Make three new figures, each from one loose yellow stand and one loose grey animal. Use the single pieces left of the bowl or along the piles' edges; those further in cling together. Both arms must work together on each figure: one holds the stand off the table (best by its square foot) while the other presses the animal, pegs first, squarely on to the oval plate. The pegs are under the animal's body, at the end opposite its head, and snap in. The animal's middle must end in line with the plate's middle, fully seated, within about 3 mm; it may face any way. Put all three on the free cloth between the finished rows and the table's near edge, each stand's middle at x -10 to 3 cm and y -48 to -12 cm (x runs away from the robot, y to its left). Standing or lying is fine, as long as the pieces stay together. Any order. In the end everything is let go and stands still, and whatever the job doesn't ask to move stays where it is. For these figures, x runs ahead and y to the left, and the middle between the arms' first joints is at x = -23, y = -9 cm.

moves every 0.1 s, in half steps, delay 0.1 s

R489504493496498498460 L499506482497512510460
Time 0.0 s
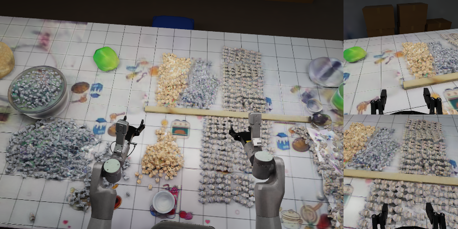C562 R578763369495558581600500505071e586752243 L462762379521524595597501478070e435760240

R479506488494496498460 L499512462494522521460
R467506483492496499462 L492514454492526525462
R460508477490496497481 L494516452492528525481
R450510474488492497492 L492516452492528525492
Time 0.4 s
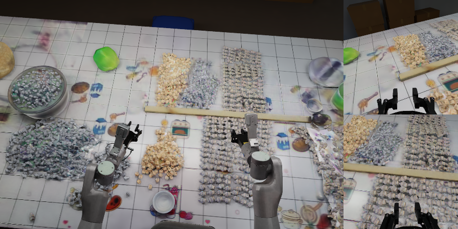C562 R574765366495563578600499507027e585752243 L462764373532531589592512463025e425757238

R448512470486492497500e545482507 L494518452492528525500
R450512470486492495500 L492516454492526527500
R457512469485492489500 L492516454492526527500
R458512471487490491500 L496516454492528525500
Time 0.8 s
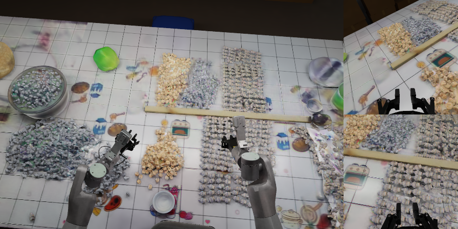C562 R563768360492571570599499512022e591750245 L461767363542543580580524445020e412750236

R456510473487492493500 L494518454492528525500
R454512472485492493500e524478528 L494518454492528527500
R452510472487492493500e516480529 L494518452492528527500
R456508473487492493500 L496516452492528525500
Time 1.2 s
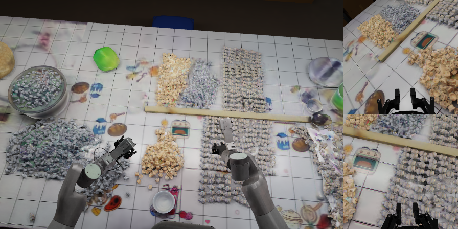C562 R553772353491578561598497518022e596746249 L460770354549555568562533429020e401741236

R450510472488492495500 L496518454492528525500
R446512474488492497500 L494518454492528525500
R446516472486492497500e494488531 L494518454492528525500
R450516472486492495500e501480536 L495516456492528525500
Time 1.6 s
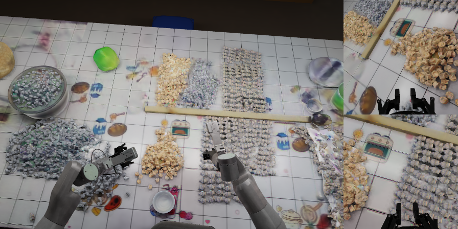C562 R542775346491585551597496524022e596743255 L460775343550569552537537415020e392731238

R454514475486492495500 L497516456492528525500
R454516475486492495500 L495514458494528525500
R464512481489492491500 L497514456494528525500
R465510483489492491500 L497516456492528525500
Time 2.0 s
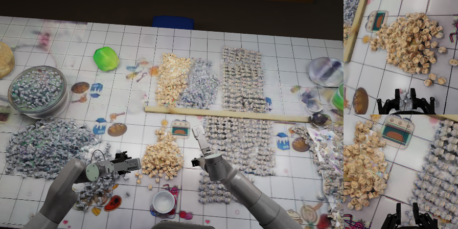C562 R532779339489590542596498529022e598736264 L459778335547579540516537408020e388724241

R460512479487494493500e501438562 L497516458492528525500
R460514481489494493500 L497516460494528523500
R456514481490492495500 L497518458494528523500
R452518476488492495500e469466545 L497520458492528525500
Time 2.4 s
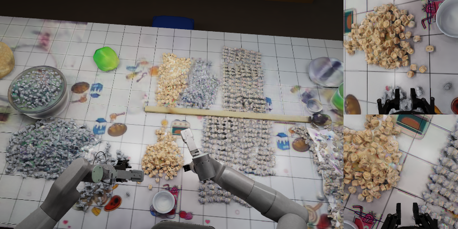C562 R524783334492594532594497534022e598726275 L458782326539588527492532406020e386719245

R452520474486492495500e465466545 L499518458492528523500
R454520477488492495500 L501518462494528523500e500488528
R454522479488492495500 L499520460494528523500e502488530
R452528474486492495500e454480532 L497520462492530523500
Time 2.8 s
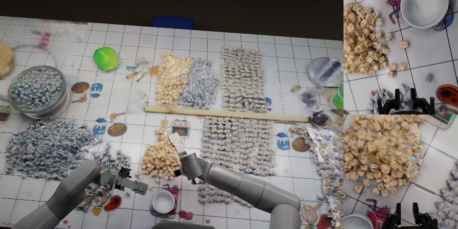C562 R515788328493597522592498539022e591721282 L457787318527595515468523408020e386718250

R456528475486494495500e456472533 L497520466492526521500
R475514492494496496500 L504514480497516512500
R482514495496496498500 L505516482497516512500e502488526
R483520491494496498500e477476520 L500518478495518514500e504486532
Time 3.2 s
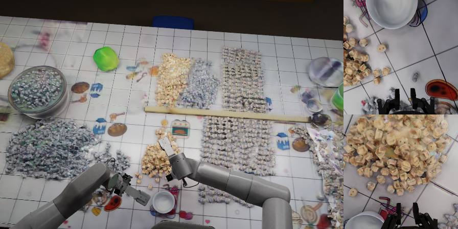C562 R507792324495599514590499543022e584718287 L456791312516598507452514414020e388719254

R483522489492496499500e476470522 L497516482495516514500
R494508502 L499508492497510508500
R496504502 L504510494496508506500
R496508498498498498500 L500512496499510508500e504486524
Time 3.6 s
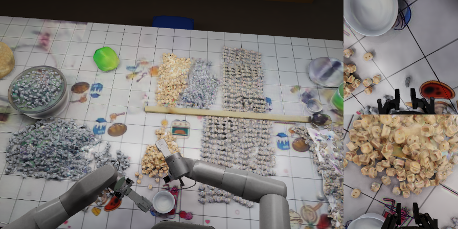C562 R505796322495599510589500545022e581715290 L456794308508600503443507418020e389718259

R496510498e489482511 L500514496499510508500
R496510496e489480511 L498512498499508508500
R500506502498500498500 L500512496497508508500
R500508502 L500512496497510508500
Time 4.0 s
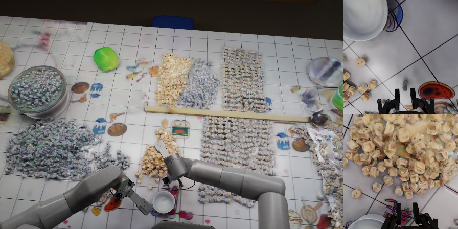C562 R504798322496600508589500546022e579713291 L456797307503600501437502422020e390716263

R498506502 L500506500500506504500
hold
hold
hold
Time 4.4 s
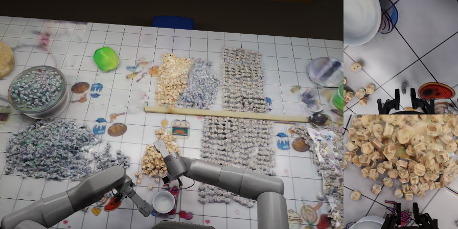C562 R504798322496600507589500545022e579713291 L456798307500600500435500424020e391715266

hold
R502512498504500502500 L500512502500508500500
R504522500506500504500 L500522502500514500500
R506524496504502504500 L500524500498514500500
R506518498504502502500 L502520498498510500500e503488514
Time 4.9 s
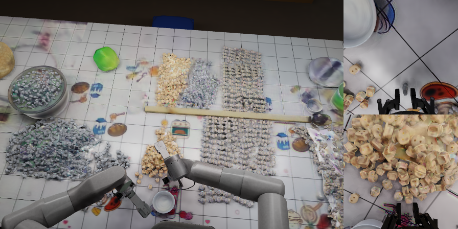C562 R504801322495599511589500545022e579714290 L456800307500600500430500428020e391715266

R504516496504502502500 L502518498500508500500e501482516
R504512496 L498510502500506500500
R500508502 L496504502
R497504510
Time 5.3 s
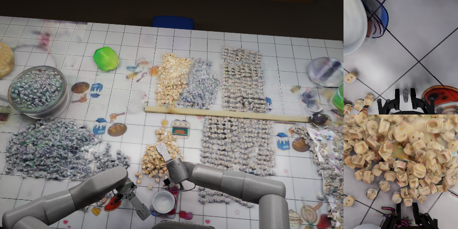C562 R505803322494599513590500545022e581716289 L456803307500600500427500432020e391713268

R495502512
R496500506 Le501486510
R498498504 Le501486510
L496498504
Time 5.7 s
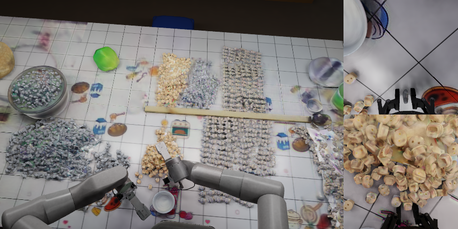C562 R504804323494599513590500544022e579716289 L456803307501600499426500432020e391712269

L500500500
L500502496
hold
hold
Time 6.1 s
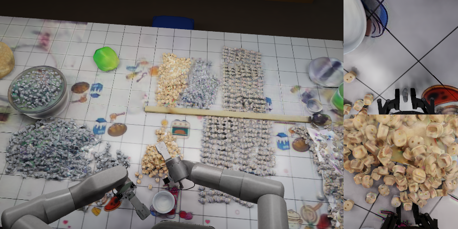C562 R504804324494599513590500544022e579716289 L456803307500600499426500432020e391712269

hold
hold
hold
hold
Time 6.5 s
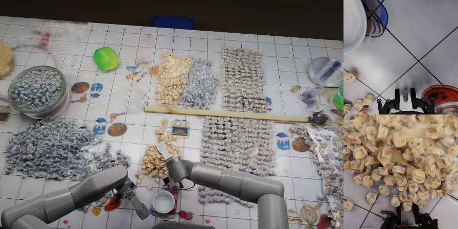C562 R504804324494599513590500544022e579716289 L456803307500600500426500432020e391712269

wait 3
R500500500500500500478 L500500500500500500479
R500500500500500500478 L500500500500500500479
R500500500500500500487 L500500500500500500489
R500500500500500500488 L500500500500500500492
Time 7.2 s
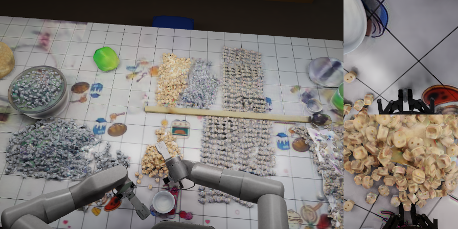C562 R504804324494599513590500544012e580716289 L456803307500600500426500432009e391711269

R500500500500500500488 L500500500500500500492
L500500500500500500492
R504498494 L500482500
R507496487 L500464500
R505472490 L502460504503498486492
R504450494 L504464506506496471492
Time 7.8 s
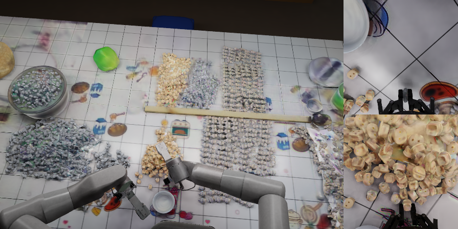C562 R505802322494599512590500545012e582715289 L457798307505600500427504432009e389708266

R496448502499498516490 L496468504507492467492
R492458503494496531490 L498470502505492465492
R498468500491498533490 L498472502505492465492
R494470498491498533490 L498472504505492467492
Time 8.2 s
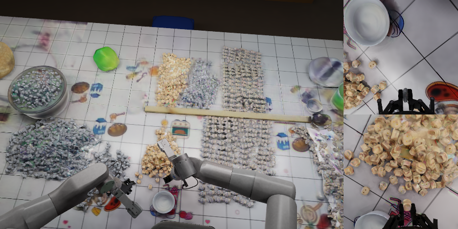C562 R503793322480597509587514547012e588713288 L458792308528596505433523429009e383702257

R490474495491498533490 L498474504504492468492
R490476495491498535490 L500474506504492468492
R488476495491498535490e536520469 L498474506505492467492
R488478495491498533490 L500474504505492465492
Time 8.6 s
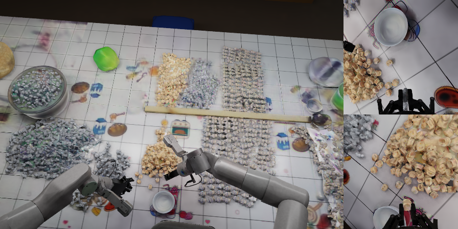C562 R499786322455589503579538548012e596714284 L460785310551586511445542428009e380695249

R483478493489498533490 L498476504503492466492
R486480495489498533490 L500478504504492468492
R484480497491498533490 L502478506504492468492
R484482495491498533490 L504478504501494466492
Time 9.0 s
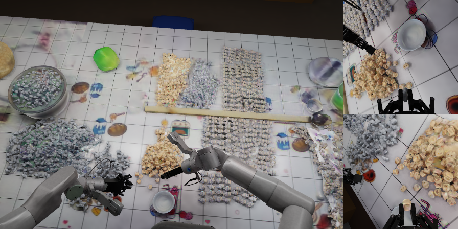C562 R494780321435575496565559547012e601717279 L461779312570569517462557427008e379691244

R481482493489498533490 L504478506503494466492
R482482495489498533490e504508494 L504478506504492468492
R482482497491498533490e498506496 L508480503504494468492
R482486497491498533490 L510480505503494466492
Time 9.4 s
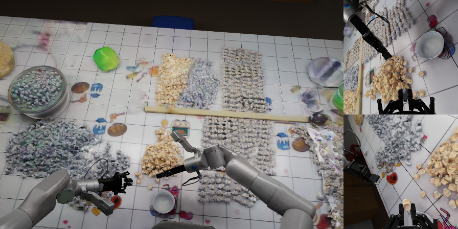C562 R489774320418556489547577544012e601720277 L463772314584548524481567428008e379691244

R478486496491498533490 L512480505503494466492
R475488492489496533490 L512482505503494466492
R473486492489496533490 L516482505503494466492
R473488494491496533490 L518484505503494466492
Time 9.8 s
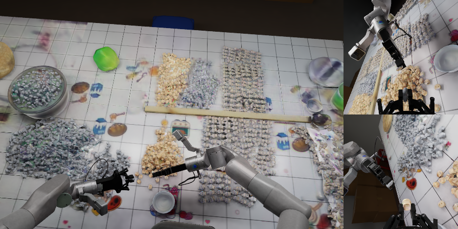C562 R485769320407533484524589539012e598723277 L465766316592524530503572431008e380695247

R473490492490496531490 L520488504502496468492
R477496492492498525490 L518496503500496474492
R481498491493498519490 L516498503502496478492
R489502493495498510490 L512502499501498488492
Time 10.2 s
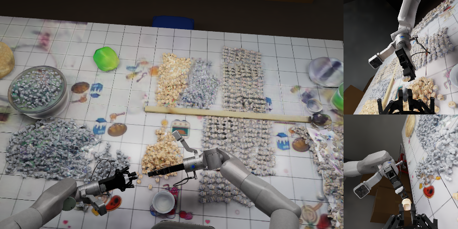C562 R480765319403512480504594535012e592727278 L468763318594503534522571433008e382702251

R490502495497500510490 L506506498
R488500495497500512490
R485502491495498514490
R483502491495498514490
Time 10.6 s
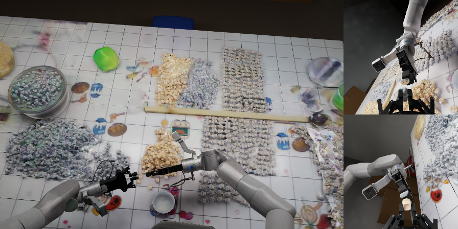C562 R478764318402502479495594533012e589729278 L469764318594500535524571434008e382704252

R485504493497498512490
R492506495498498506490
R498506496
R500506496
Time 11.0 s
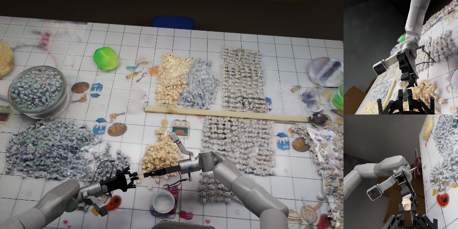C562 R476764318403495478488594531012e584731278 L469764318594500535524571434008e382704252

R500504496
R500504496
R500504498
hold
hold
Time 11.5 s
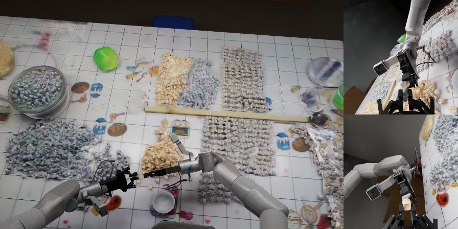C562 R476764317403495478489594531012e584731278 L469764318594500534524571434008e382704252

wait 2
L508500501
L514500501
L512500501
L512498503
L512498505
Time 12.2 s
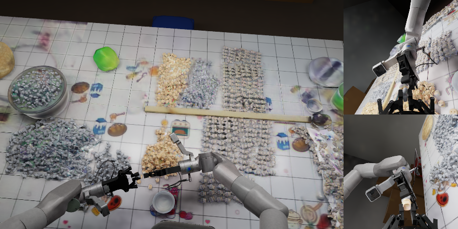C562 R476764317403495478489594531012e584731278 L471764318594500534524570433008e382705252

L517496507
L517498507
L514498505
L506498502
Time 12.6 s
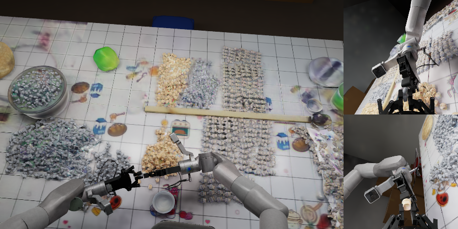C562 R476764317403496478489594531012e584731278 L473764319594500535524570433008e383706253

L504498502
L504496502
L504496500
L504496500
L504496500
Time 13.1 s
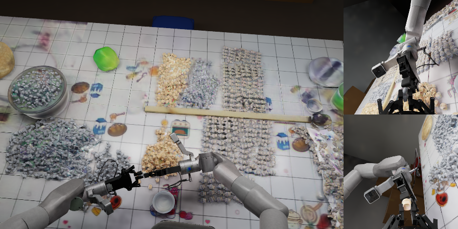C562 R477765318403496478489594531012e584731278 L474764319594500535524571433008e383706253

L504496500
L504496500
L504496500
L504496500
L504496500
L504496500
L504496500
L504496500500500498521
L504498500500500498521
L502498500500500500517
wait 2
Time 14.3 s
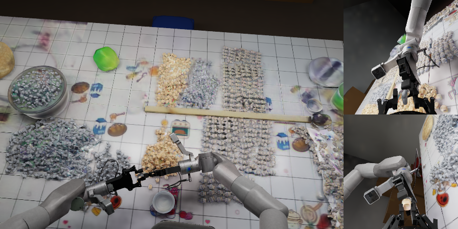C562 R476764317403495478488594531012e584731278 L475764319594500534525570433028e383706253

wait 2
R512500505 L484502495
R523500508 L469502488
R544510501512502495490 L459508485495502514500
R559516489525502492490 L457514485490504529500
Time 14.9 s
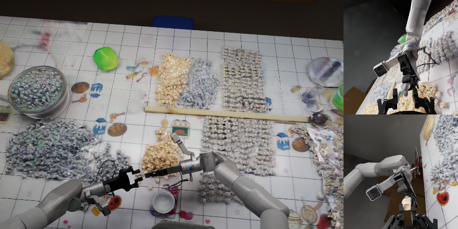C562 R479764317403496478488594532012e586730278 L471764318594502534523570433028e382704252

R568520477531502492490 L457512489491504533500
R566520469533502489490 L459512489491504533500
R544514476519502492490 L475506494494504521500
R544516473520500494490 L476506496494504521500
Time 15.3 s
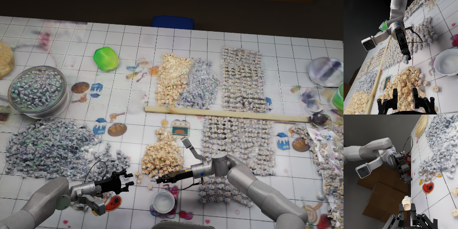C562 R490768313402506479494586551012e599727273 L463767315592525530506568427028e380694246

R551524464530500494490 L471516492490504529500
R544520475520502494490e543496465 L474508496496502520500
R544518473519502492490e541496461 L478508496495502518500
R550520466527502492490 L471520490490504529500
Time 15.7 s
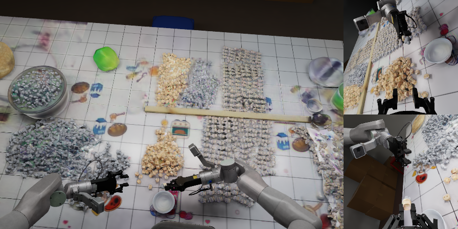C562 R498772307403514480498576564012e607726267 L458770314587541526493564423028e379690243

R540516475520502494490 L478510496494502521500
R542520473520502494490 L478508498495504518500
R547526464530500494490 L471520492490506527500
R540522471520500494490 L478510498496502520500
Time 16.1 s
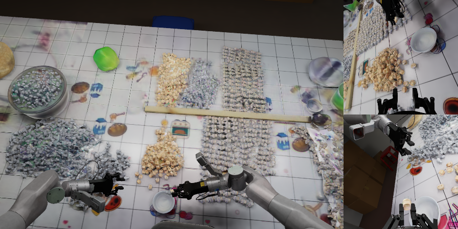C562 R506776301404521484501563577012e615723260 L452774312580557521480556420028e379687241

R540522471520502494490 L482510497496502520500
R547526464527502492490 L471522490490504529500
R540524469517502493490 L482512495494504521500
R540524471520500494490 L482512497495504518500
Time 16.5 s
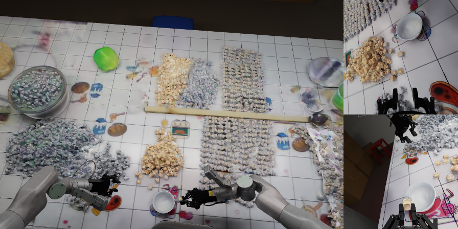C562 R514780295405528489504549587012e622720253 L447778311569571515470548417028e379686240

R546530466530500494490 L473522494492504527500
R538526471517502493490 L484516497494504521500
R536528469517502493490 L488514497494504521500
R542534467530500494490 L477524494490504527500
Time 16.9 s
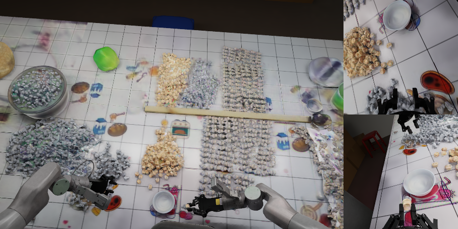C562 R521785290406534494506534594012e626717247 L442782309557582510461537416028e379687241

R536530469518500495490 L488516497493504519500
R534534471517502493490 L488518497493504519500
R534540473526502494490 L482524495492506525500
R530536470518502495490 L490518497495504518500
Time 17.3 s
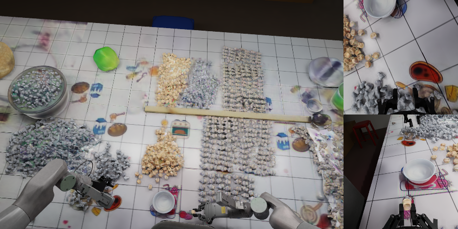C562 R527792285407538501507516598012e629714241 L438786308542591503454524415028e379689243

R521536480514502495490 L494518498495504516500
R515534489516500495490 L488522495494504521500
R513534491514500495490 L494520498493504517500
R510528493512500497490 L496514498495502512500
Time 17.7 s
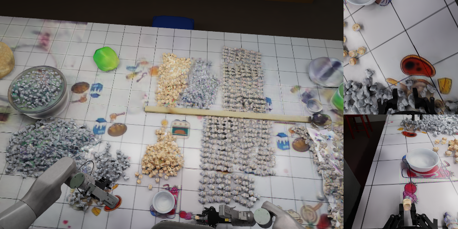C562 R532800281409541507508502600012e629715238 L435791307527596497448512415028e380693247

R506516494e497510488 L496514502497502512500
R502506496e499506490 L498514500497502512500
L502516500495502510500
L500516498495504510500
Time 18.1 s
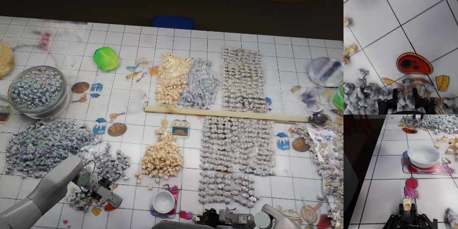C562 R532801280409541508508499600012e629716237 L434794307520598495447506415028e381696250

L498516500497504512500
L498514500497502510500
L502508500
hold
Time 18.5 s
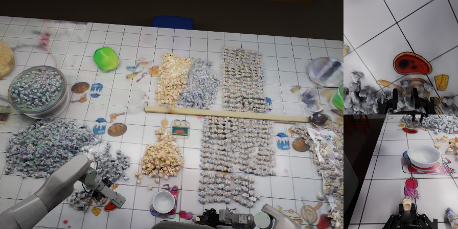C562 R532801280409541508508499600012e629716237 L433796307512599492445500416028e382699254

hold
hold
R500500500500500500518 L500476500500500500490
R500500500500500500518 L500450500500500500490
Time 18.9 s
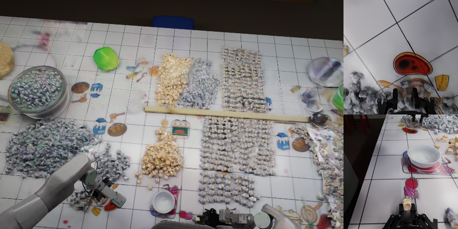C562 R532801280409541508508499600013e629716237 L433796307512599492445500416027e382699254

R500500500500500500515 L502450506502516500493
L505466508504532500500
L509478509502538500500
L513480511502538500500
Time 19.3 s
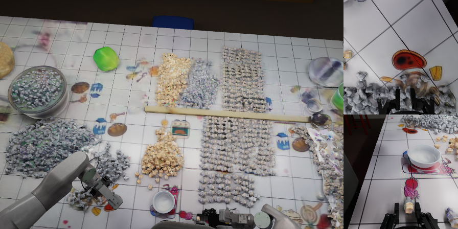C562 R532801280409541508508499600029e629716237 L433788307510599490434500425019e382698254

R500478500 L517482515504538500500
R500456500 L517484517504538500500
R494454506502498498500 L519486517502538498500
R489464511506494494500 L517488519502538498500
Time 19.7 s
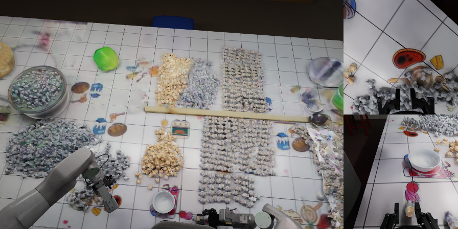C562 R532797280410542507508500600029e630713236 L436785309508599489415501447019e383699257

R471470516509488489500 L517492519502538500500
R460472523511486489500 L519492519502538500500e513496533
R448470528511486489500 L519494519502538500500
R446474526511484489500 L520494521504538500500
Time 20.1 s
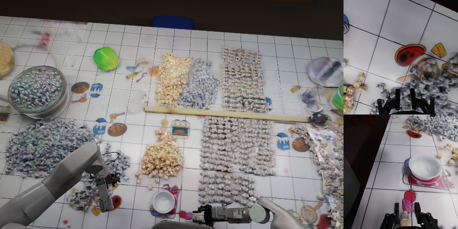C562 R526793283413549502500495600029e630712239 L440783312505599488404502472019e385700263

R442476527511484489500 L519496519502538500500
R442478529511484489500 L519498519502538500500
R442478527513484489500 L517500519502538500500
R442480529513484489500 L519502517502538500500e517488533
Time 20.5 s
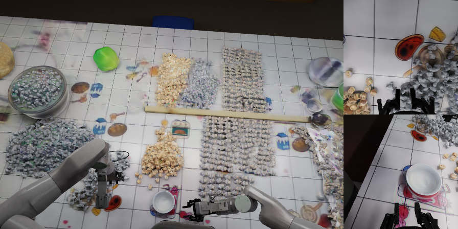C562 R516790287418558497489489599029e626716247 L443783316502599489400502499019e388701269

R440480525511484489500 L521504516502538500500e517482535
R440482527511484489500 L519502519502538500500
R442486527511482489500 L519504517502538500500
R444488526511482487500e450520556 L519508515500538500500
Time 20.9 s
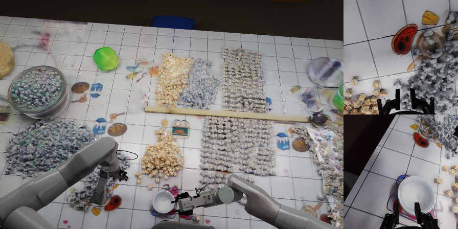C562 R506788292424565493477484596029e619720258 L447784320499600491404501527019e392699275

R444488526511484487500e446518556 L519512513500538498500
R440486527511486489500 L519516511500538498500e518478531
R442488527511484487500 L517518507500538500500e525438540
R442490525511484487500 L509512511502540502500
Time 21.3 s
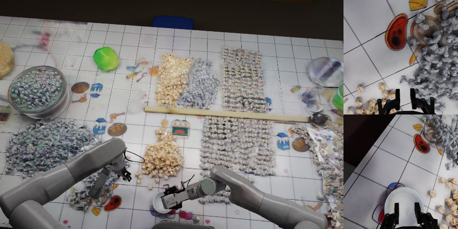C562 R494786297433574489463480591029e607722270 L451787322497600492417502555019e396697281

R442490527511484487500 L505512512502538502500
R448492522509484489500 L504516506500534502500
R465492517508490493500 L502512502500522502500
R473494514508492493500 L502510500500518500500
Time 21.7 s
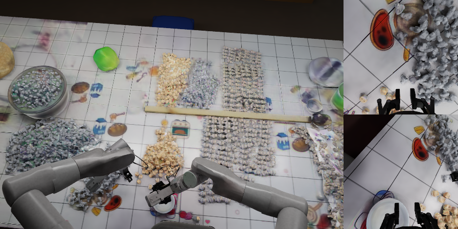C562 R485785301440579488454478586029e597721279 L452790324495600495431500572019e400690286

R477498512505492492500 L504512500500520500500e515476515
R475496512506492494500 L504512496498518500500e521468518
R479498512506494496500 L500508502500516502500
R489500507 L500504500500510500500
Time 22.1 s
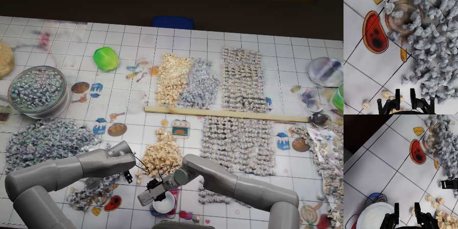C562 R480784303444582488449477583029e591720284 L453792325494600496441500581019e403686289

R490500505502496496500 L502506498500510500500
R490500507502496496500 L500508498500514500500e519472513
R487498509504496496500 L502510496498516500500e521470514
R489500507504496496500 L496508500500518502500
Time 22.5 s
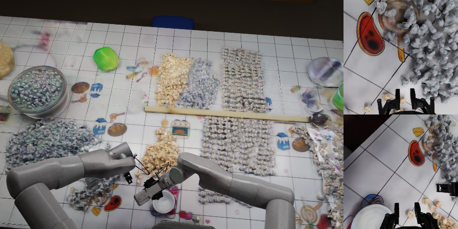C562 R478784304446583487446477581029e587719286 L453794325494600496448500585019e405684290

R489500507504496496500 L500508500500514500500
R494500504 L500506496500506500500
L502502498
hold
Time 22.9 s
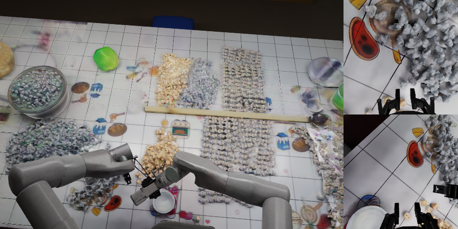C562 R476784305447584488444477580029e584718287 L452795325493600498455499589019e406682291

hold
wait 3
L500510498
L500518498
L500520498
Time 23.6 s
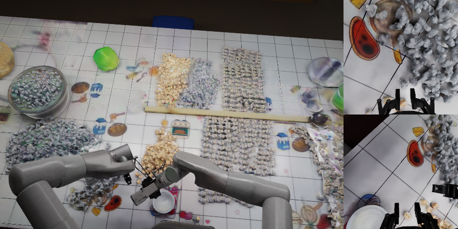C562 R476784305448584488444477580029e584718287 L453796325494600498455499589019e406682292

L500518500
L500516500498502500500
L498516500
L498516498
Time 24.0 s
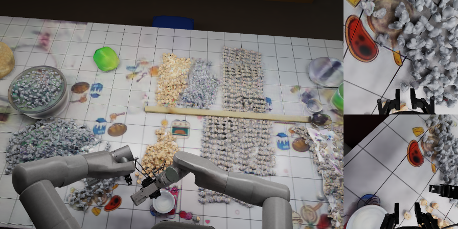C562 R476784305448584488444477580029e584718287 L453799325494600497455500590019e407684293

L498514498
L498508500
hold
hold
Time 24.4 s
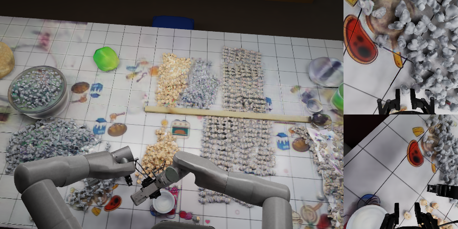C562 R476784305448584488444477580029e584718287 L453801325494600497456500590018e408685293

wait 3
R500500500500500500492 L498500500500500502481
R500500500500500500492 L498500498500500502481
R500500500500500500495 L502500498500500500489
L502498500500500500489
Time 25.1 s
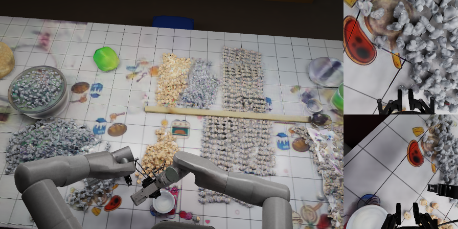C562 R476784305448584488444477580022e584718287 L452801325493600497456499590011e408685293

L502498498500500500489
hold
hold
hold
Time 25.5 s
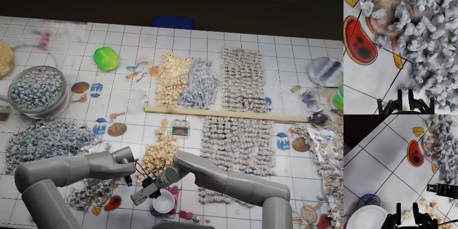C562 R476784305448584488444477580022e584718287 L453801324493600497456500590011e408685293

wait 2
L500482502
L500464502
L500460502496486496490
L500468500491472493490
L494472502491466493490
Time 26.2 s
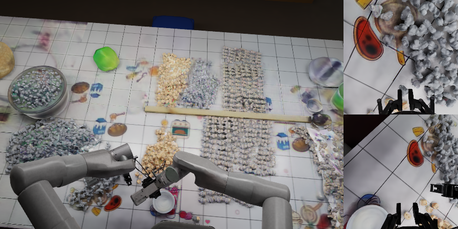C562 R476784305448584488444477580022e584718287 L453796324495600493450503586011e406683291

L492474501491464493490
L490476497489464493490
L486478495490464495490e487488485
R488508521504498494500 L482482495492466495490e487484485
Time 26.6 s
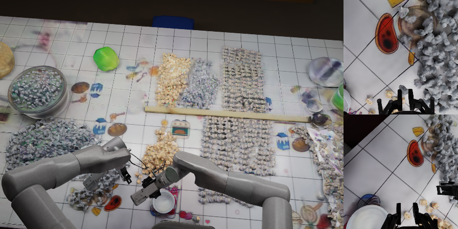C562 R476784305448584488444477580022e583717288 L452791322503599485430513570011e402683288

R475514544509496485500 L480482496492466495490
R466518551513496483500 L481486493492470495490
R465520545513496485500 L484490495494478496490
R473522536509496487500 L486494497496482498490
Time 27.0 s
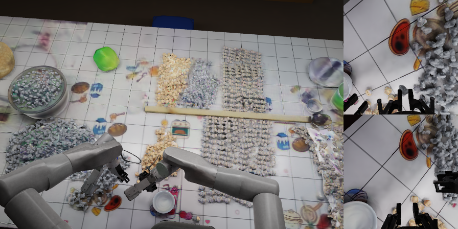C562 R473788313457590492441478578022e574715291 L449788320511597479417520552011e399681285

R476516528507496489500 L490496499498486498490
R485510517506498494500 L492496501498490500490
R489512509504498496500 L492496499498490498490
R492516507504498496500 L492498499498490498490
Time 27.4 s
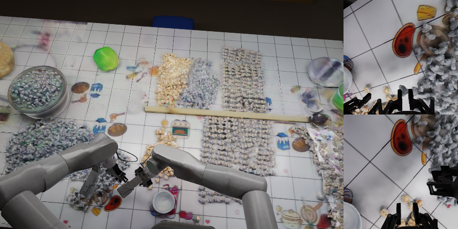C562 R469791319463593496438479576022e565713292 L447787319514597478413523543011e397681283

R492516505504498496500 L492498497498488498490
R492514503502498496500 L494498498498490498490
R492514505502498496500 L494498500498492498490
R494514502 L494498498498492500490
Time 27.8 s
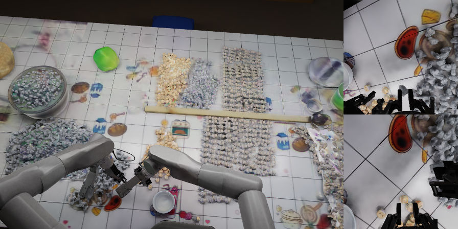C562 R468794320466594498437479575022e562713292 L446786318517596477410525537011e396680281

R494514502504498498500 L492498499498490500490
R496510500 L494498500498494500490e491510491
R496504496 Le493512492
R498502496
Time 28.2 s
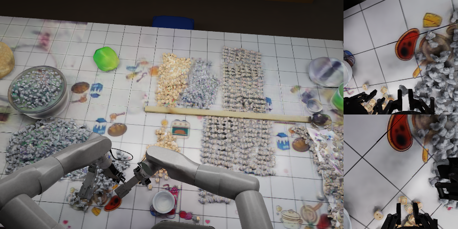C562 R468796321468595499436479574022e559713292 L445786318518595476409526532011e395681280

R498502496
R498502496
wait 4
R500510500
R498518500
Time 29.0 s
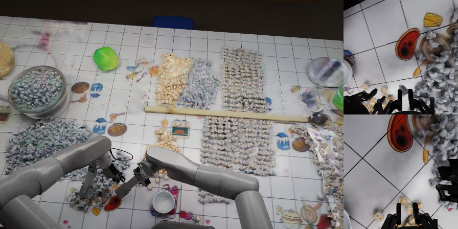C562 R468797321467595500436478574022e559714292 L445786318518595476409526532011e395682280

R500520500498502498500
R500518498
R500516498
R500516498500502502500
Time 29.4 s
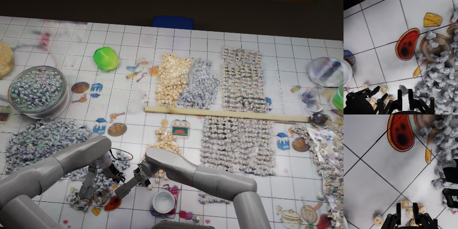C562 R468800321468595499437479575022e558715291 L445786318518595476409526532011e395682280

R500516500
R502514500
R502506502
hold
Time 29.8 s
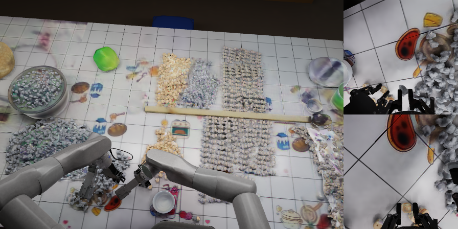C562 R467803321468595500438479575022e558717290 L445786318518595476409526532011e395682280

hold
hold
R500500500500500500478
R500500500500500500478
R500500500500500500487
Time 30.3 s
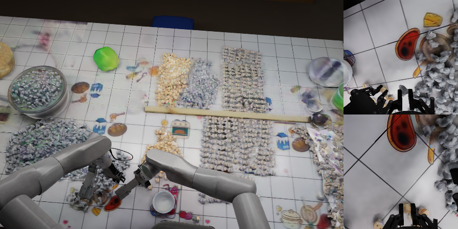C562 R467803321467595500437479575013e558717290 L445786318518595476409526532011e395682280

R500500500500500500487
R500500500500500500487
R500482500
R500464500
R508446501507508511490 L518500501492486499490
R518442501516514521490 L534498501486474497490
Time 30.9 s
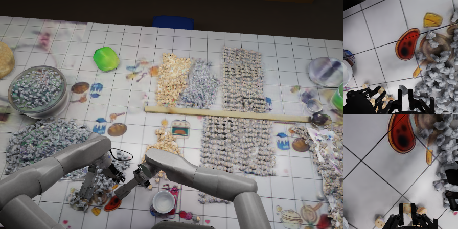C562 R467799320466594501438477575013e561716291 L446786317520595475408527529011e396682281

R536446493518516525490 L537500507484472499490
R543452487516516527490 L537500509482472499490
R551456484516516527490 L535500509482472499490e522510524
R553460484516516527490 L535498509484472499490e515518517
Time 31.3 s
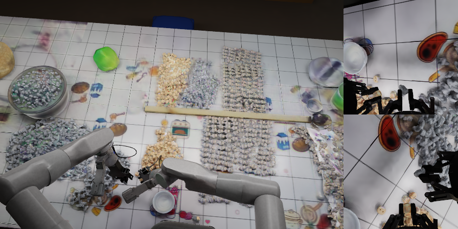C562 R473787320451585517453457577013e580718288 L454785318528590468405531505011e401680287

R553462482516516527490 L540500505484470497490
R555464482516516527490 L540502503482470499490
R559466481516516527490 L536502503482472499490
R559468481516518527490 L535498505482472499490e507524508
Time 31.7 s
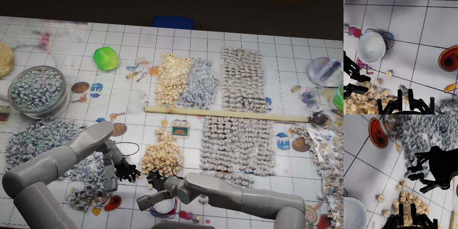C562 R482779317438571534471439574013e598722277 L463785318538585463408532479011e405682290

R555478486514516525490e572524414 L535498505482472499490e498532502
R551490488514516525490 L542500503482470497490
R533502491507510513490 L540500501482470497490
R515510489 L540498501482472497490e498524500
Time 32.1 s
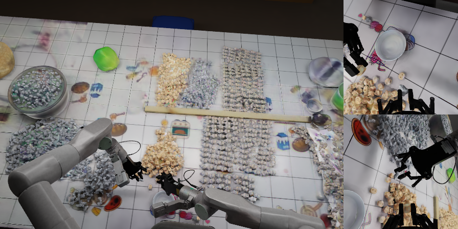C562 R491774316431554549491427568013e611726263 L471784320548579462415529456011e406685292

L536498499482472499490e494530496
L542494501482470497490
L524498498488484499490
L520498496490486499490
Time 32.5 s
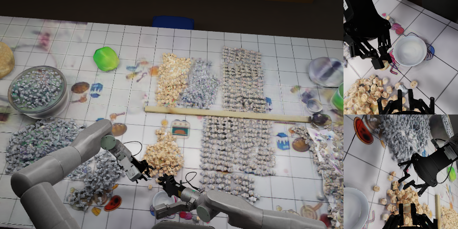C562 R492774315431554549491427568013e612727261 L479783320556574462426524437011e406689292

L524496498490482499490
L524496496490482499490e492514495
L516498499494490498490e494514494
L512496497494492498490
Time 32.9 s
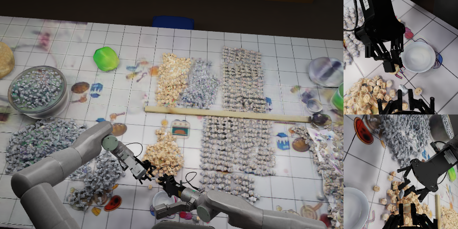C562 R492774315431554549491427568013e612726261 L483782320561571464434520427011e405690291

L512494497492490499490
L514492495492488499490
L514494495494488498490
L514492495494490498490
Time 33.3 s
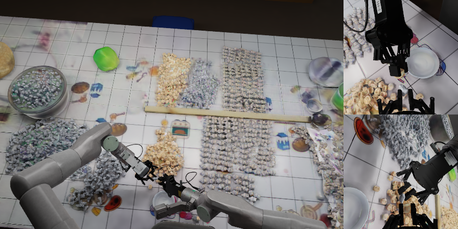C562 R492774315431554549491427568013e612726261 L485781319564568465440516422011e405691290

L510494497496492500490
L504498500
hold
hold
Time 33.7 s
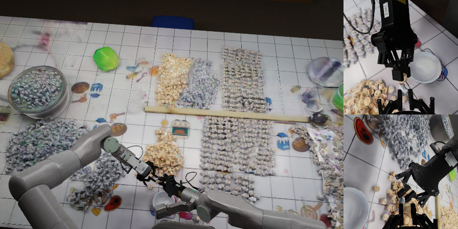C562 R492774315431554549491427568013e612726261 L487780319566567466444514419011e404691290

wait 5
L504496498
L506492494
L511482489
L513476487
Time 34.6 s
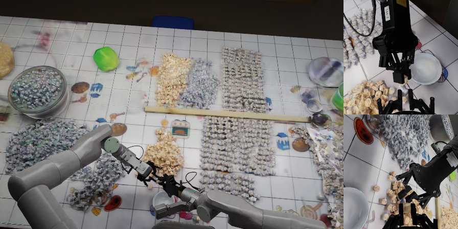C562 R492774315431554549491427568013e612726261 L487779318566567467444514418011e403690289

L509482491
L506492496
L502498498
L502498498
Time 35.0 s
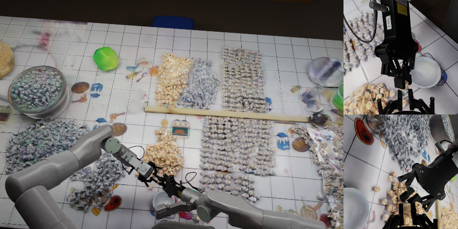C562 R492774315431554549491427568013e612726261 L489777317566568467444514418011e402689289

L504498498
L504498498
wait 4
L502498498500500498515
L502498498500500498515
L502500498500502500513
L496504502
L496504502
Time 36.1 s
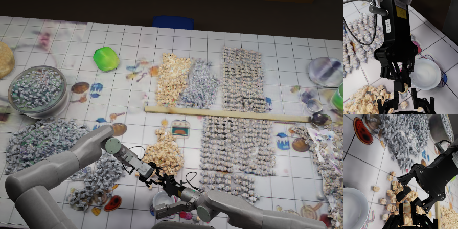C562 R492774315431554549491427568013e612726261 L489776316566567466444515419025e403689289

L496502502
L496502502
R506490494 L485496509
R511482489 L473490516
R528480478492500505490 L454492526503492512500
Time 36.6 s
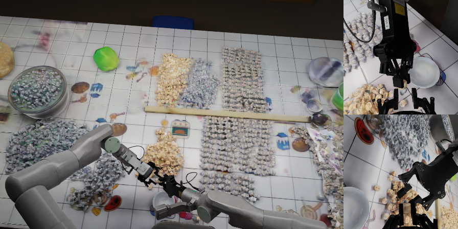C562 R493773314431554549491427568013e613726260 L487776317565567466443514419025e402688288

R546486468483500509490 L442496531508486525500
R559500463479502512490 L440502525510486529500
R565510463479502512490 L447506518508490525500
R561512465481502510490 L455508514506490522500
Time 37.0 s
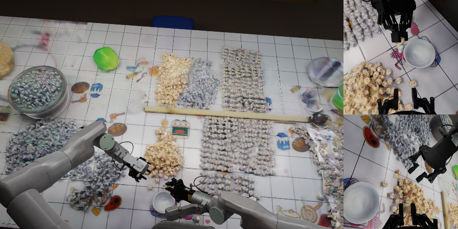C562 R501771308427554542496435576013e621721253 L476777322556579474448509415025e399685285

R562514467481502510490 L457514511508490521500e485500483
R561516463479502510490 L455518512508490523500e484504481
R562520467479502508490 L459516509506490522500
R562522467479502510490 L460520507506490522500
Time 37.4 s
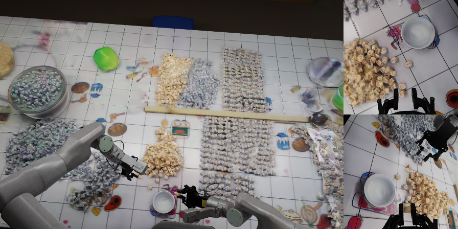C562 R512774301423554534500447585013e629713243 L467780325543588482453505412025e396684282

R564524467479502510490 L457524509508490523500
R562526469479502508490 L461524509508490521500
R560528467479502508490 L462528507506490522500
R561532465477500510490 L462534507506490524500e500514502
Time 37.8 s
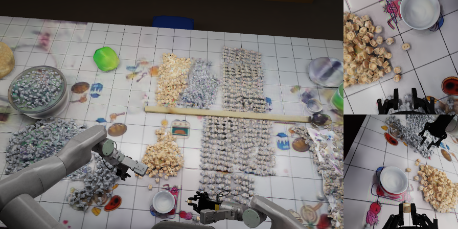C562 R523777294419552527504460591013e633706235 L458785327529595489459502409025e396683281

R559532465479500510490 L468532506506492524500e500516504
R560536469479502508490 L480536500506490520500
R557538465477502510490 L484544499506490522500
R554538468479502510490 L488542497504494520500
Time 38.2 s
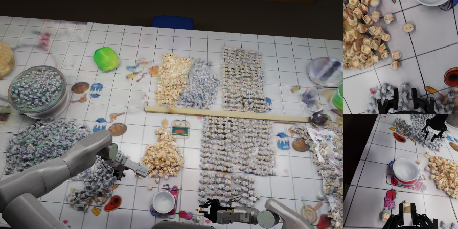C562 R534782288415549519506474596013e635702231 L452792329513599496466501406025e397685282

R548542470481502508490 L496524496501498510500
R542540475483502507490 L500508498
R533536479485500507490
R525530482486500505490 Le496510496
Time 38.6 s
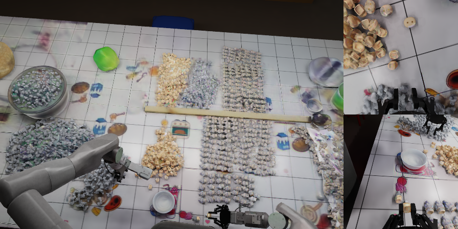C562 R543790283412546513508487599013e635702230 L451796328507600497468499405025e399686285

R513520489490500505490 Le496510494
R507518491492500505490
R504520494494500504490
R503520492494500502490
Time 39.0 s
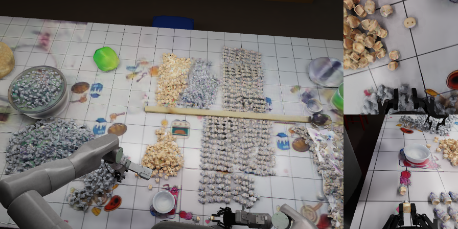C562 R547794281410543510508494599013e634705231 L451797328507600497468499405025e398687285

R501516492494500502490
R502514494494500502490
R502514494494500504490e494518496
R502514494494500504490e494520496
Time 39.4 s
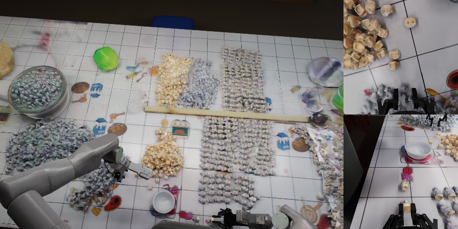C562 R547797280410543508508497600013e633707232 L451796328507600497468500405025e398687285

R500512496
R498506498
hold
hold
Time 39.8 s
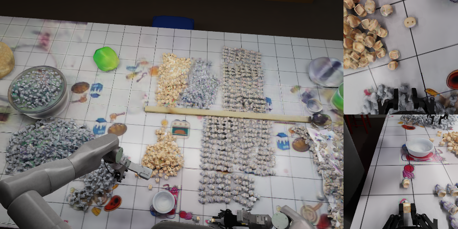C562 R548799279410542508508499600013e632709232 L451797328507600497468499405025e398688285

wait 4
R500500500500500500517 L500510500502502500500
R500500500500500500517 L498518500
R500500500500500500515 L500522498
L500520500502502500500
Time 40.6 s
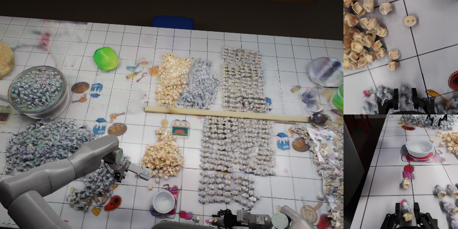C562 R547799279409541508508499600027e632710232 L450799328507600498468500405025e398688285

L500516500
L500516498
L502516500502502500500
L502514500
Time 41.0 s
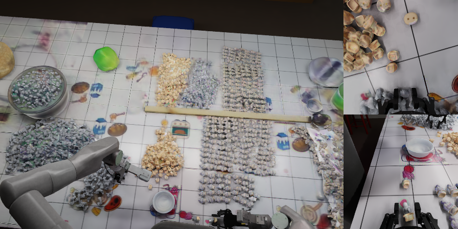C562 R547799279409541508508499600030e632710232 L450802329507600499467501406025e399690285

L502508498
hold
hold
hold
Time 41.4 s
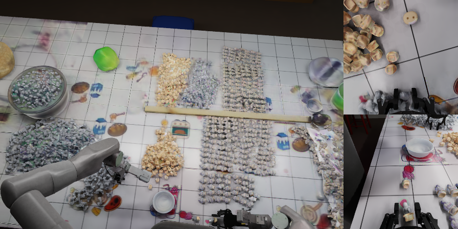C562 R547799279409541508508499600030e632710232 L450803328507600499467502406025e399690285

L502500500502500498488
L502500500500500498488
L500500498500500500492
L500500500500500500494
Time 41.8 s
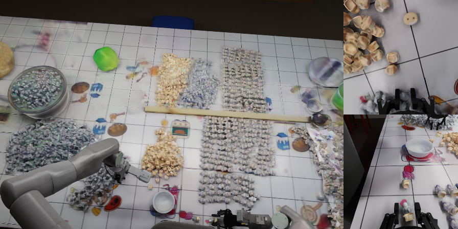C562 R547799279409541508508499600030e632710232 L450803328508600500467502406020e399690285

L500500500500500500494
L500500500500500500494
L506500498500500500504
L512500495
L515500493
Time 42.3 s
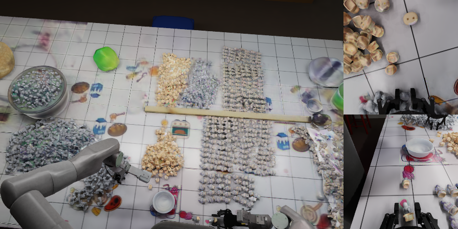C562 R547799279409541508508499600030e632710232 L450803328507600500467502406020e399690285

L515500493
L512500495
L508500497
L504500500
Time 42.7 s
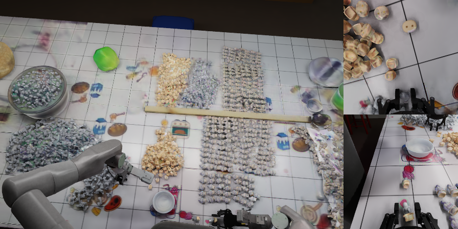C562 R547799279409541508508499600030e632710232 L452803327507600500467502406020e399690286

hold
hold
L502500500500500500514
L502500500500500500505
hold
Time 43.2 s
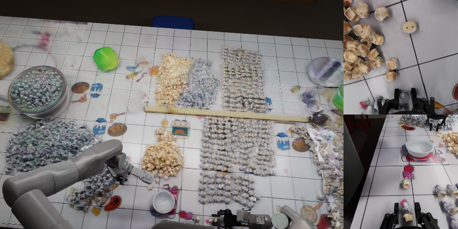C562 R547799279409541508508499600030e632710232 L453803327507600500467502406025e400691286

hold
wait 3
L494500502
L488500503
L484500505
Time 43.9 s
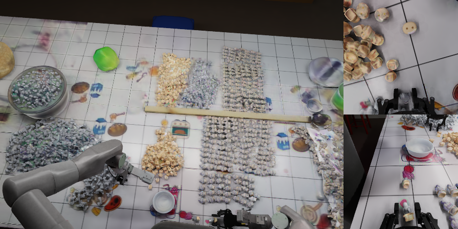C562 R547799279409541508508499600030e632710232 L453803327508600500466502406025e400691286

L486500505
L490498505
L494498502
L494498502
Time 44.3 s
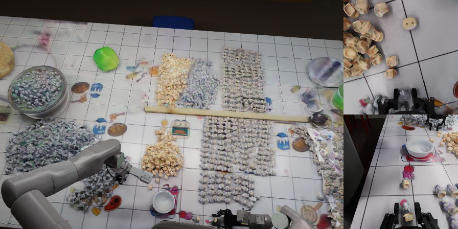C562 R547799279409541508508499600030e632710232 L451803328508600500466502406025e399690285

L496498500
L496500500
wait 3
R500500500500500500491 L498500500500500500475
R500500500500500500491 L498500500500500500475
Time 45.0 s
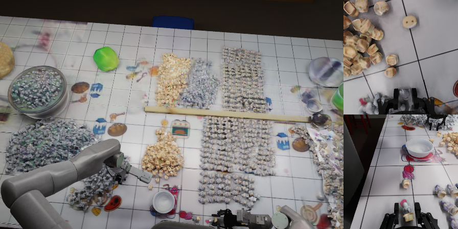C562 R547799279409541508508499600028e632710232 L451803328508600500466502406022e399690285

R500500500500500500494 L500500500500500500480
L500500500500500500480
L500500500500500500480
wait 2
R500474500
R500450500
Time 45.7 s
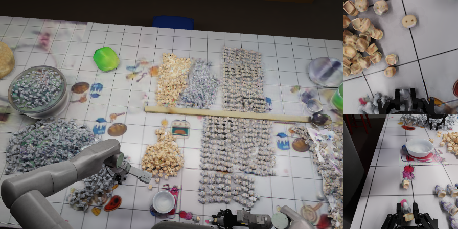C562 R547798279409541508508500600022e633709232 L451803328508600500467502406020e399690285

R485446513500502494500
R468456525499502488500
R446464534501500488500 L500486500
R441474539501500486500 L500474500
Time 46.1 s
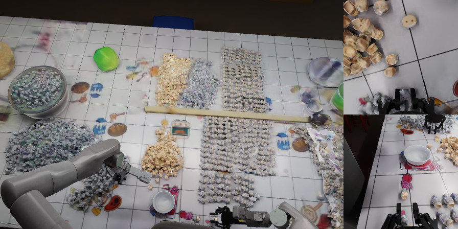C562 R543790282412547508510501600022e634704231 L451803328507600499467502406020e399690285

R439476539501500488500 L502470502
R435478539501500488500 L504470498505494490490
R433482539501502488500 L506470494507490481490
R433480539501500488500 L503472492506488477490
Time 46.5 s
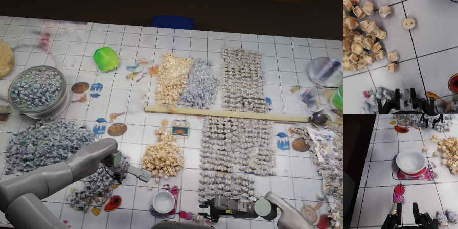C562 R532787289418556508511502599022e632708236 L451797327512599501469505405020e395688281

R433484539501500488500 L507474487508488477490
R431484541503500488500 L507476481508488477490
R431484537501500488500 L508476479506488477490
R431484539501500488500 L508478479508488479490
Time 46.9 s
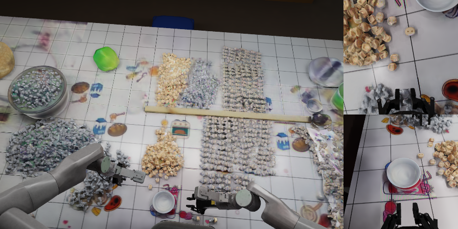C562 R520786296424564509513502599022e627715245 L452793324527596508478514403020e388689270

R429486542501500488500e450546558 L510480477508488477490
R431488541501500488500e444544558 L510484473506490477490
R429492540499500490500 L508486473506488479490
R431494541501500488500 L510486471506488477490
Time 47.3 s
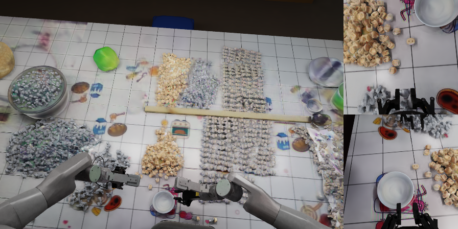C562 R507785303431572508514502599022e618723256 L454788320540590516488522403020e382690258

R433494541501502486500 L510488469504488478490
R433496537499500486500 L506490469504488480490
R431498537499500488500 L508490469506488479490
R433500539501500488500 L508492469506488479490
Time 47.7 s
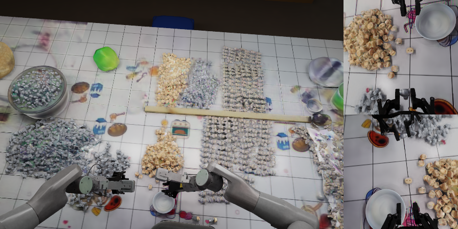C562 R494785311438578508515501599022e604727269 L456785315552582524500528404020e380691246

R433504537499500486500 L508492469506488477490
R433506537499502484500 L508492469506488477490
R433506537501502486500 L507494467504488480490
R436510533501500488500 L504498480501492488490
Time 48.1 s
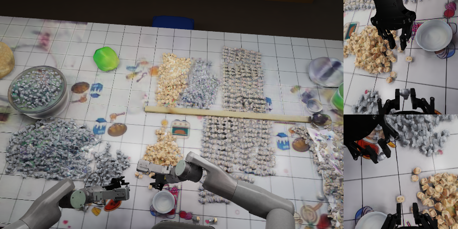C562 R482787318447584508517501599022e588728279 L458783310562571533513533406020e379691236

R448516532499500488500 L501502490
R458516527499500488500
R466512523501500490500
R477506514502500494500e466476521
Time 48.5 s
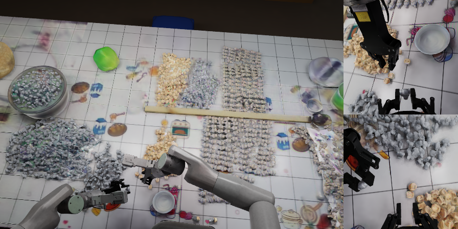C562 R472790324453588507517501598022e574725285 L458783308563569535516532407020e379691234

R487510511502500494500e475478516
R495514516502500494500
R493514511502500494500
R493514509
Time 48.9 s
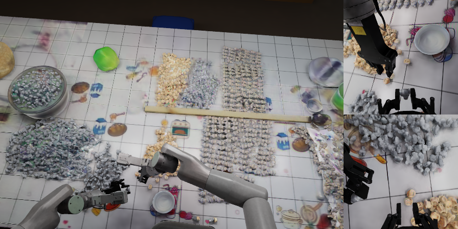C562 R469792325456590507518501598022e568723287 L458783308563569535516532407020e379691234

R492514507502500496500
R495514508
R494512506500500496500e483484509
R498508504e489482511
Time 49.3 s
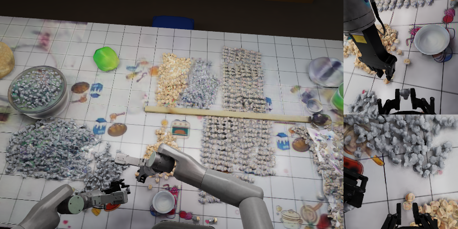C562 R467795326458590507518501598022e564722288 L458783308563569535516532407020e379691234

R501502508
R502500506 Le500492506
R502500504 Le500492506
R502500504
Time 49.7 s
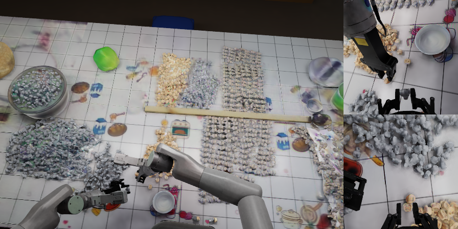C562 R467796326459591507518501598022e563721289 L458783308563569535516532407020e379690234

R502500504
L500498504
hold
hold
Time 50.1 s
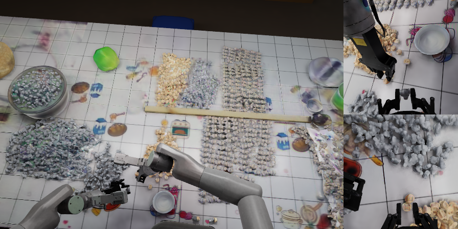C562 R467796327459591507518500598022e563720289 L458783308563569535516532407020e379690234

hold
hold
hold
R500510500
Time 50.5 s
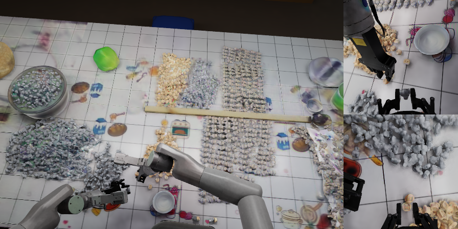C562 R467796327459591507518500598022e563720289 L458783308563569534516532407020e379690234

R500518498500498500500
R500522496500496498500
R500520494
R498518496500496500500
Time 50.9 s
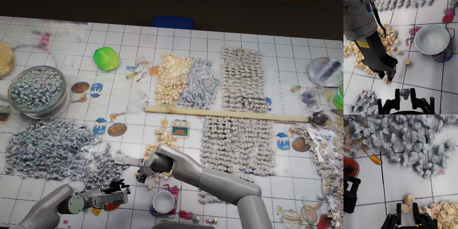C562 R467798327459591507517500599022e562721289 L458783308563569535516532407020e379690234

R498518496
R500518496500496500500
R500514494
R500508496
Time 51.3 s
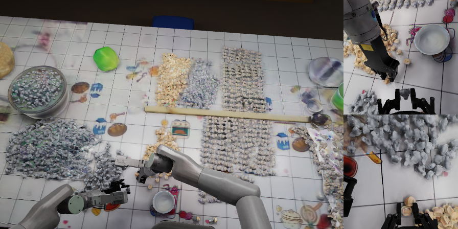C562 R467801327459591506514499599022e562721289 L458783308563569535516532407020e379690234

R500504496e498494504
R500502496
hold
hold
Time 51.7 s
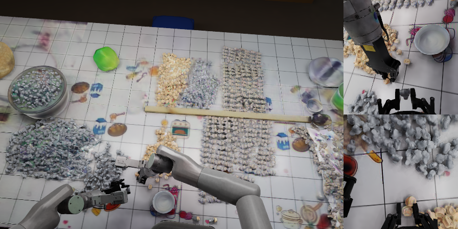C562 R467802327459591506514500599022e561720289 L458783308563569535516532407020e379690234

hold
hold
hold
hold
hold
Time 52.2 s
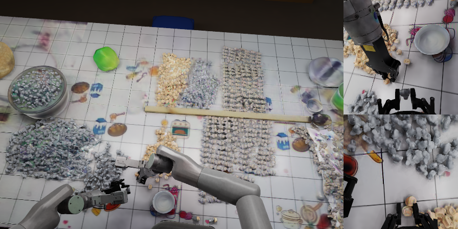C562 R467802326459591506514500599022e561720289 L458783308563569535516532407020e379690234

hold
R500500500500500500478
R500500500500500500478
R500500500500500500488
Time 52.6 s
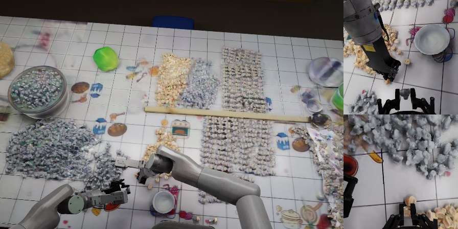C562 R467802326459591506514500599013e562720289 L458783308563569535516532407020e379690234

R500500500500500500488
R500500500500500500488
R500482500
R500464500
R502442502499512508490
R506432502499526514490
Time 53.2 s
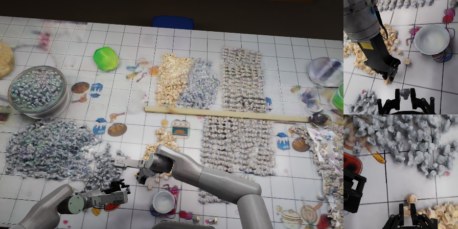C562 R467796326458590507517500599013e565721288 L458783308563569535516532407020e379690235

R511432491497532518490 L509502509501498488490
R512432479496532520490 L519504519500496474490
R509458481495520514490e536526477 L511510511499498482490
R510460479495518514490e532528473 L511512511499498482490
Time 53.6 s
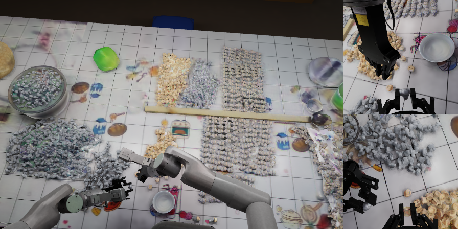C562 R469784325451586515535504594013e572728283 L461783311570561536521531407020e379691239

R521450488499524514490 L517506517500496476490
R511458483497520514490 L511512511499498484490
R508474475495520514490 L515510511498496480490
R510472477495524514490e515538457 L519504517500496474490
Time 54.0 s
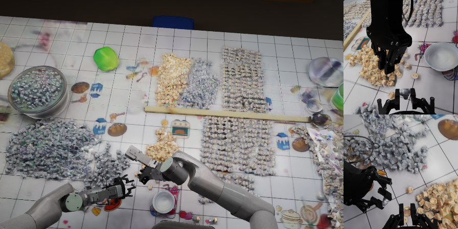C562 R471775322446582522547508588013e576735277 L464783314578550539528527408020e380692247

R511480481497518510490 L515510507499498482490
R503492490498508506490 L513508507499498484490
Re517486511 L515500511498498480490
Re522474524 L515502511499498482490e510526521
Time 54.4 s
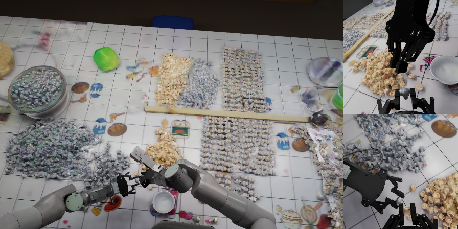C562 R472772319444579525555513582013e578739271 L467783318584537541535523409020e382695255

R507500510 L508504503499498490490e504520506
R505498508 L506502498497498490490
R502500504 L508494501499498488490
Re518466527 L508492503501498486490
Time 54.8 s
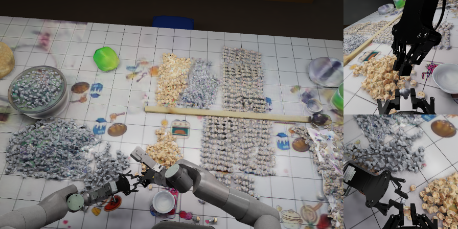C562 R473772319444579526555512582013e581736274 L469782319586529542538519409020e383698258

Re523458534 L508492503499498486490
R509500511504500496490 L506494502499498490490
R502500504 L506498500
Re507482513
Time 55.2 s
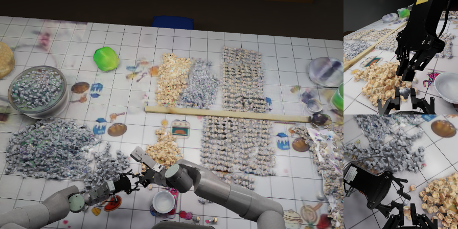C562 R473772319444579526555512583013e583732277 L470780320587521544541516410020e384700260

Re509482513
hold
hold
hold
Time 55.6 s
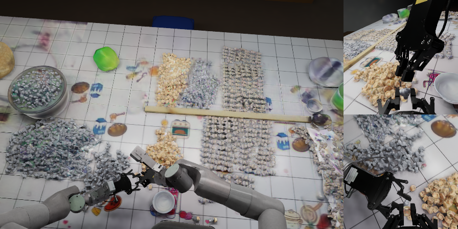C562 R472772319444579526555512582013e583731279 L471780320587521544541515410020e384700261

hold
hold
hold
hold
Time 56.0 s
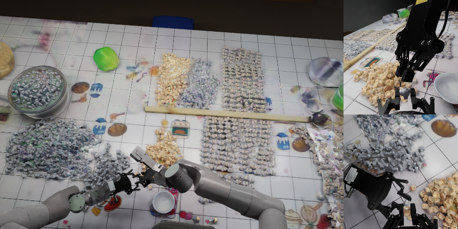C562 R472772319444579526555513582013e583730279 L471780320587521544541515410020e384700260

L506496496
L511492493
L512476495
L510464499
L506472502
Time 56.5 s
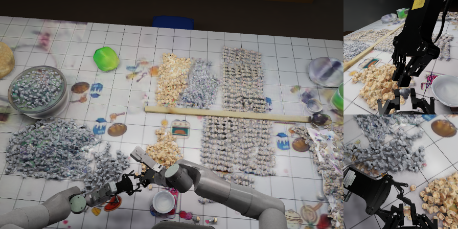C562 R472772319444579525555513582013e583730279 L472778319587522543541515410020e384699259

L504486502
L502492500
L502494500
L502494500
L502494502
L502494502
L502494500
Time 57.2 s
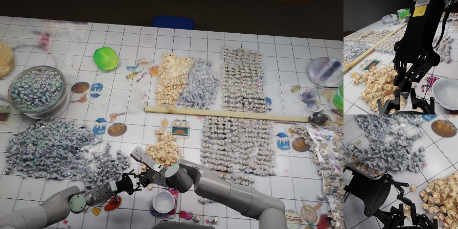C562 R472772319444579525555513582013e583730279 L473776319587522544541515410020e383698258

L502494500
L502496500
L502496500
L502496500
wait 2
L502498500500500498514
L502498500500500498510
L502500500500500500508
L494514500
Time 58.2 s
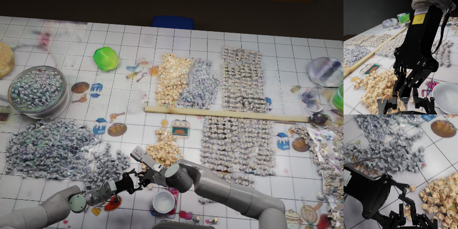C562 R472772319444579526555513582013e583730279 L474774319588519543541515410029e383698258

L494510500
L494508500
R504488500 L481508493
R506476500 L469510486
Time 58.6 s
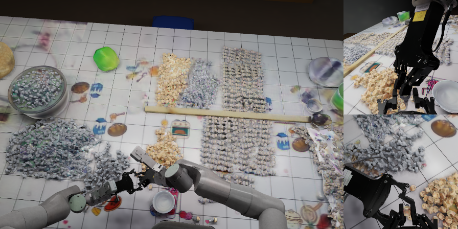C562 R473772319444579525555513582013e584730279 L473775319588520544541516410029e383698257

R527472490502500506490e544472505 L453506484
R549476480505498510490e578464492 L447500484
R572494476505498508490 L449498488
R572500474505500508490 L457498491
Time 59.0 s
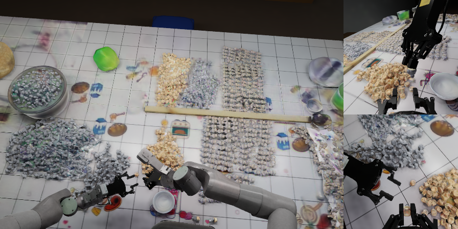C562 R479768316441576526554514583013e593726278 L465775316588521543541515410029e381696253

R572508468503500508490 L461498493
R544506478 L474498496
R547508480500500504490 L488500499
R552504474503500508490e563476453
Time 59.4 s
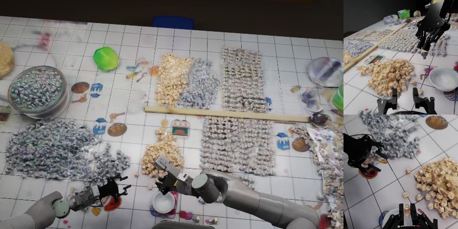C562 R491769312437573527553514583013e607723269 L459775314587521544541515410029e380695250

R570512469501500508490
R546510478
R549510480500502504490
R554508472503500510490
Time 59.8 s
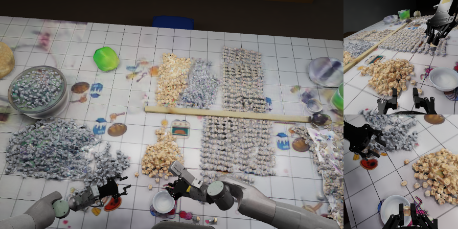C562 R501770307434570528552516584013e618719260 L458775314587521544541515410029e380695250

R570516467501500508490
R548514476
R544512478500500504490
R552510472503498510490
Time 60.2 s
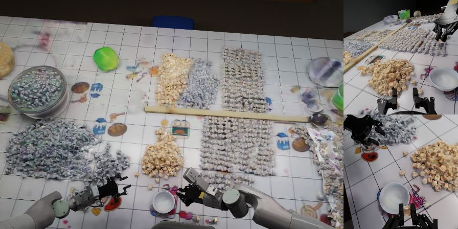C562 R511772303430566529551517584013e627713249 L458775314587521544541515410029e380695250

R570518469501500508490
R548514478
R544514478500502504490
R550512472503500510490
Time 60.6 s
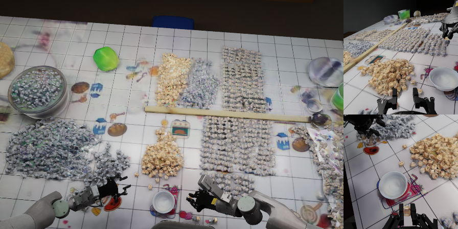C562 R521775298427562529550519585013e633705239 L458775314587521544541515410029e380695250

R570522467501500508490
R549518480
R547520480500502504490
R552516476503500508490
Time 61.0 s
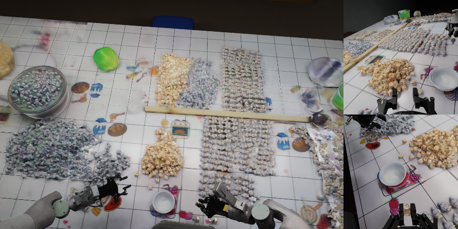C562 R531777293423557530548520585013e635699231 L458775314587521544541515410029e380695250

R572528468500500506490
R547518480
R545522480500502504490
R550520476503500510490
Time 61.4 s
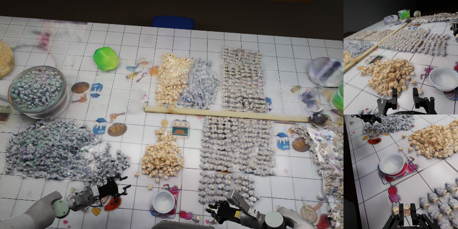C562 R541781289421553530547521586013e636694226 L458775314587521544541515410029e380695250

R568534469501500508490
R545524480
R539526483500500502490
R539524481502500506490
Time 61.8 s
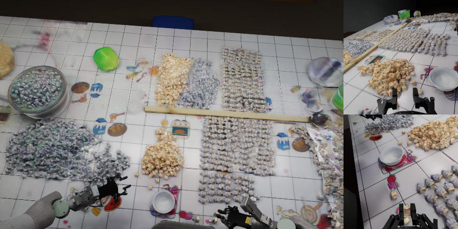C562 R551785284418548531545522586013e637692224 L458775314587521544541515410029e380695250

R544532478500500506490
R535526481500500506490
R521518490
R511516493500500504490
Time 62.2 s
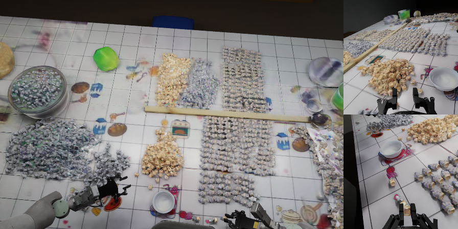C562 R559790281417545531545522587013e636694224 L458775314587521544541515410029e380695250

R506516496
R506518496
R504514496500500504490
R504512498
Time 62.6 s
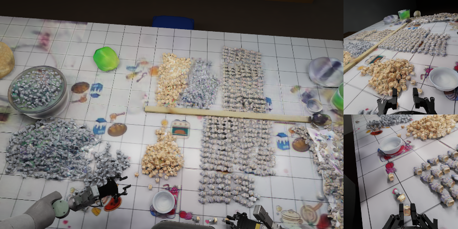C562 R561794280416544532544522587013e636696225 L458775314587521544541515410029e380695250

R504512498
R504510498500498504490
R502510498
R500506500
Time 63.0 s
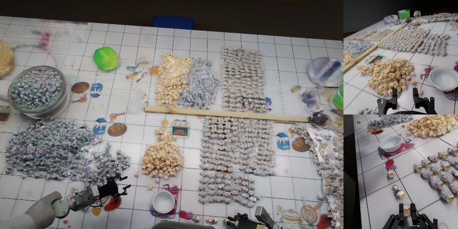C562 R562796279415542531543523587013e636698226 L458775314587521544541515410029e380695250

hold
hold
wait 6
R500500500500500500518
R500500500500500500518
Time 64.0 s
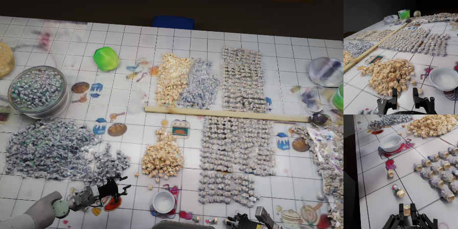C562 R562796279415542531543523587014e636699226 L458775314587521544541515410029e380695250

R500500500500500500515
hold
hold
hold
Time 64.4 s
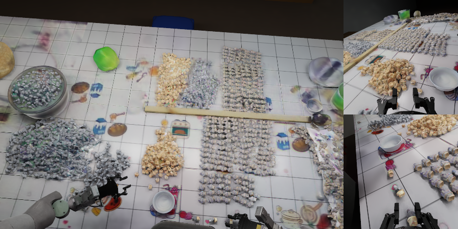C562 R562796279415542531543523587029e636698226 L458775314587521544541515410029e380695250

hold
R500478500
R500456500
R506440502
R510434503
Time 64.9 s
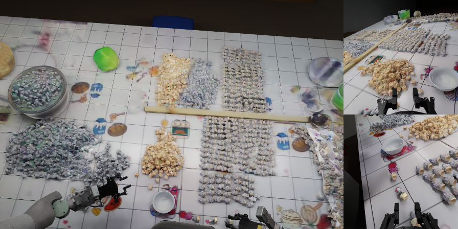C562 R562791278414542530543524587029e636694224 L458775314587521544541515410029e380695250

R524438500
R534442495
R524466498
R510486503
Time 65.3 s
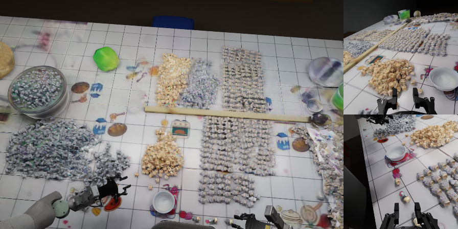C562 R566781277414542530543524587029e637685220 L458775314587521544541515410029e380695250

R500496506
R500496506
R500496504
R500498504
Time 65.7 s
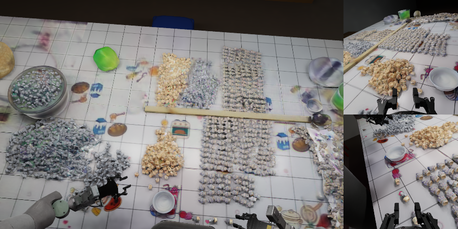C562 R566780277414542531543524587029e637684219 L458775314587521544541515410029e380695250

hold
hold
hold
hold
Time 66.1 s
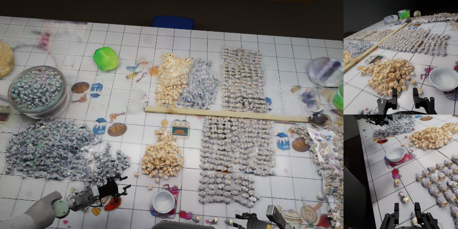C562 R566779277414542531543524587029e637684219 L458775314587521544541515410029e380695250

hold
hold
hold
hold
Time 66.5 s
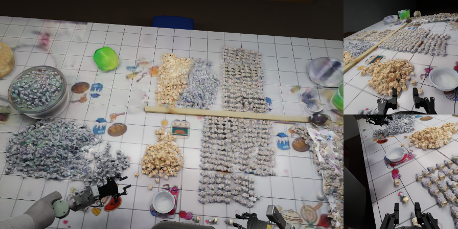C562 R566779277415542531543524587029e637684219 L458775314587521544541515410029e380695250

done
